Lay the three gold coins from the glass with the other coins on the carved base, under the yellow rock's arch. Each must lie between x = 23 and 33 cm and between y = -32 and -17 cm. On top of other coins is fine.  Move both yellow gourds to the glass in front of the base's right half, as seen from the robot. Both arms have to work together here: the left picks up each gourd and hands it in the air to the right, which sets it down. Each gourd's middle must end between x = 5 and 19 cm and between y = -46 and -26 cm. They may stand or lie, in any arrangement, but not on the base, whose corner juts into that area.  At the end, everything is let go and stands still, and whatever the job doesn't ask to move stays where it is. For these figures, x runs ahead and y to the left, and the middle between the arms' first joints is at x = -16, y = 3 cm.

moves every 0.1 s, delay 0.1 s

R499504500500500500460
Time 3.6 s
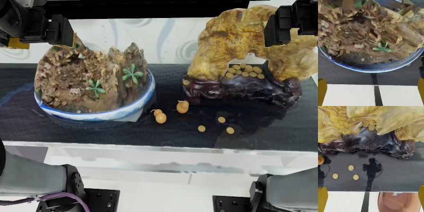C552 R568565343502589546600500496093 L429565350502588548600499497093

R498508500500500500460
R495521499501500500468
R492529500504499499488
R489533500506499499493
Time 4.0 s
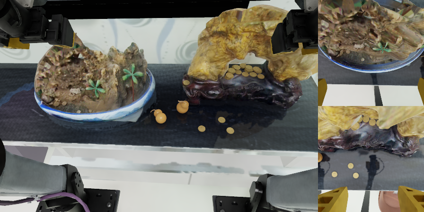C552 R566574342501591541600501496043 L429565350502588548600499497093

R488530503508500499500
R491525507510501498500
R491526508509501498500
R492528508509501498500
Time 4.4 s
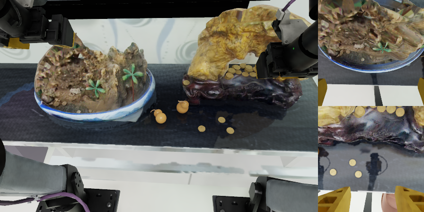C552 R562588340499591542600502498043 L429565350502588548600499497093

R492529508509501498500
R491530509509501498500
R491529510509502498500
R491529511509502498500
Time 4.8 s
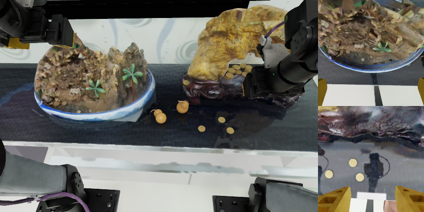C552 R558602339498590543600502500043 L429565350502588548600499497093

R491529510509502498500
R491530510509502498500
R492527511509502498500
R492526511509502498500
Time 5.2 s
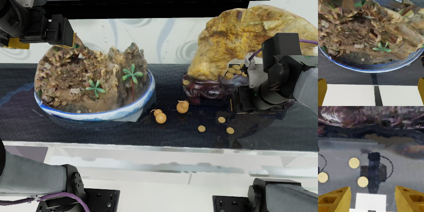C552 R554617338499590543600501501043 L429565350502588548600499497093

R492524511510502499500
R493521510509502499500
R495518509508503499500
R496513509507503499500
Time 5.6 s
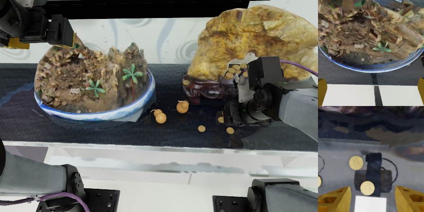C552 R551626337499589546600501502043 L429565350502588548600499497093

R497512507506502499500
R498509506505502499500
R499507503504502499500
R499504502504502499500
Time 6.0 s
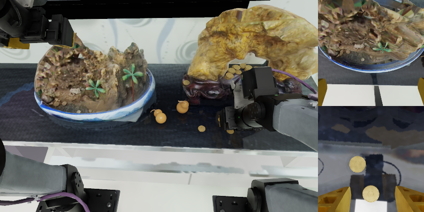C552 R549631337499588548600501501043 L429565350502588548600499497093

R500504500503502499500
R500503499503502499500
R500502498504502499500
R500502498504501499500
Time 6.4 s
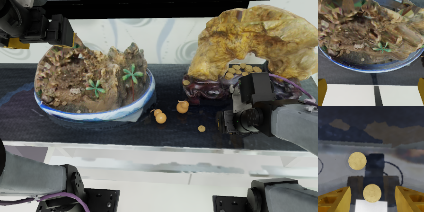C552 R549634336499588547600501501043 L429565350502588548600499497093

R500499500504501499500
R501495504504501499500
R501493506505502499500
R501493505504502499500
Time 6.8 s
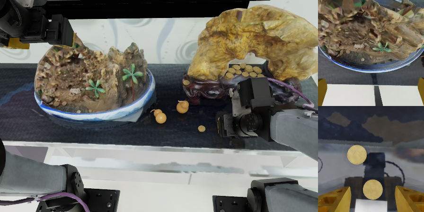C552 R549635334499588547600501501043 L429565350502588548600499497093

R501494505504501499500
R501494505504501499500
R501495504504501499500
R500497503
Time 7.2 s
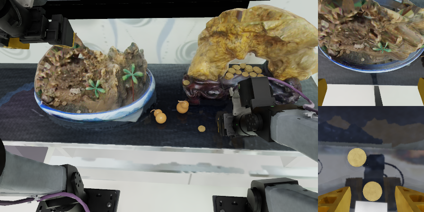C552 R549634335500587549600500500043 L429565350502588548600499497093

hold
hold
hold
hold
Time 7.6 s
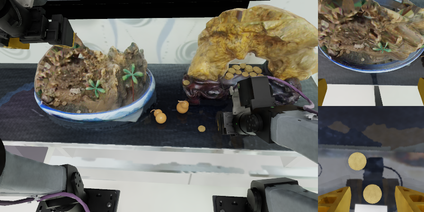C552 R549633336501586551600499500043 L429565350502588548600499497093

R500504497
R500507495
R499506495
R499505497
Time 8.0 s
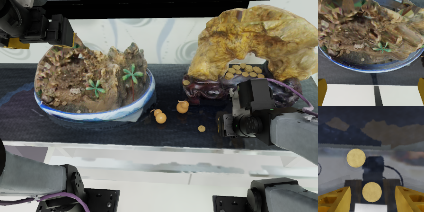C552 R549635334501587550600499500043 L429565350502588548600499497093

R499504500
R500505500
R500506499
R499505500
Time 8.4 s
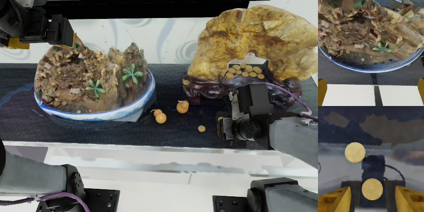C552 R549637333501586551600499500043 L429565350502588548600499497093

R499505501
R499504501
R500503501
R500503500
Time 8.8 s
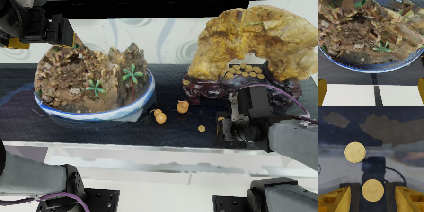C552 R549637334501585552600500500043 L429565350502588548600499497093

R500503499
R500503499
R500503499
R500503499
R500502499
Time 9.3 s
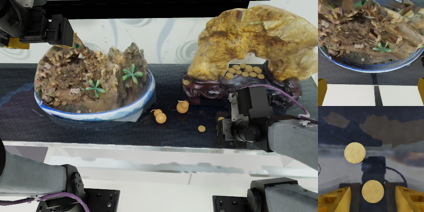C552 R549638334501585552600500500043 L429565350502588548600499497093

R500502498
R500502498
R500502498
R500502498
R500502497
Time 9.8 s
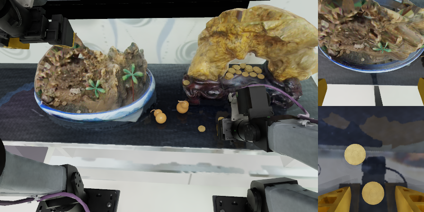C552 R549638334501585552600500500043 L429565350502588548600499497093

R500502497498500500475
R500502497498500500475
R500502497498500500486
R500502497
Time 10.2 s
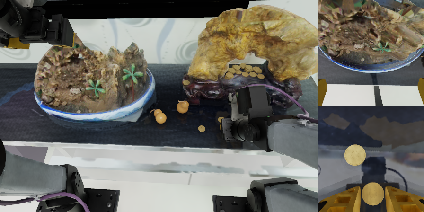C552 R549638334501585552600500500022 L429565350502588548600499497093

R500502497
R500502497
R500495497498500500506
R500488497
R500482498
R500476500
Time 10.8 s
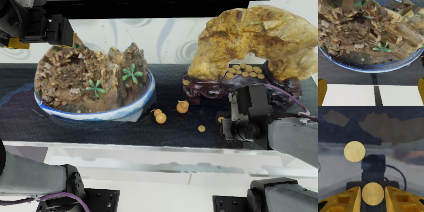C552 R549638332501588548600499500022 L429565350502588548600499497093

R499477506504500500500
R499479510506500501500
R499484511506500501500
R499485511507500501500
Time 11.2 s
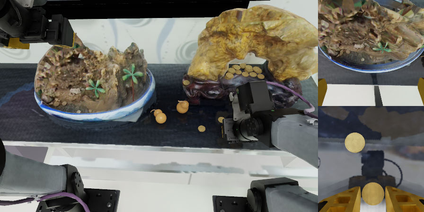C552 R549636330501589545600499500022 L429565350502588548600499497093

R499484514508500501500
R499483515509500501500
R499484514508500501500
R499488512506500501500
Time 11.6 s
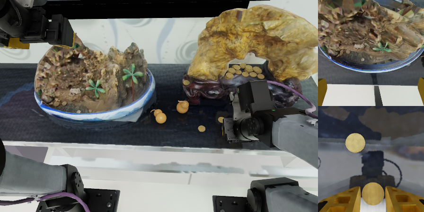C552 R549634331501588547600499500022 L429565350502588548600499497093

R499493508504500500500
R499497505
R500498504
R500499503
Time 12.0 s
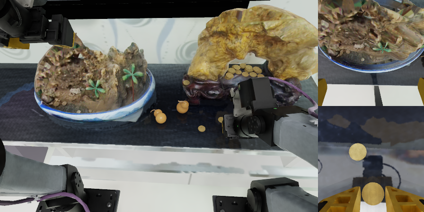C552 R549632333501587550600499500022 L429565350502588548600499497093

hold
hold
hold
hold
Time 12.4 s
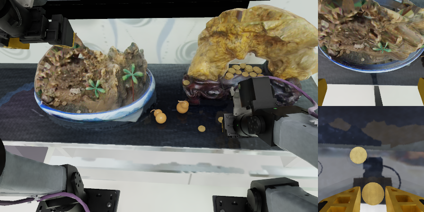C552 R549632334501586551600499500022 L429565350502588548600499497093

R501498503502500500500
R502496506503500500500
R506488515509501500500
R509480524514501499500
R512471532520501499500
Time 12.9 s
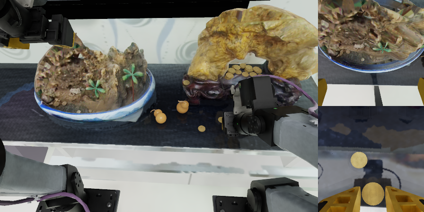C552 R549630336501584554600500499022 L429565350502588548600499497093

R514465537525500499500
R515461539528500499500
R514460538529499499500
R512463534529498499500
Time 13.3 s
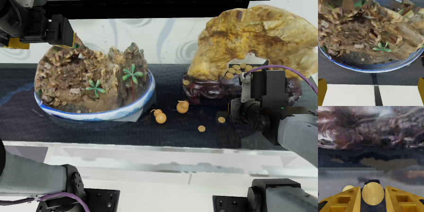C552 R555621346505570571600498494022 L429565350502588548600499497093

R511466531529497499500
R510469530528497499500
R510468530528497499500
R508472533526497499500
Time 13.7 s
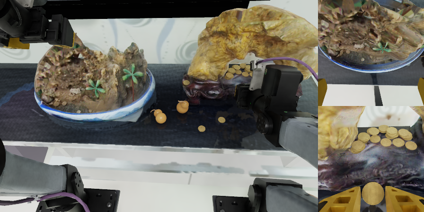C552 R560611356508548587600499491022 L429565350502588548600499497093

R507473535524497498500
R505482538520496498500
R504485539518496498500
R502482530515496498500
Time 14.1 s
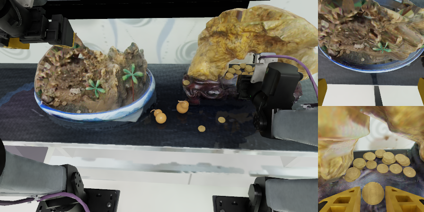C552 R563610367509534594600500491022 L429565350502588548600499497093

R501483527514497498500
R500487524512497498500
R500496521508497499500
R499503516505497499500
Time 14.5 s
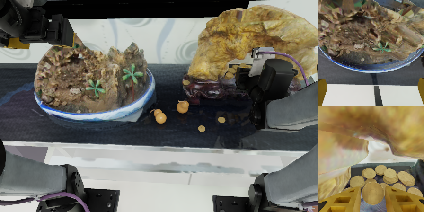C552 R564609374509526596600500491022 L429565350502588548600499497093

R498502511505497499500
R498503510504497499500
R498504508503497499500
R498504506503497499500
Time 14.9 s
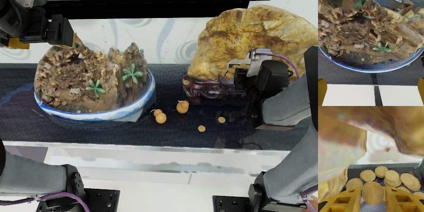C552 R565612377509525596600500491022 L429565350502588548600499497093

R497504505503497499500
R497506504503497500500
R497506503502497500500
R497504502502497500500
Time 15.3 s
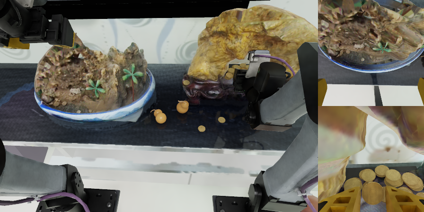C552 R565614378509524597600500491022 L429565350502588548600499497093

R497501502502497500500
R497500501502497500500
R497501501
R496502501
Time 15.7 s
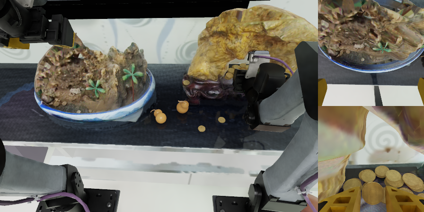C552 R565614379509523597600500491022 L429565350502588548600499497093

R496503501
R497503500
R498501500
hold
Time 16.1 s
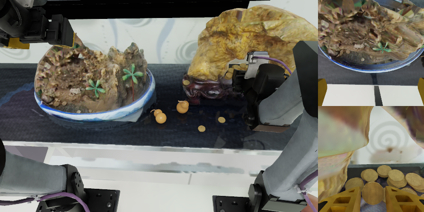C552 R564614379506522597600500494022 L429565350502588548600499497093

hold
hold
R501502499
R501502499
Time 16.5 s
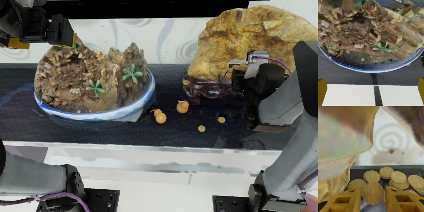C552 R563614379505522597600500495022 L429565350502588548600499497093

R501502499499501499514
R501502499499501499514
R501502499499501499509
R501502499
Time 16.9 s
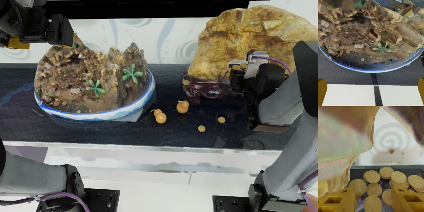C552 R563614379505522597600500495034 L429565350502588548600499497093

R501502499
R501502499
R500501496
R500500494
R499500482498501500500
R499499472496501501500
R497499461493501501500
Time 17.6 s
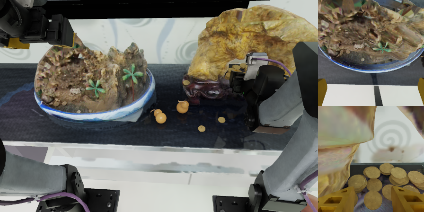C552 R563615375505524597600500495035 L429565350502588548600499497093

R497501457489500501500
R497508460488500501500
R495523461483500501508
R491538461479499501508
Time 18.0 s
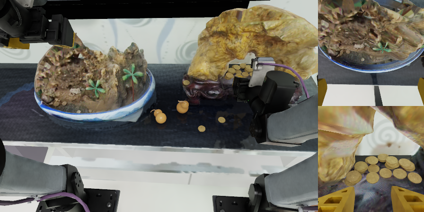C552 R562611366506527596600499494036 L429565350502588548600499497093

R489545459477499501505
R485545460475498501500
R481544462473498501500
R478536466471497500500
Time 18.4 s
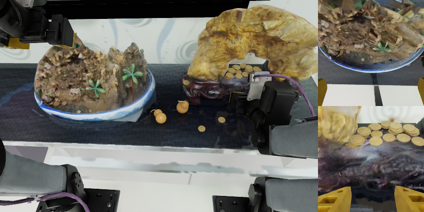C552 R559621356504544590600499496042 L429565350502588548600499497093

R480532468469498500500
R482524473470500500500
R483517479472501500500
R490513482478502500500
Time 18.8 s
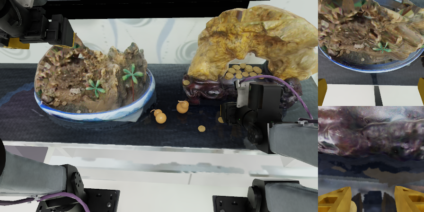C552 R552628349499565576600499503042 L429565350502588548600499497093

R492514482480503500500
R493515482481503500500
R491514485483502500500
R492509489485502500500
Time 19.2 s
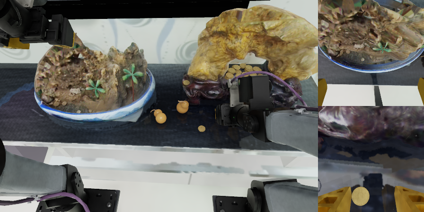C552 R548631346498577564600499504042 L429565350502588548600499497093

R494506491487503499500
R494505492488503499500
R495502495491503499500
R497501497492503499500
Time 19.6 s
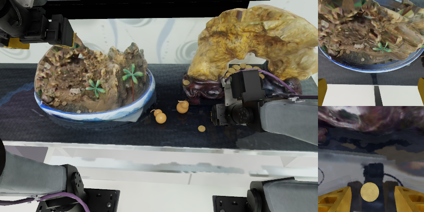C552 R545633346497583556600500505042 L429565350502588548600499497093

R498499498493503499500
R499499498495503499500
R500499495496502499500
R501500494496502499500
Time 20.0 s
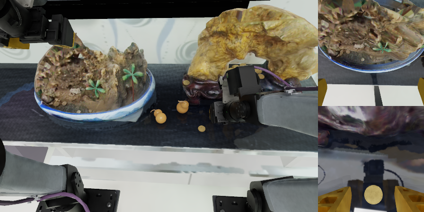C552 R544633347497584554600500505042 L429565350502588548600499497093

R501500494496502499500
R501500494496502499500
R501500495497502499500
R501499496498502499500
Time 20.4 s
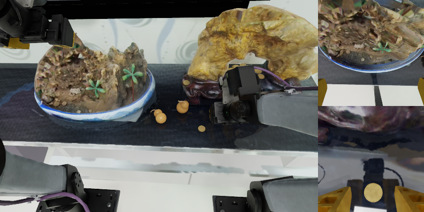C552 R544633346498586552600500504042 L429565350502588548600499497093

R501499498
hold
R500498500
hold
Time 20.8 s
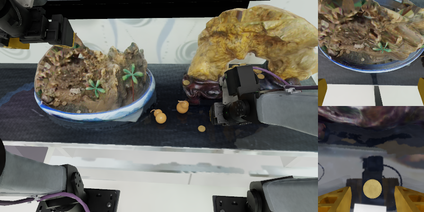C552 R544633345499586550600499503042 L429565350502588548600499497093

hold
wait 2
R500498501
hold
hold
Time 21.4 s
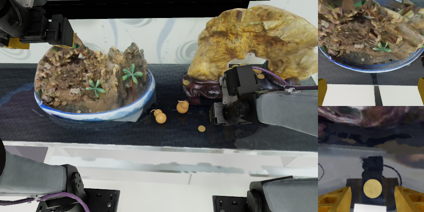C552 R544633345499586550600499503042 L429565350502588548600499497093

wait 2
R500504499
R500507499
R500508499
R500511498
R500514497
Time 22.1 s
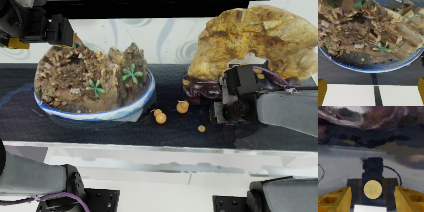C552 R544633346499586552600499503042 L429565350502588548600499497093

R500517495
R500517496
R500517497
R500516497
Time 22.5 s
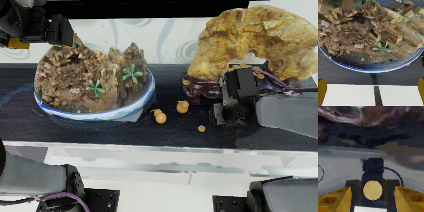C552 R544634345499585552600499503042 L429565350502588548600499497093

R500514497
R500513496
R500512496
R500512495
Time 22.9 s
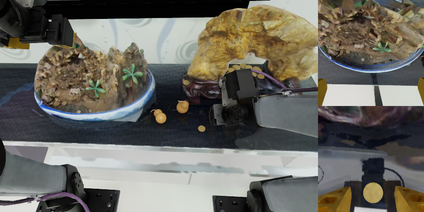C552 R544635346499585553600500503042 L429565350502588548600499497093

R500512495
R500513495
R500511495
R500506498
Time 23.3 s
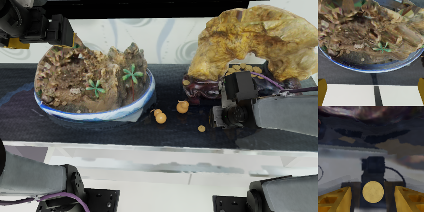C552 R544638344499586551600499503042 L429565350502588548600499497093

hold
hold
hold
R501501498
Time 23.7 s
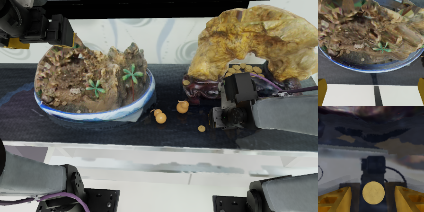C552 R544638345499586552600499503042 L429565350502588548600499497093

R501501498
R501501498
R501501498
R501501498
R501501498
R501501498
R500501498499500500475
R500501498499500500475
R501501498499500500486
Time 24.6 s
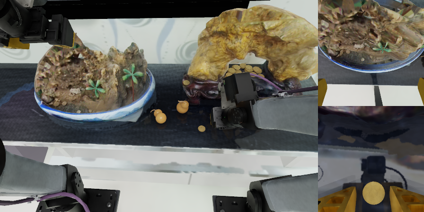C552 R544638345499586552600500503022 L429565350502588548600499497093

R501501498
R501501498
R500501498
R500494498499500500506
R500488498
R501482499
R500476501
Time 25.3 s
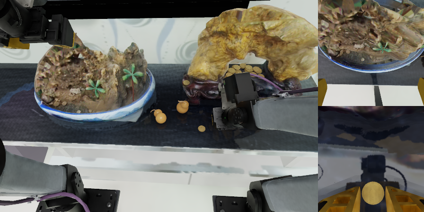C552 R544638343499587550600499503022 L429565350502588548600499497093

R499476507
R498477510504500501500
R498482511505500501500
R498484511505500501500
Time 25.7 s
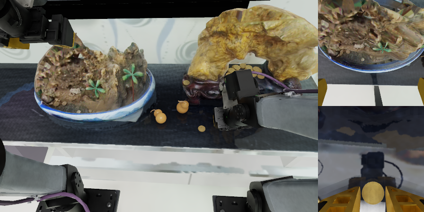C552 R545636341500588547600499503022 L429565350502588548600499497093

R498483513506500501500
R498482514506500501500
R498484513506500501500
R498489510504500501500
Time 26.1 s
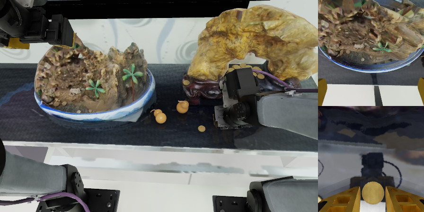C552 R544634343499588548600499503022 L429565350502588548600499497093

R499496504
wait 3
R501497503502500500500
R503494506504500500500
R507486512510501500500
R511479519516501500500
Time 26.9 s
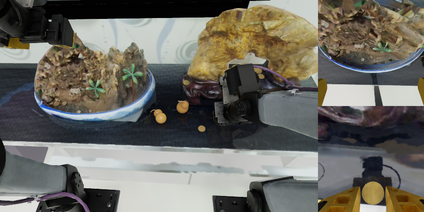C552 R544631344499586551600499503022 L429565350502588548600499497093

R517470525523502500500
R519468526526501499500
R520470522527500499500
R519471522528499499500
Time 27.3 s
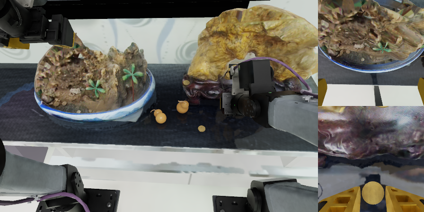C552 R550622351503574567600499497022 L429565350502588548600499497093

R518469522529499499500
R516465522530498499500
R515462523531498498500
R515460522532497498500
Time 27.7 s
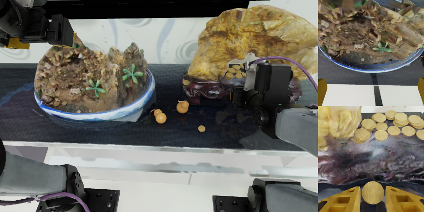C552 R558615356507557582600499492022 L429565350502588548600499497093

R513463526530497498500
R511470530527497498500
R506482535521496498500
R503486538518496498500
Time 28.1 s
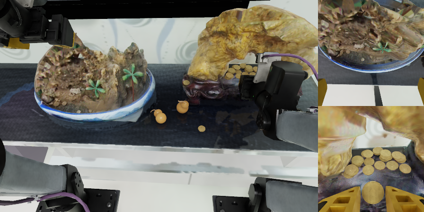C552 R564609365509535593600500490022 L429565350502588548600499497093

R501483529516496498500
R500481528516496498500
R500484525514496498500
R500492522511497498500
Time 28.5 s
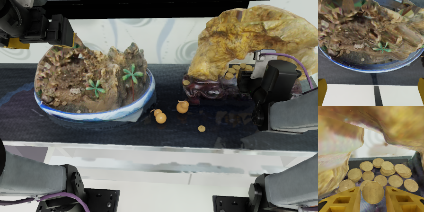C552 R565609372508529595600500491022 L429565350502588548600499497093

R499498517508497499500
R498498513507497499500
R498499511507497499500
R497499510506497499500
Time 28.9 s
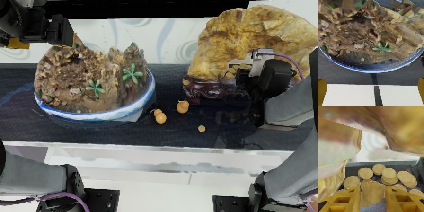C552 R566612376508527596600500491022 L429565350502588548600499497093

R497501507505497499500
R496500506505497499500
R496501505505497499500
R496502504505497499500
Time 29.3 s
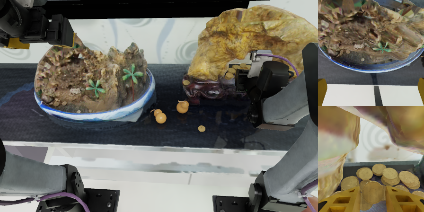C552 R566614378508526596600500491022 L429565350502588548600499497093

R496500503505498499500
R496497502505498499500
R496496502504498499500
R498497501504498499500
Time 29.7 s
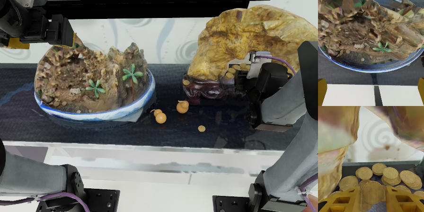C552 R566615378508525596600500491022 L429565350502588548600499497093

R498498501503498499500
R498498501503498499500
R497499500502498499500
R497500500
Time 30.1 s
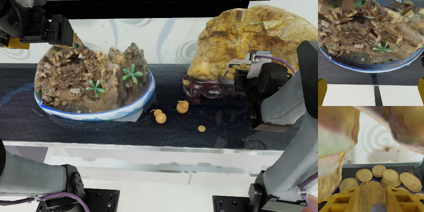C552 R566614379508523597600500492022 L429565350502588548600499497093

R497500499
R498502499
R499502498
R500503498
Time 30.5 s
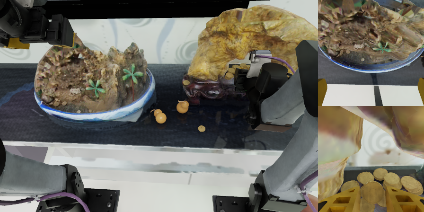C552 R566613379507521597600499493022 L429565350502588548600499497093

R500504498
R499504498
R499504498
R500503498499500501514
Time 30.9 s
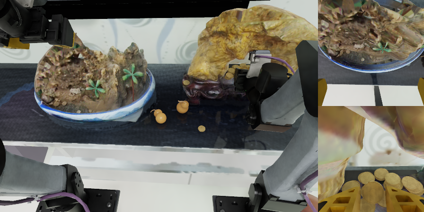C552 R565613379507521597600499493022 L429565350502588548600499497093

R501502499499500501514
R501502500500500501509
R499501500
hold
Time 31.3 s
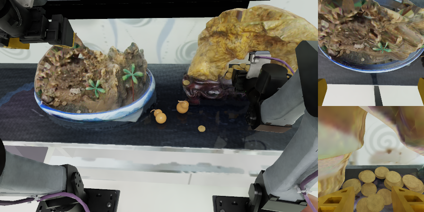C552 R565614379506522597600499494035 L429565350502588548600499497093

hold
R500498497
R500497495
R499496483498500500500
R498494474497500500500
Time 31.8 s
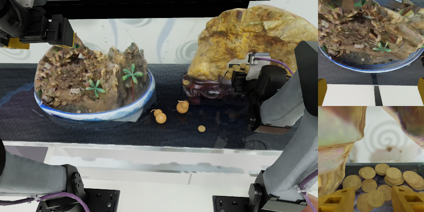C552 R565615377506523597600499494035 L429565350502588548600499497093

R495498463492500500500
R494501459490500500500
R495508461487500500500
R491521462484499500507
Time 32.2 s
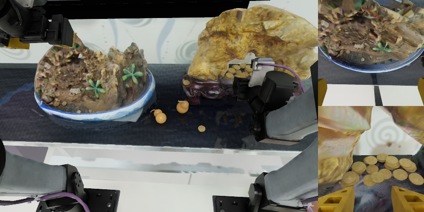C552 R563612365506527596600500494035 L429565350502588548600499497093

R487533464481498500507
R484540462479497500505
R486534469482498499500
R482529471482497498500
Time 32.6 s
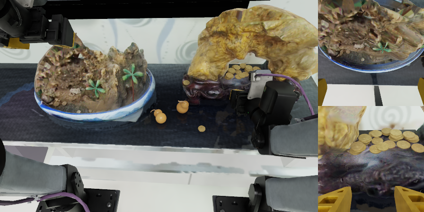C552 R559619356503539592600501497042 L429565350502588548600499497093

R479528472481497497500
R479528471481497497500
R478527468477498496500
R476525466474499496500
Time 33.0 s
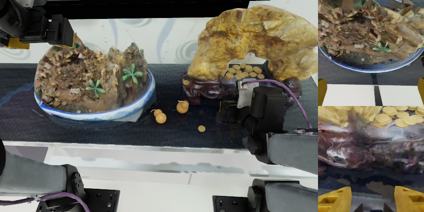C552 R549626349495553584600500507042 L429565350502588548600499497093

R485518473479501496500
R485510479479502496500
R484507481479502496500
R486503486483502496500
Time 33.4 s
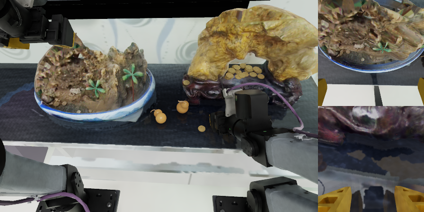C552 R541630343491568573599500513042 L429565350502588548600499497093

R487505486484502496500
R491509485484504495500
R488508486485503495500
R495502492490504496500
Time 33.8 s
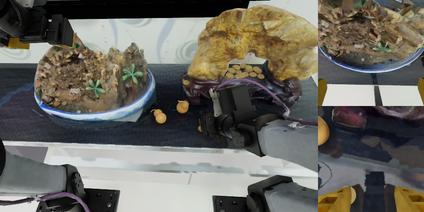C552 R532633339488579560598501518042 L429565350502588548600499497093

R499499494493505496500
R499499495494504495500
R496498496494503495500
R496498497494503496500
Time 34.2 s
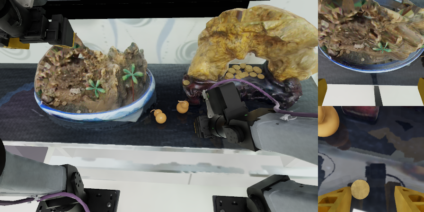C552 R530634337488582555598502518042 L429565350502588548600499497093

R500497498495503496500
R501496500496503496500
R500495501497503495500
R498493502497503496500
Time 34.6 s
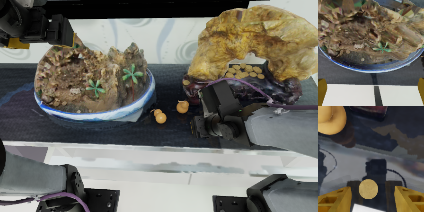C552 R527634337488585552598502518042 L429565350502588548600499497093

R500493502498503496500
R504494501498503496500
R506496499498503495500
R506496499498503495500
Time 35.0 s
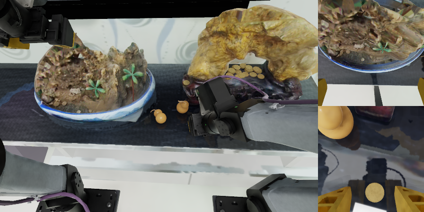C552 R526634338488585551598503518042 L429565350502588548600499497093

R506496500499503495500
R506495500499503496500
R505496500499502496500
R505498498499502497500
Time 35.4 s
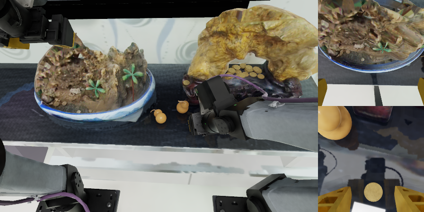C552 R526633338490586551598501517042 L429565350502588548600499497093

R503500498
R502500498
hold
hold
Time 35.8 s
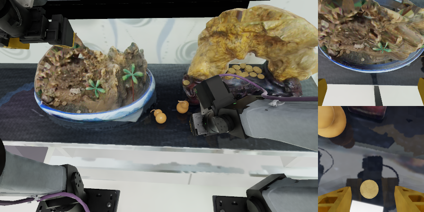C552 R527633337493587550599499516042 L429565350502588548600499497093

R499499501
R499498501
R499498501
R499499501
R499499501
R499499501
hold
R498502500
R497506499
R497507499
R498510498
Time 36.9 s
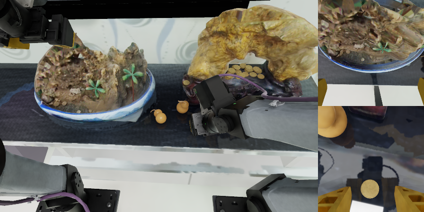C552 R526633338492586551599499516042 L429565350502588548600499497093

R500514497
R501517495
R501518496
R501517496
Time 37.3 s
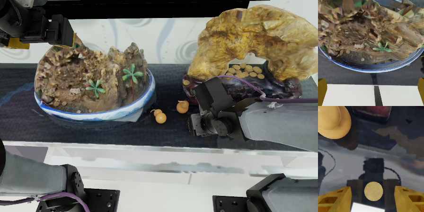C552 R526634338491585551599500516042 L429565350502588548600499497093

R502516497
R502514497
R503512497
R503511496
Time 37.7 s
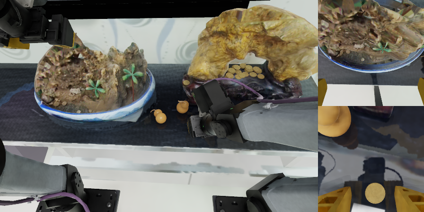C552 R525635338491585552599500516042 L429565350502588548600499497093

R503511496
R503511495
R503511495
R503510496
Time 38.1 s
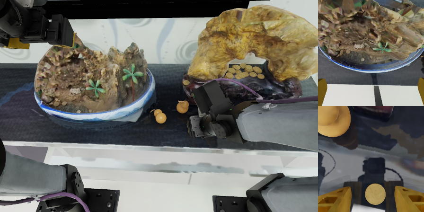C552 R526637337492586551599500516042 L429565350502588548600499497093

R502506498
R501502500
hold
R501501499
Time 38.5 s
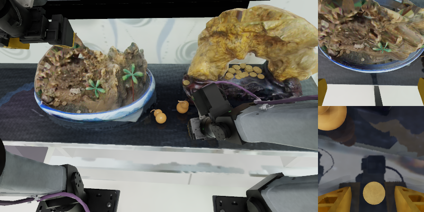C552 R526638337492586551599499516042 L429565350502588548600499497093

R501501499
R501501499
R501501499
R501501499
R501501499
R501501499
R501501499
R501501499499500500475
R501501499499500499475
R501501498499500499486
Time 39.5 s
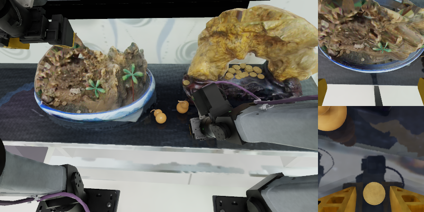C552 R526638337492586551599499516026 L429565350502588548600499497093

R501501498
R501501498
R501501498
R501494498499500499506
R501488498
R501482499
R500475500
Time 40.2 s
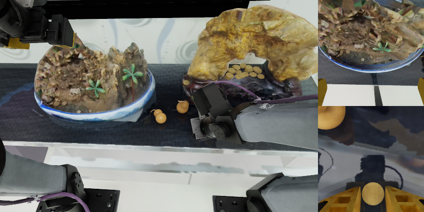C552 R526638336494587549599498516022 L429565350502588548600499497093

R497476504502500502500
R495478507504500503500
R495483507504500503500
R495485507504500503500
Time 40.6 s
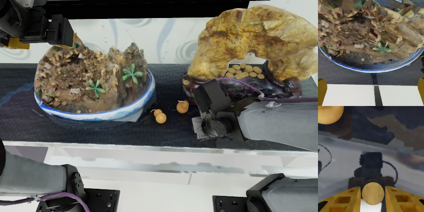C552 R527636334495589546599497516022 L429565350502588548600499497093

R494484509505500503500
R494484510506500504500
R494485510506500504500
R495490507504500503500
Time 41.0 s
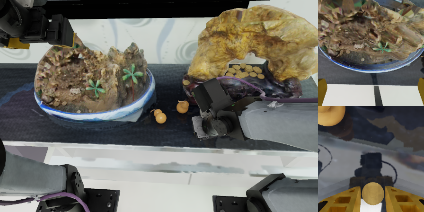C552 R527633335494587548599498516022 L429565350502588548600499497093

R497495505
R498498503
R498499502
R499499502
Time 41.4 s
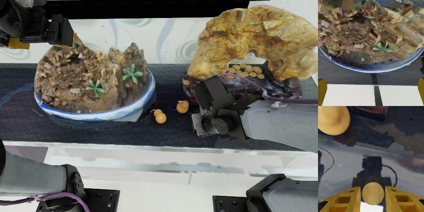C552 R526632336493586550599499516022 L429565350502588548600499497093

R499500502
R499500502
R498500501
R498500501
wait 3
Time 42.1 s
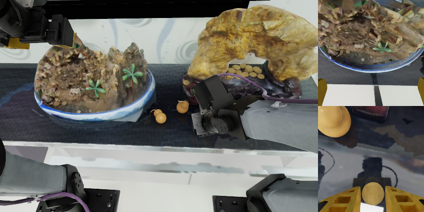C552 R526631337493586550599499516022 L429565350502588548600499497093

hold
hold
R502498502501500500500 L504502501500500500471
R505496505503500500500 L507504501501501500471
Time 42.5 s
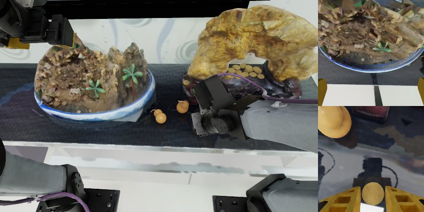C552 R526631337493586551599499516022 L429565350502588548600499497087

R514488513509502500500 L519510503502501501484
R523481520515503500500 L529514504503502501500
R529475524519503500500 L536513504506501501500
R531477523520503499500 L535510504508499502500
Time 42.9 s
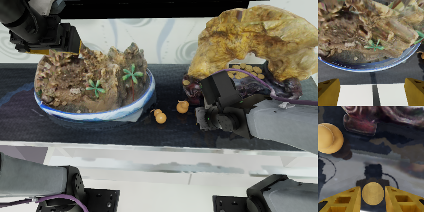C552 R530627342494581559599500511021 L437570350505589545600498492064

R526483518517501498500 L528507505509497502500
R525483517517500498500 L528508506509496501500
R525481517517500498500 L528510506510495501500
R524480517518500499500 L529510505509496501500
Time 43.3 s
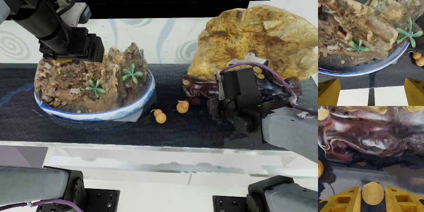C552 R541620349499568574600498503022 L450577349506588547599500487064

R523478517519500499500 L530510505510496501500
R523478517519500499500 L530509507510495501500
R523477517519500499500 L530510506510496500500
R523475518520500498500 L531511507510496500500
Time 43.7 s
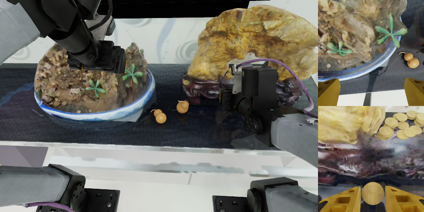C552 R550614354503555584600499498022 L462583348505587549599503484064

R522476518521500498500 L531513508510495500500
R521479517519500498500 L532514509509496500500
R521482521518500498500 L533518509508496500500
R521481526519499498500 L533521509508496500500
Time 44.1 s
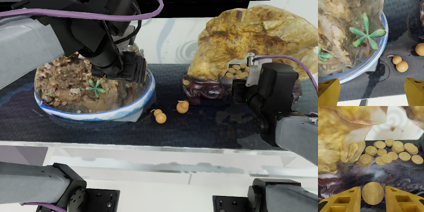C552 R559607360507539592600500493022 L474588347506584554598504482064

R514484521516499498500 L524516508507495500500
R510485526515498498500 L517513504507495499500
R506484532515497497500 L510510502507495499500
R505487527512498497500 L506508501506496500500
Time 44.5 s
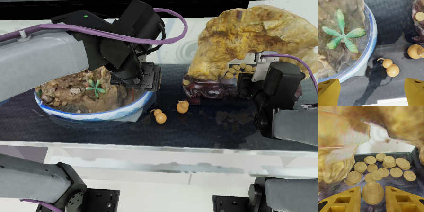C552 R563608368507531595600501492021 L481595346506583556598505483064

R505489526511498497500 L502503502505496500500
R503489523511498497500 L500498505505496499500
R503494521509499497500 L499498505505497500500
R503500516506499498500 L499498504504498500500
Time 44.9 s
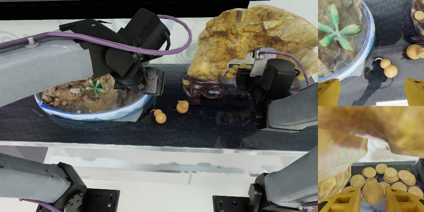C552 R565610375507527596600501493022 L482596346506582557599504484064

R502500511506499498500 L498499504504498500500
R501500510505499498500 L499498503503498500500
R501501508504499498500 L499498502
R500500506504499498500 L500497501
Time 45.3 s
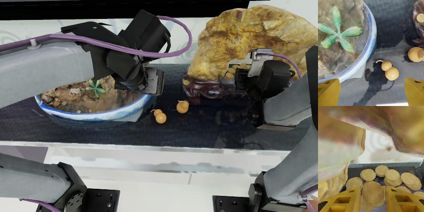C552 R565612377507526596600501493022 L481596347504581558599505486064

R500501505504499498500 L500498500
R500503504503499498500
R500504503503499498500
R499501503503499498500
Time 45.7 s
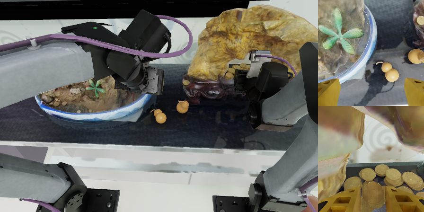C552 R565614378507525597600501493021 L481596347504580559599505486064

R499499502503499498500
R499497501503499498500
R500498501502499498500
hold
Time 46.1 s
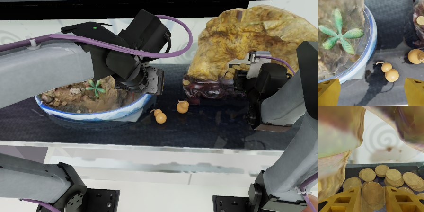C552 R565614379507523597600501493021 L481596347504580560599505486064

hold
hold
hold
hold
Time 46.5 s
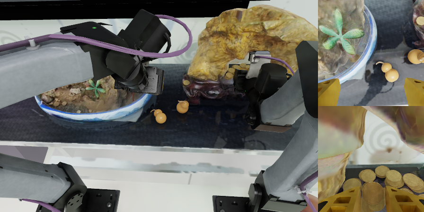C552 R565614379506522597600500493021 L481596347504580560599505486064

hold
hold
hold
hold
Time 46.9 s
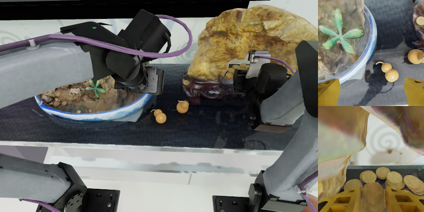C552 R565614379506522597600499494021 L481596347504580560599505486064

R500501499500501500514 L505502501500501500484
R500501499500501500514 L509505501500501500484
R500500497500500500510 L522511504501503501492
R500500494 L533518507502503501500
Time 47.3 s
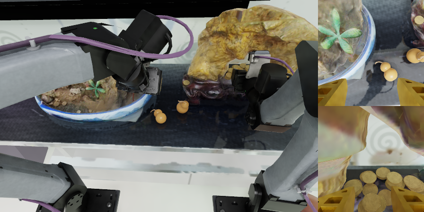C552 R565613379506522597600499494034 L483596346506580560599505484049

R499500483497500501500 L540526510503503502500
R498500473496500501500 L541528511504502501500
R498498472496501501500 L531521511505501500500
R496497467494499501500 L526518511505500500500
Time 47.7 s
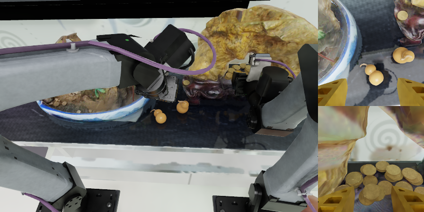C552 R565614375506523597600500494035 L494602346507580560598507479049

R493503461490498501500 L523519509504500500500
R492509455488497501500 L523522508503500501500
R486513454488495502528 L522523506503501502500
R482520454487492503528 L520522506503500502500
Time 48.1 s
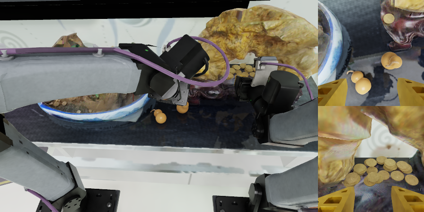C552 R563609365505524597600499495041 L502607347509578562597507477049

R477524452487490504514 L519521505503500501500
R483522464489492504500 L513517505
R481512467491489504500 L511517505
R478504468491487505500 L511518505502499502500
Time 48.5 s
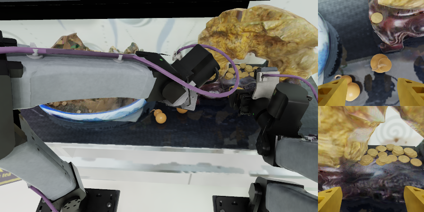C552 R558609354497528596600501503062 L507610348511576564597507475049

R474497463493484505500 L513521504502500503500
R469497460493482506500 L513521503502501503500
R467504460490482506500 L511518504
R465506459489481507500 L509516504
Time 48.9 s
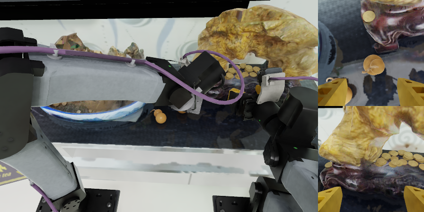C552 R551602344482524595598503518062 L511614347512576564596508474049

R472506468490485506500 L506515504
R476494472492487505500 L504515503
R479488475492488505500 L502514503
R480480476494488505500 L501513502
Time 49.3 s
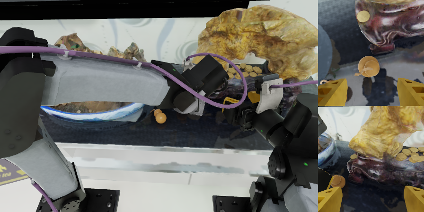C552 R545599337470526592595506529062 L513615347512575565596508473049

R483480478496490504500 L500514502
R486492482495492504500 L499515502500499503500
R491494486495493503500 L498515502500499504500
R497493491496495502500 L498515502500499504500
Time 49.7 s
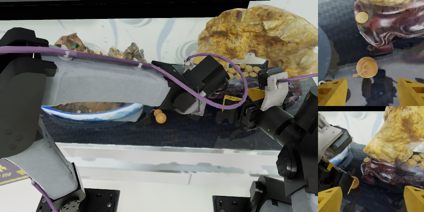C552 R542592333462526589593509537062 L513615347513575565596507473049

R499489494497496502500 L498514502500499504500
R498491495497495502500 L498514502500499503500
R497494495497495502500 L498512501500500503500
R497494495497496502500 L499506501
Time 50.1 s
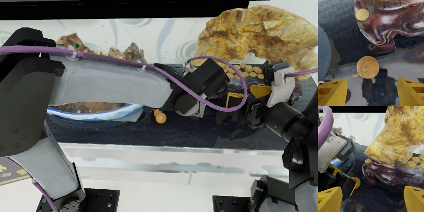C552 R543589333461526588592509538062 L513618348511575565596509474049

R496493495497496502500
R497492495498496502500 L501498501
R497495495497497502500
R496498494497497502500
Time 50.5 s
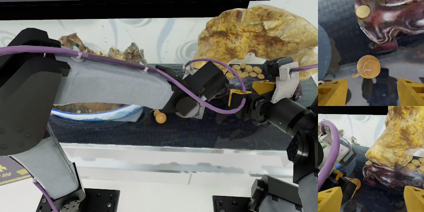C552 R544586333459526588591509540062 L513619348510575566596510474049

R494500494497497502500
R495501494497497502500
R496501495497498502500
R496501495497498502500
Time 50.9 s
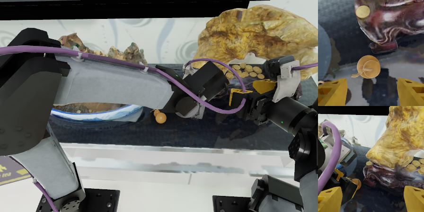C552 R544586333458526587591510541062 L513619348510575566596510474049

R496501495497499502500
R497501496
R498501498
hold
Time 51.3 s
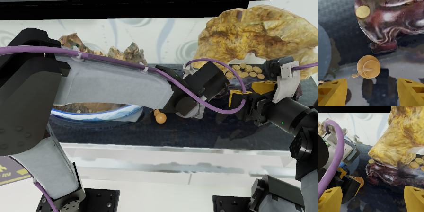C552 R543586332457528586590512542062 L513619348510575566596510474049

hold
hold
hold
hold
hold
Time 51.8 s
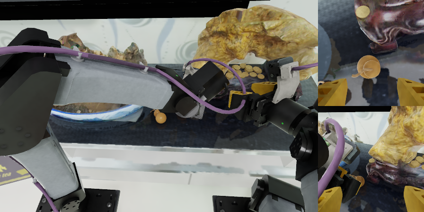C552 R543586332457528586590512542062 L513619348510575566596510474049

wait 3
L501502502499499500500
L501505504
L501509507499498502500
L501513511498497503500
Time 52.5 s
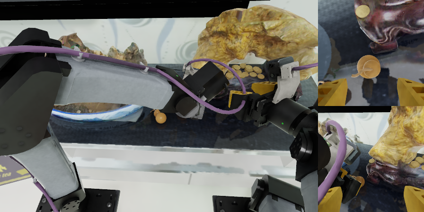C552 R543586331457528586590513542062 L513620348510575565596511474049

L502514514498496503500
L502512515499496502500
L500507513499496501500
L499506512499496501500
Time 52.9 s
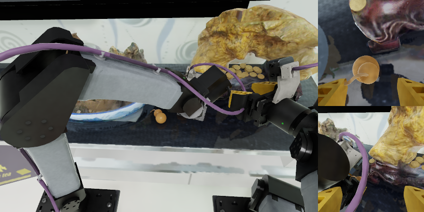C552 R543586331457528586590513541062 L513625350506577564596514475049

L500504512500496500500
L499505512499496501500
L498506511499496501500
L498506511499496501500
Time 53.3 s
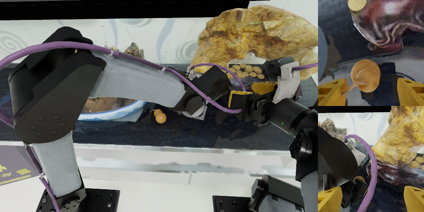C552 R543586332457528586590513541062 L514627352504578563596515476049

L498507510499496501500
L498505509499497501500
L497503508
L497501506
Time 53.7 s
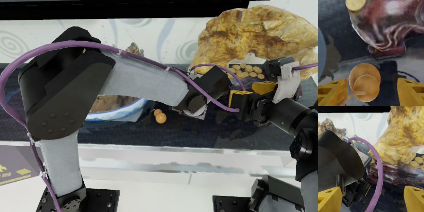C552 R543586332457528586590512541062 L514629353502578562596516477049

L498500506
L498500505
L498500506
L498500505
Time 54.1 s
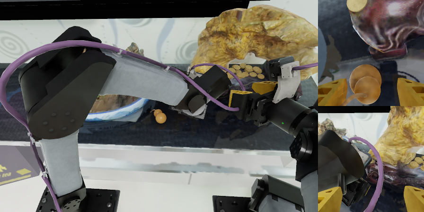C552 R543586332457527586590512541062 L514628354502578563596516477049

L498501502
L498501500
L499501499
L499502498
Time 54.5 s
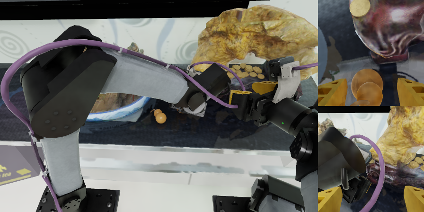C552 R543586332457527586590512541062 L514628355501578563596516479049

L499501498
L498501498
L499501499
hold
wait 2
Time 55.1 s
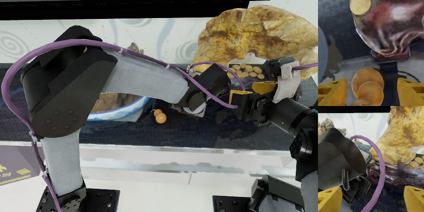C552 R543586332457527586590512541062 L513629355501578562596516479049

L500500499500500500468
L500500500500500500468
L500500500500500500483
L500500499500500500494
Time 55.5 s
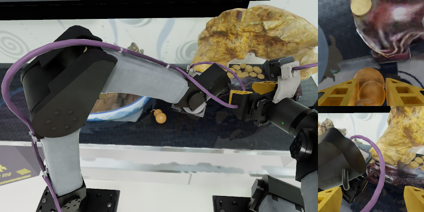C552 R543586332457527586590512541062 L513629355500578563596516479024

L500501499500500500494
L500500500500500500494
L499494496501501499504
L500487492501502498500
L499481489502502497500
L499475485502503496500
L499476487503503496500
L498481490502502497500
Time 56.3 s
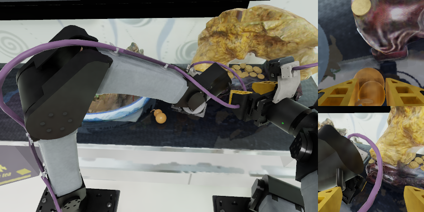C552 R543586332457527586590512541062 L514626353502578563596515478024

L497489493
L496494494
L496494494
L497494494
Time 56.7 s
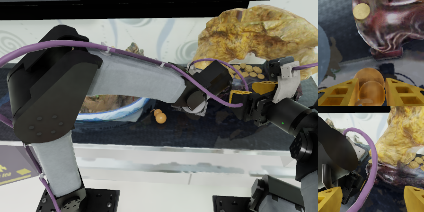C552 R543586332457527586590512541062 L514624352503577563596514477024

L497493495
L499493497
L500495499
hold
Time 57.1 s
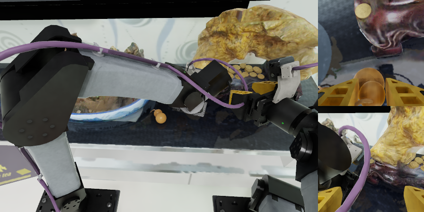C552 R543586332457527586590512541062 L513622351505577564596513477024

L499502500
hold
hold
hold
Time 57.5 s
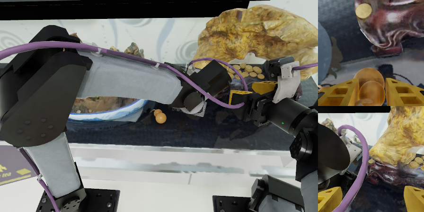C552 R543586332457527586590512541062 L513622351505577564596513477024

hold
L501500499499500499500
L501499498497501497500
L501496494493502494500
L502493490488503491500
L503487487483504487500
L502484487480504485500
L503481487478504483500
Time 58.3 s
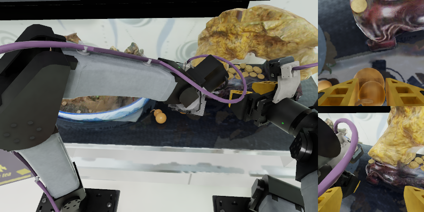C552 R543586332457527586590512541062 L513620348511582556596505474024

L506478487477505482500
L509473488476506480500
L510470488476507479500
L510468488477507479500
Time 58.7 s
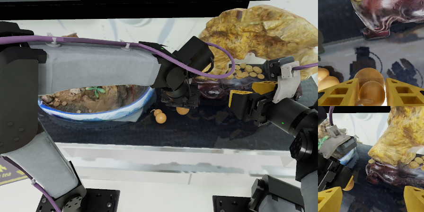C552 R543586332457527586590512541062 L511615346524589539596486474024

L510468486477508479500
L510467486477509479500
L510465486477510479500
L509463486477510479500
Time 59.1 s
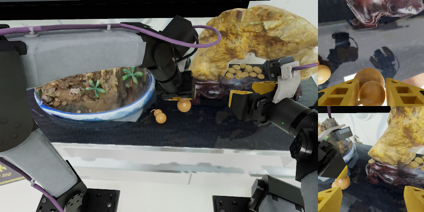C552 R543586332457527586590512541062 L511609344539590519591466478024

L510463485477511478500
L509465485477511478500
L508468485476511479500
L508471487476511480500
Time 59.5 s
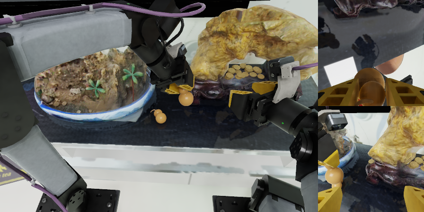C552 R543586332457527586590512541062 L511599343554584501583447483024

L508474488476510480500
L507477489476510481500
L506477490477509481500
L506478494480508482500
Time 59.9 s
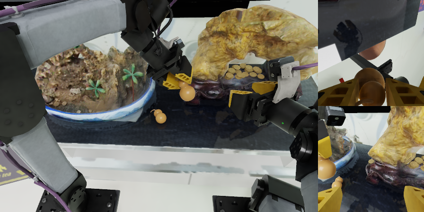C552 R543586332457527586590512541062 L511592341565574484574433491024

L506480495483507483500
L505486499486506486500
L506490504489505488500
L506493504492504490500
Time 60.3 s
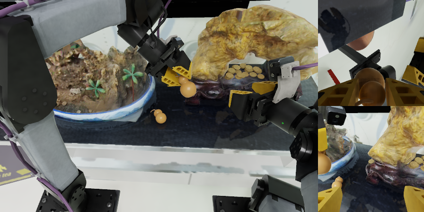C552 R543586332457527586590512541062 L511588341571565473567426497024

L506493503493504491500
L505493501494503492500
L505492501495502492500
L505494502495502492500
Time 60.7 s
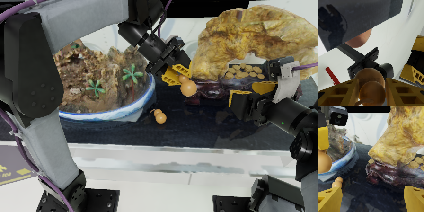C552 R543586332457527586590512541062 L511588342571563470566425498024

L505494502495502493500
L504495502496501494500
L504495500497501495500
L502495498498501496500
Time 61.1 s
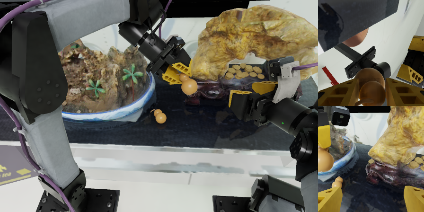C552 R543586332457527586590512541062 L512588343573559467563422500024

L502496499
L501498500
hold
hold
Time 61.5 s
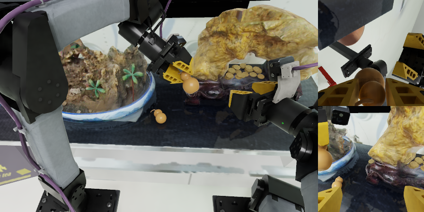C552 R543586332457527586590512541062 L512586342575556466560420500024

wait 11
R498499500501499500500
R497499501
R492496502504498500500
R488495504506498500500
R484495505508498501500
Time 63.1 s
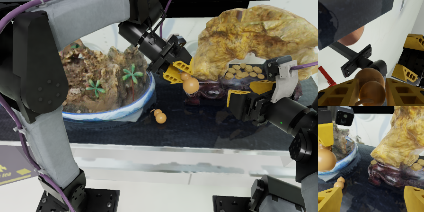C552 R541585332455526585589511544062 L512586342575556466560420500024

R484500506507498502500
R485504506507500502500
R486503507507501502500
R487503506508501502500
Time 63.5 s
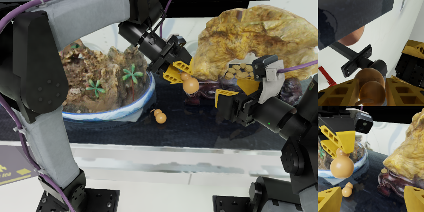C552 R531583331446518583584506553062 L512587342575557466560420500024

R489502507508502502500
R490502507507503502500
R489501506507503501500
R490500506507503501500
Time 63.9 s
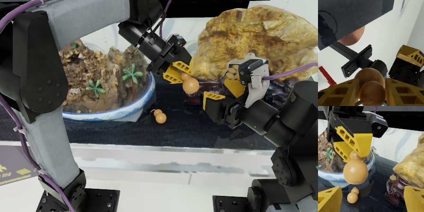C552 R525583331442512581581504558062 L512587342575557466560420500024

R492501506507504501500
R498502507505505502500
R499503506504505502500
R499503506504505502500
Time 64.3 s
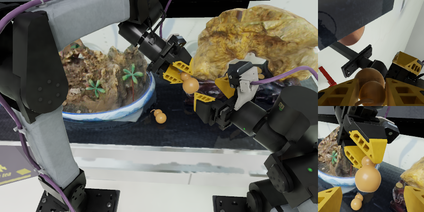C552 R521583331441507580581501559062 L512587342575557466560420500024

R498505505503504501500
R498507504502503501500
R500509504501504501500
R499512503500504501500
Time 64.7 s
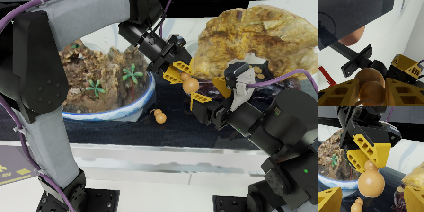C552 R519582331441504581581499559062 L512587342575557466560420500024

R499512502500504500500
R502509503500504501500
R505506504500504501500
R505506504500504501500
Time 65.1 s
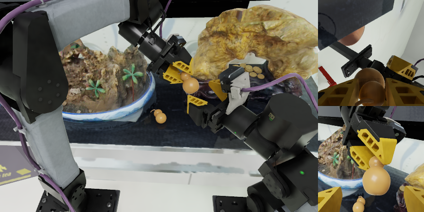C552 R517584331441504580580499559062 L512587342575557466560420500024

R505506504500504501500
R505506504500504501500
R504505503
R502501502
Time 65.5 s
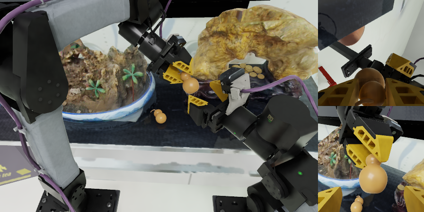C552 R518585331443504582582499557062 L512587342575557466560420500024

hold
hold
hold
hold
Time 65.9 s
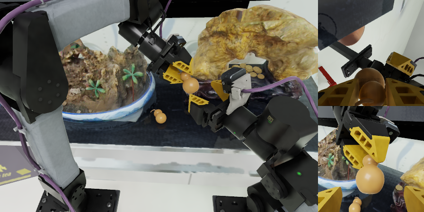C552 R519585332444503583583499556062 L512587342575557466560420500024

R499502499
R499502499
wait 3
R498501502498499499500
R496501506497499498500
R492502511495498496500
R489500514494498495500
R490491512498498497500
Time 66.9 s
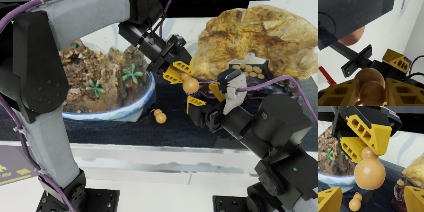C552 R518589333444510582583501556062 L512587342575557466560420500024

R491483511501498498500
R493482510503499498500
R492483511502499498500
R492485511502499497500
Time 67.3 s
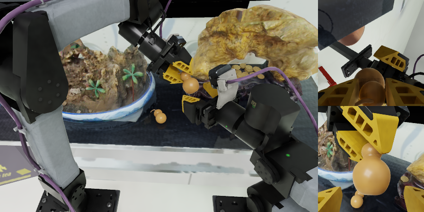C552 R515591336443517580582503558062 L512587342575557466560420500024

R495485509503499498500
R495486509503499498500
R494486508503499498500
R494486508503499498500
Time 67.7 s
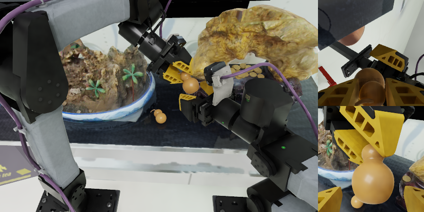C552 R513592338442521579581503558062 L512587342575557466560420500024

R495485507504499498500
R497484506505499499500
R498483505505499499500
R498483505505499499500
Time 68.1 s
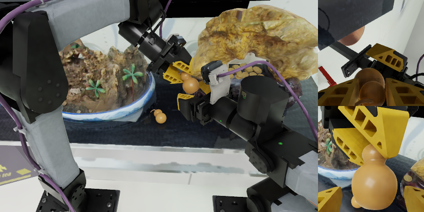C552 R513592338442522579581503559062 L512587342575557466560420500024

R498484505505499499500
R498485505504499499500
R498488504504500500500
R499492502
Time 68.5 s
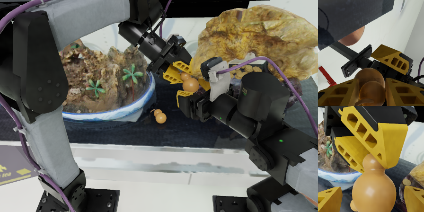C552 R512589339442520579581500559062 L512587342575557466560420500024

R500497500
hold
hold
hold
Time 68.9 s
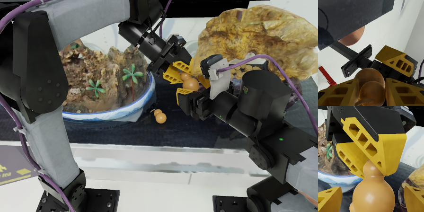C552 R512588340442519579581500559062 L512587342575557466560420500024

R500500500500500500468
R500500500500500500468
R500500500500500500483
R500500500500500500492
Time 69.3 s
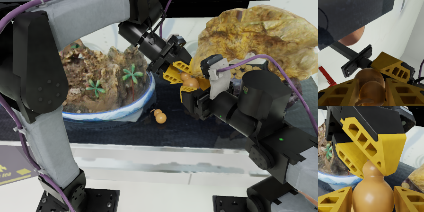C552 R512588340442519579581500559039 L512587342575557466561420500024

R500500500500500500492
R500499500500500500492
L500500500500500500526
L500500500500500500526
L500500500500500500516
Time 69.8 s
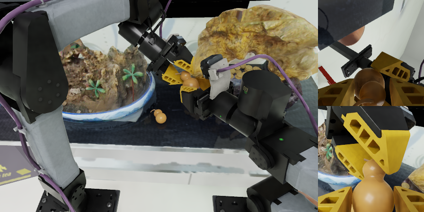C552 R512588340442519579581500559039 L512587342575557466561420500040

hold
hold
hold
R502503498 L497499500
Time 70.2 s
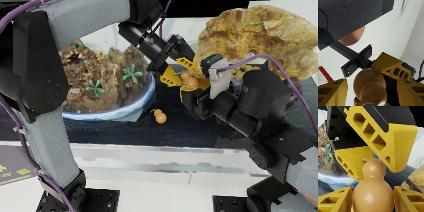C552 R512588340442519579581500559039 L512587342575557466561420500048

R504505497 L495497500
R512514494498500499490 L489494501501499501500
R519524491496500498490 L483492501
R527536487493500496490 L483495503503498503512
R531547485489500495490 L483499505505497506511
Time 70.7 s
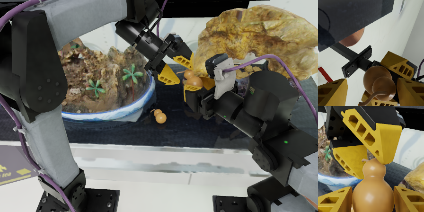C552 R516587339444516581582498557039 L510586344576557467560420502051

R526549484487497494490 L486500505506497507506
R525551482483495494490 L490505504509495509500
R525551481480494494490 L492509506511492510500
R521546481481494495490 L493509505512491510500
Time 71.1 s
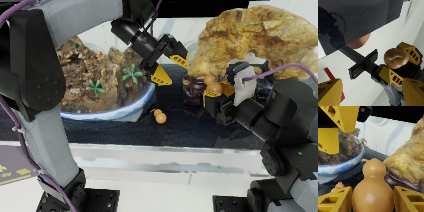C552 R529593338452522585586496551039 L506590346572563472566425502059

R521538482482493496490 L494506506515490510500
R522529485483492497490 L496505506516490510500
R524523488484492498490 L497505503516490509500
R525523488485492499490 L497505504516490509500
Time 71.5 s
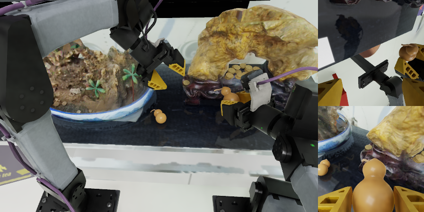C552 R542601337458538582588496547039 L504595347566573483575433503059

R522524487486491500490 L497505505516490509500
R524524487487492500490 L497505506516490509500
R514519488490492502490 L498501505515492507500
R514517488492492502490 L497501505515491507500
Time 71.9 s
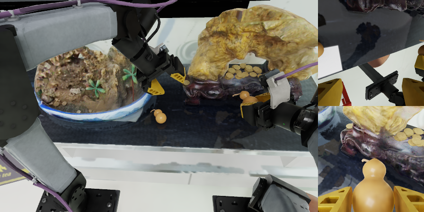C552 R557608338462553576589497546039 L502601346558582496582442503059

R516518488491493503490 L496501506516491507500
R525517490491496503490 L495502505516490507500
R516514490492496504490 L497499506515492506500
R514517489491496505490 L497499507515491506500
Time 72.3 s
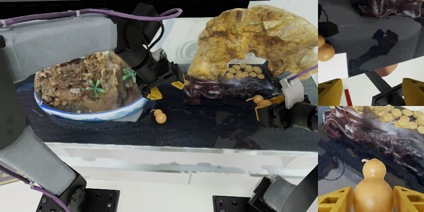C552 R569613338464560571588495548039 L501605345550586507586450505059

R517517489491497504490 L497499507516490506500
R526521489489500504490 L495501505517490507500
R519520488489500505490 L496498506515491506500
R518520487489500505490 L496498508517490506500
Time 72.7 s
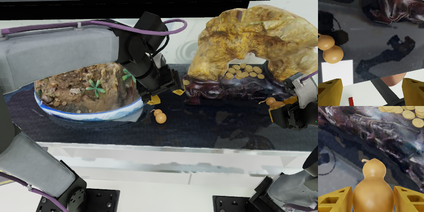C552 R580616339467566568587494548039 L500609344542590516590457506059

R519520487488500505490 L495500509518489507500
R522521487488501505490 L494501506518488508500
R523523487487502505490 L494502507520486510500
R523523486486502505490 L493503508522484511500
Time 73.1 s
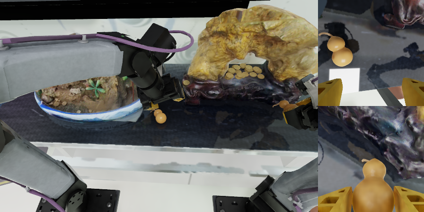C552 R591620339472572564587491548039 L499614342530591527594466509059

R522523486486503506490 L491506507524483512500
R519522486486503506490 L490506508524482512500
R512522486487502507490 L490504509524482511500
R507522486488502508490 L492503510523482510500
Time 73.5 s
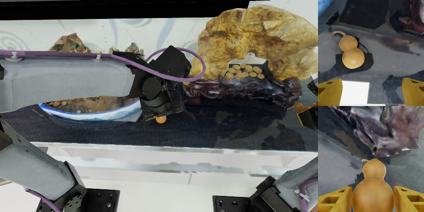C552 R604625340479579558588489546039 L497619340513589543597479514059

R500524486490502510490 L492506508521483510500
R495525486491502511490 L491510506519485510500
R490525488493502511490 L490509505518486509500
R488524490495501511490 L491507505518487508500
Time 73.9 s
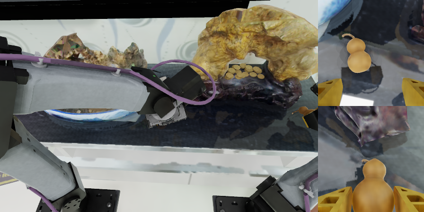C552 R608630339479582553588492546039 L496624339499584555597487522059

R488518491496501510490 L493501507515490505500
R485517489496501510490 L493500506514491505500
R483515488496501510490 L493499505513492505500
R481514488496501510490 L494500504512493505500
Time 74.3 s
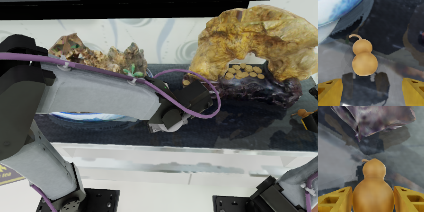C552 R609631340480582553588492546039 L495627340490579561595490529059

R480514487496501511490 L495500503511494505500
R479514487496501511490 L495499503511494505500
R479515486496501512490 L496499502511495505500
R478514486496501512490 L498498502510496504500
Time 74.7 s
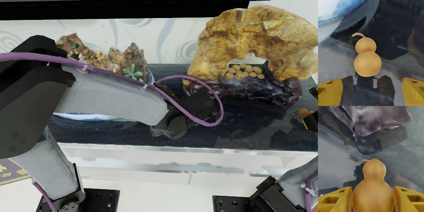C552 R609631340481582554588491546039 L495629339486576563594492532059

R478514486496501512490 L499494503509497503500
R481512488496501511490 L499492505508498502500
R485508491497501509490 L499490505508498501500
R489503495499501507490 L499490505507499502500
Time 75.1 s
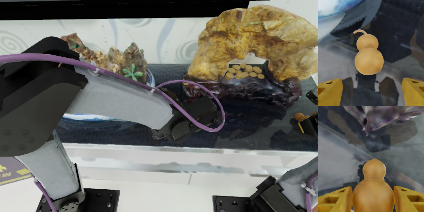C552 R606635337477583551589497546039 L495631339483575564594492534059

R492500498500501505490 L499490505507499502500
R494500498500500504490 L499490505507499502500
R496500499 L500491504506499502500
R497500500 L500493504505499501500
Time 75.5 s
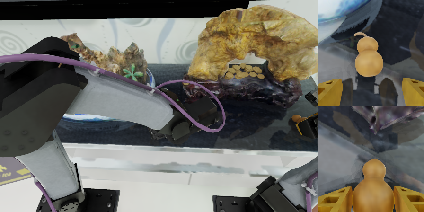C552 R604635336474582551589500546039 L495630339483573566594492534059

L500495503503500501500
L498498501
hold
hold
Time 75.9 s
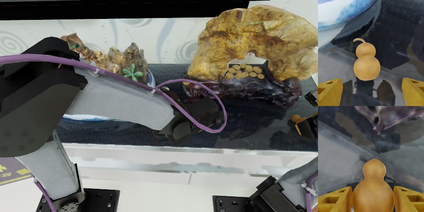C552 R604635336473582551589501546039 L495628340482570569594491534059

hold
R501500501500500500524 L498504501499499501500
R501500500500500500524 L497507503498498502500
R501495500500500500517 L495512508498497503500
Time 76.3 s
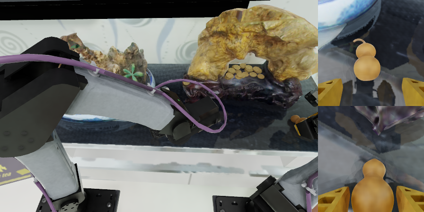C552 R604635336472582551589502546062 L495629340481570569594491534059

R502489500 L493516512497495505500
R502478500 L491518514497494505500
R505468500 L491518516497493505500
R505460502502500496500 L493513512498495503500
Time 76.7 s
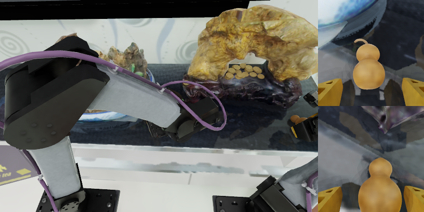C552 R602635335470582549589506545062 L494633343475570566593497538059

R505456502503500495500 L495509509498496502500
R503458501503500495500 L496506506499497501500
R502462501503500495500 L497504506
R502470501502500496500 L496504504
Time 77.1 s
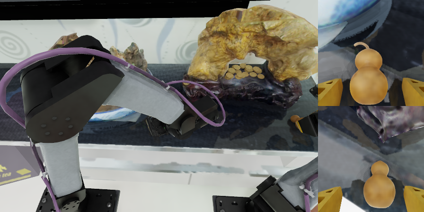C552 R602627335470582549589506545062 L493636345472571565591500541059

R502473502502500496500 L496503503
R503474503503500495500 L497503503
R503473503503500494500 L497503503
R503472503503500494500 L497503503
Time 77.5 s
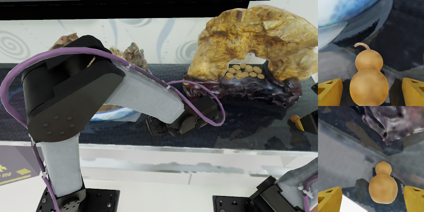C552 R601624334469582548589507545062 L493636345471571564591500541059

R504471504503500494500 L498502503
R504473504503500494500 L499502501
R505476504503501494500
R505479503503501494500
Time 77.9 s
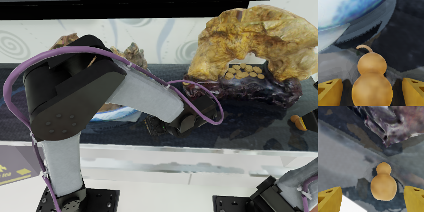C552 R601621334469582549589507545062 L492637346470571564591501542059

R505481503503501494500
R506481504503501495500
R506482504503501495500
R506482504503500495500
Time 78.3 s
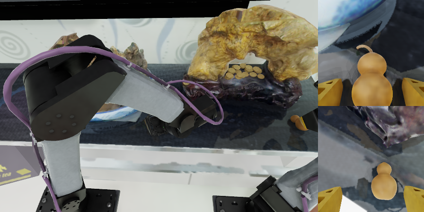C552 R601621334469582549589506545062 L492637346470571564591501542059

R505484503503500495500
R504489502502500496500
R501496501
hold
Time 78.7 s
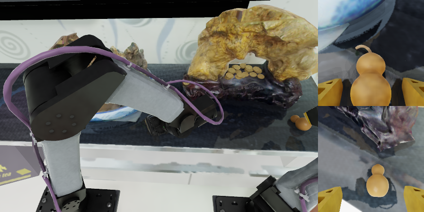C552 R602616335473582551589501545062 L492637346470571564591500542059

hold
hold
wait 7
L500500500499500501469
L500500500499500501469
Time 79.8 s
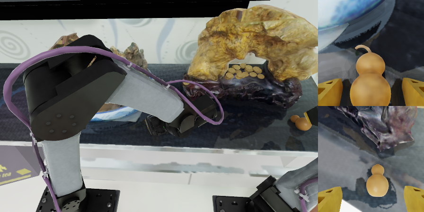C552 R602616335473582551589501545062 L492637346470571564591500542045

L500500500499500501483
L500500500499500500495
L500500500499500500495
L500500500499500500495
L500492500499500500505
L500484500
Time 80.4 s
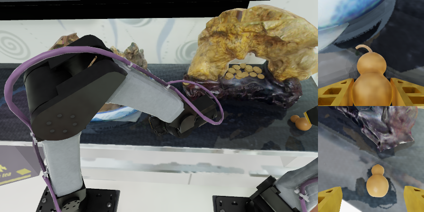C552 R602616335473582551589501545062 L492637346470571564591500542034

L499476500
L498470499
L497473499
L497477499
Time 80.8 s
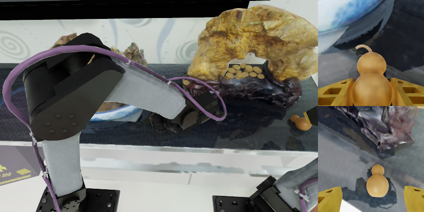C552 R602616335473582551589501545062 L493633346469571563591502542034

L497482499
L497486499
L498486499
L499486500
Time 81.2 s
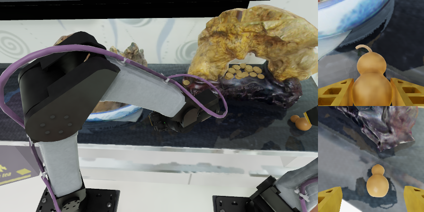C552 R602616335473582551589501545062 L492632346469572562591503542034

L499487500
L500491500
L500496500
hold
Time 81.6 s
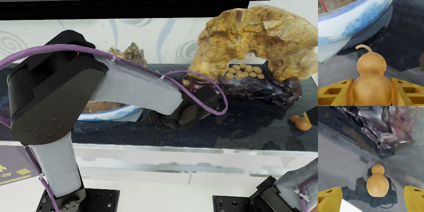C552 R602616335473582551589501545062 L492629346470571563591500542034

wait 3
L501498502502501501500
L501497503503503502500
L503492504506507505500
L504487506509511507500
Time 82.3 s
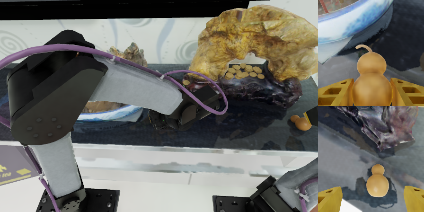C552 R602616335473582551589501545062 L492629346470571563591502542034

L505482508513516509500
L508481506516519510500
L509481505518521512500
L510481505518522512500
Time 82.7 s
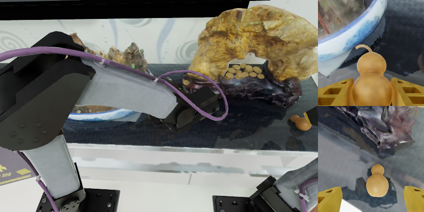C552 R602616335473582551589501545062 L492624347474562574596509526034

R496499500500500500491 L511480506519522512500
R493497500500499501491 L512477506520522511500
R482494499500497501494 L514475505520522510500
R472490498501495501500 L515473504520522509500
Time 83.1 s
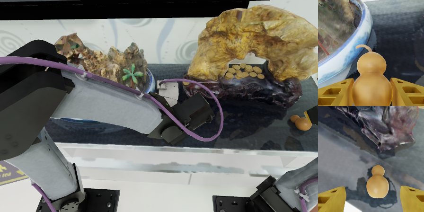C552 R601616336473582551589501546054 L492620347485548586598520505034

R460485497501494502500 L515471503520521508500
R451481494501493503500 L515470502520521508500
R447480493501493504500 L515469501521521507500
R446481492500493505500 L514469500521522507500
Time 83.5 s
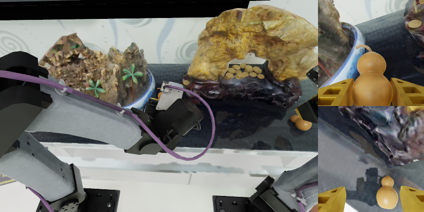C552 R591611338471581550585498553054 L493616347499535594593534488034

R446483492500493507500 L514468499520523506500
R446484492500493507500 L515468498519524505500
R447484491500493508500 L515467497519525503500
R446484491500493508500 L514468496520525503500
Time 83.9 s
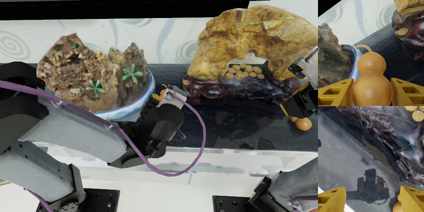C552 R580607338467581548580497560054 L494612347513525596585547476034

R447483492500493508500 L513468495520526503500
R446483492500493509500 L514467494520527503500
R447483492500493509500 L514467492520527503500
R448483491500494509500 L514467490521528503500
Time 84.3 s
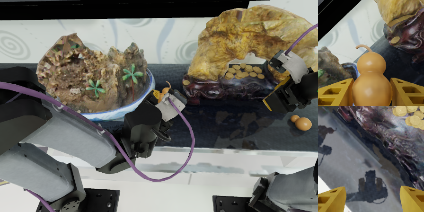C552 R566602339461580545573497568054 L495610347530516594572560466034

R449484491500494509500 L514468488521528503500
R450484491499494508500 L513469486521529504500
R451484492499494508500 L514469484521529504500
R452483493499494508500 L514469483522530504500
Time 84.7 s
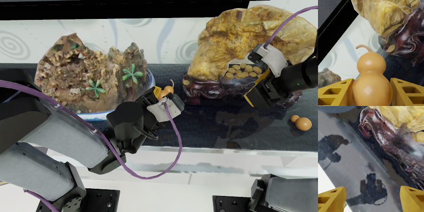C552 R549597340453578541565499576054 L496606347550510586556572459034

R455481494500495507500 L514471481522531505500
R457478497502495506500 L512474480521531505500
R458475498503495505500 L512474478522531505500
R459474501505495504500 L512476476522531506500
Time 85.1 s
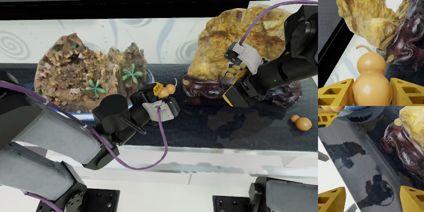C552 R534594338446577533558506581054 L497603347567506574539582458034

R461474503505496503500 L511478476522532507500
R464475505506496503500 L510478476522532507500
R467475506506497502500 L509479477521531508500
R469477506506498502500 L511480478520531509500
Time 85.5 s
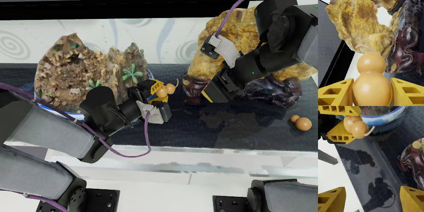C552 R522589338441575529551506586054 L496601346580503560525590463034

R471480506505498502500 L510480480519530509500
R475485507504499502500 L508483482517527509500
R484488508504500501500 L507490482512522507500
R487489508505500501500 L506493484510520506500
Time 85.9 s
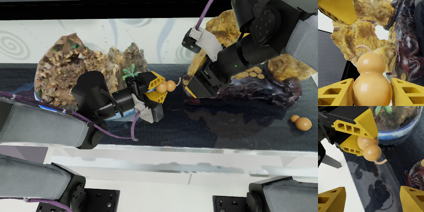C552 R511584337438574526545506589054 L497594345591503541508596475034

R489489508505500501500 L504493486508517505500
R489489507505500501500 L503491490508515503500
R492490507505500501500 L502489492507512502500
R495491507505501501500 L503490493506510501500
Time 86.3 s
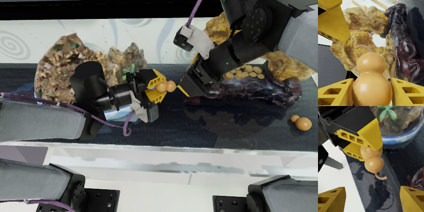C552 R508583338438574525544506590054 L497593344595506532501598478034

R497492506505501501500 L502489495505509500500
R497492506505501501500 L501488496505508500500
R497492506506500501500 L501487497504507499500
R498492506506500501500 L501489495504507499500
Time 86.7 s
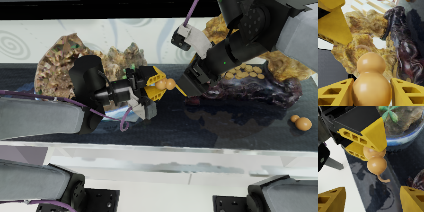C552 R507583338438574525544507590054 L497592345595507529499598479034

R498492506506500501500 L502491494504506499500
R499492506505501501500 L502493493504506499500
R499492506505501501500 L502493493504505498500
R499492506505501501500 L502492494504505498500
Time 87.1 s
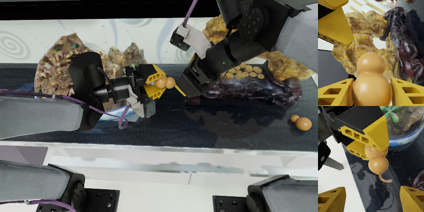C552 R506583338438574525544506590054 L497591345596508528498598479034

R499493505505500501500 L502492494504505498500
R500494504504500501500 L502492495504504498500
R500495502 L502492497504503498500
R501496500 L501493499504502498500
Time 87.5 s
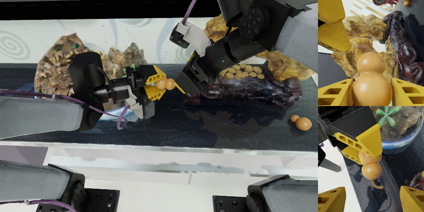C552 R506581339437573528544504590054 L497591344597507525498598479034

R501497499 L501494500504501499500
R501498499 L500497501
R501498499
R501498499
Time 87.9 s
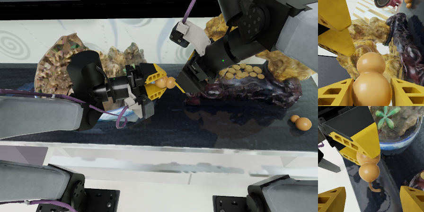C552 R506581339437572528544503590054 L498589343597505524499599483034

hold
hold
hold
L500502501
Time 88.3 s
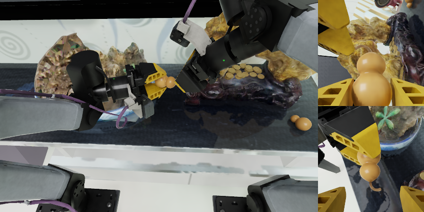C552 R506580339437572529544503590054 L498589343597505524499599484034

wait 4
R498503500499499499500
R496505501498499499500
R492510502496498498500
R489515503494496497500
R486520504492495497500
R486522504492496496500
R490518502493496497500
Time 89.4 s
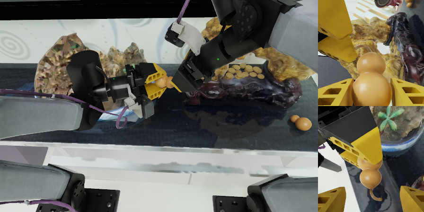C552 R503583340437574525542505591054 L498589343597505524499599484034

R490514501495497497500
R492513502495497498500
R491515501494497498500
R492516501494497497500
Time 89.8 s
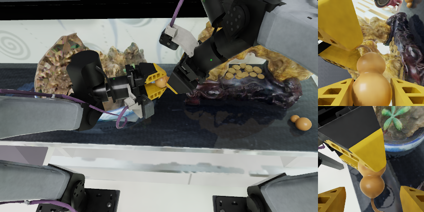C552 R501585341438575521540507592054 L498589343597505524499599484034

R491515501494497497500
R491514501494496497500
R493513500495497498500
R496513499495498498500
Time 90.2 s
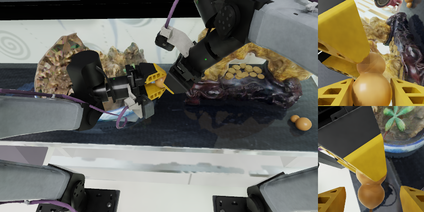C552 R499586342438576518538509592054 L498589343597505524499599484034

R497512496495498498500
R497512496495498498500
R497512496495498498500
R497512496495498498500
R498510497496498498500
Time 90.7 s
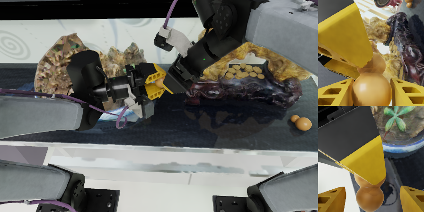C552 R498587343438577517537510592054 L498589343597505524499599484034

R499507497497499499500
R500504497
R501502497
R501502497
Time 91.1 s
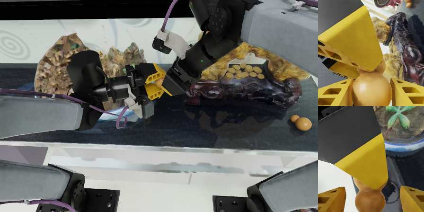C552 R498589342439578515537511592054 L498589343597505524499599483034

R501502497
R500501498
R500501498
hold
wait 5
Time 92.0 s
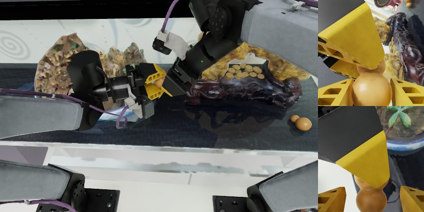C552 R498589342439578514537512592054 L498589343597505524499599483034

hold
hold
hold
R500499500500500500468
R500499500500500500468
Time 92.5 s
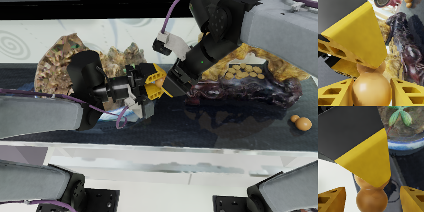C552 R498590342439578514537512592046 L498589343597505524499599483034

R500499500500500500483
R500499500500500500493
R500499500500500500493
R500499500500500500493
L500500499500500500527
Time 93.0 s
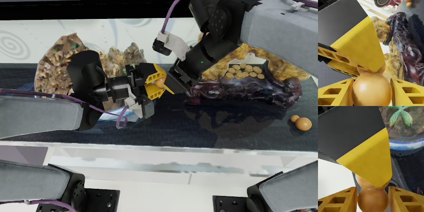C552 R498590342439578514537512592029 L498589344597505524499599483034

L500500499500500500527
L500500499500500500516
hold
hold
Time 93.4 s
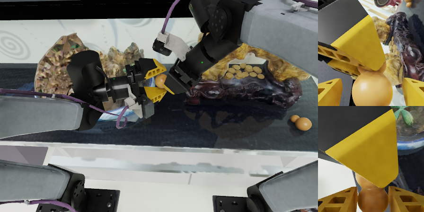C552 R498590341439578513537513592029 L498589344597506524499599483060

hold
R502499501 L497500498
R505499502 L495500497
R514501503501501500490 L488500494499500499500
R523503504501503500490 L481500491499499499500
R535508505502507501490 L476501487496498499500
R542513504503510501490 L475505484491497498500
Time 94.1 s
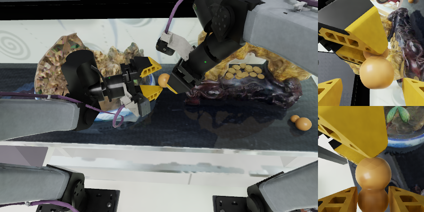C552 R503591343440579515539512591028 L493588344596504528500599485060

R535510502503508501490 L481507485490498498500
R533509504506509502490 L482510487486497498500
R533510507507510502490 L483511489484496497500
R538514506507513502490 L481511490483494497500
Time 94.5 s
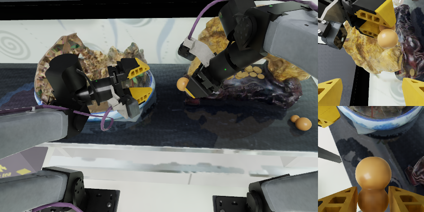C552 R514596342443579521549513586028 L487587343594504533503598480060

R539513507508513501490 L482512490482493496500
R539513507509514501490 L482513489480493496500
R538513506509513501490 L482514489480493495500
R539513506509513501490 L482515489479492495500
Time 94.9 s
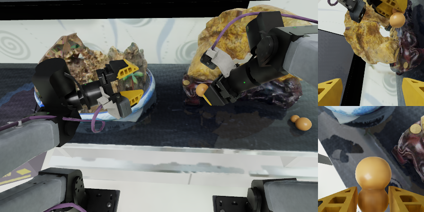C552 R529603341448579533564511576028 L480586341591505542509594468060

R540513507510513501490 L483516489478492495500
R539514506510513500490 L483516489479492495500
R540514506509513500490 L483517489478492495500
R540513506510513500490 L483518489478492495500
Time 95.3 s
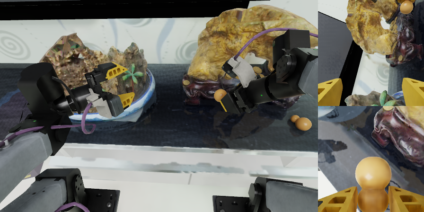C552 R540608340453578542574509566028 L474586340587507549516590459060

R540513507510513500490 L484517488478492495500
R540514506510512499490 L486513488479493495500
R541513506510512499490 L487509489481494494500
R539511506509511498490 L490503490484495495500
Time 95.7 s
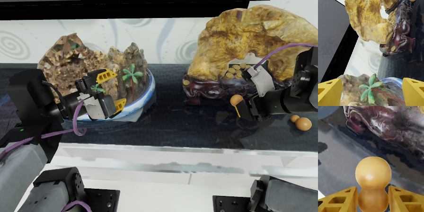C552 R553614340461576552584508553028 L468589338581513557524582448060

R540513505509511498490 L492495494487497495500
R540516505508511499490 L494488497489499496500
R533515504506509499490 L496488498492500496500
R532515504506509499490 L500493498494501497500
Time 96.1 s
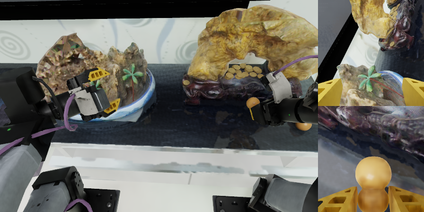C552 R567619339470573561592505538028 L464585337577517561530575441060

R533514503507510498490 L502501496495502497500
R537517501507511499490 L503502496496502498500
R536517501506511499490 L502501497498502498500
R530515502506509498490 L502500497498502498500
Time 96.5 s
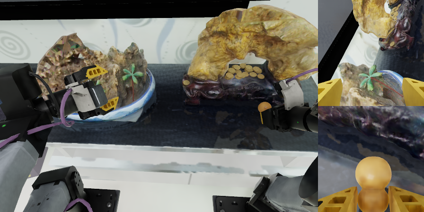C552 R576624338478572566596505527028 L464586337577518561531573439060

R525514503506507498490 L502499497499502498500
R517509503505504498490 L502499497499502498500
R513511503505503499490 L502500498
R510511502504502499490
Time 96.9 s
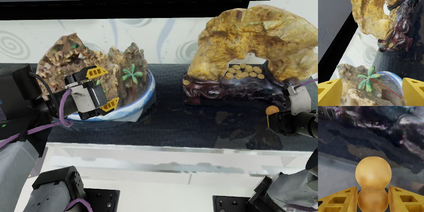C552 R582628339483571569598502522028 L465586336578517559531572438060

R508512501504502499490
R506512500503502499490
R505510501503501499490
R504510500503501499490
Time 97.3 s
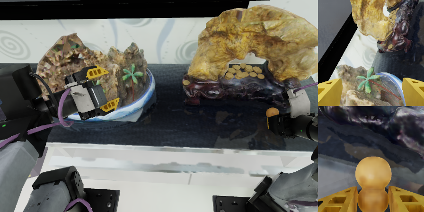C552 R582631338484570570598502521028 L465586336579517559531572438060

R504508500
R502508498
R501508498
R500509497
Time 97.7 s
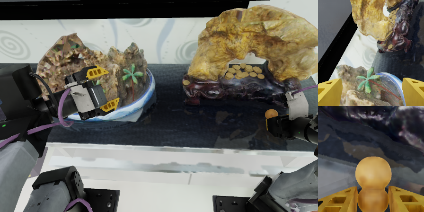C552 R582633338484570570598501521028 L465586336579517559531572438060

R501507497
R502504498
R503503499
R503503499
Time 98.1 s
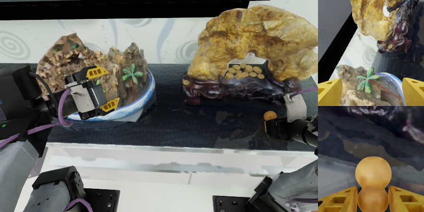C552 R582634338484570570598501521028 L465586336579517559531572438060

R503503499
R502503499
R501503499
hold
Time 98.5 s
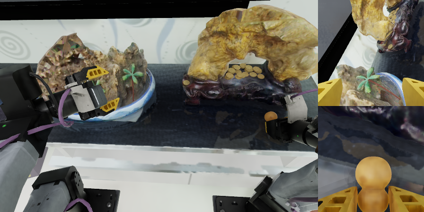C552 R582634337485569571598501520028 L465586336579517559531572438060

hold
hold
hold
hold
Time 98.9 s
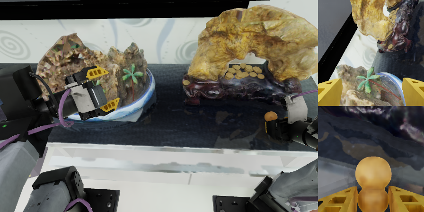C552 R582634338485568572598501520028 L465586336579517559531572438060

R500500500499500501525
R500500499499500501525
R500500500499500501518
hold
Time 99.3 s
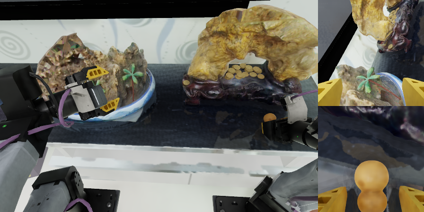C552 R582635338485568572598501520052 L465586336579517559531572438060

hold
hold
R500493499
R500487499
R502474499
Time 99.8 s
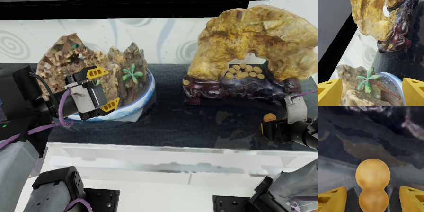C552 R582635337483569570598503520052 L465586336579517559531572438060

R503461499
R503446497502500498500
R499440494
R495437490
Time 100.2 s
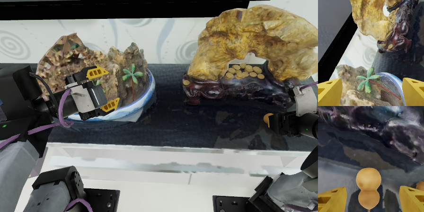C552 R584623338486568572598500520052 L465586336579517559531572438060

R492438487498500502500
R490449487497500503500
R489460487497500504500
R489478489497499504500
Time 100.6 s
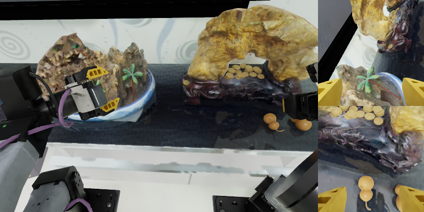C552 R585604337487567573598497520052 L465586336579517559531572438060

R491489491497500503500
R493494494
R496493497
R498492498
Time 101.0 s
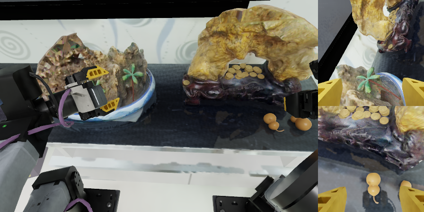C552 R583602334484569570598503520052 L465586336579517559531572438060

R499492499
R500492500
R501494500
R501498500
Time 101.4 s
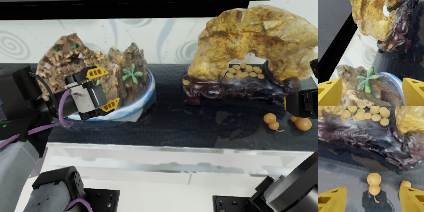C552 R582599334485568571598501520052 L465586336579517559531572438060

hold
hold
hold
hold
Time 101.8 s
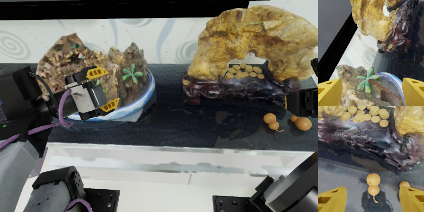C552 R583599334485568571598501520052 L465586336579517559531572438060

hold
hold
hold
hold
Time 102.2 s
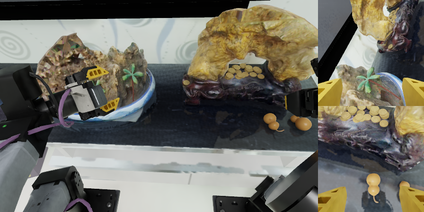C552 R583599334485568571598501520052 L465586336579517559531572438060

hold
hold
hold
hold
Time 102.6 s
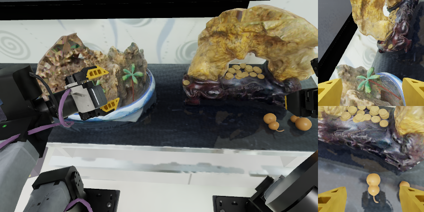C552 R583599334485568571598501520052 L465586336579517559531572438060

done
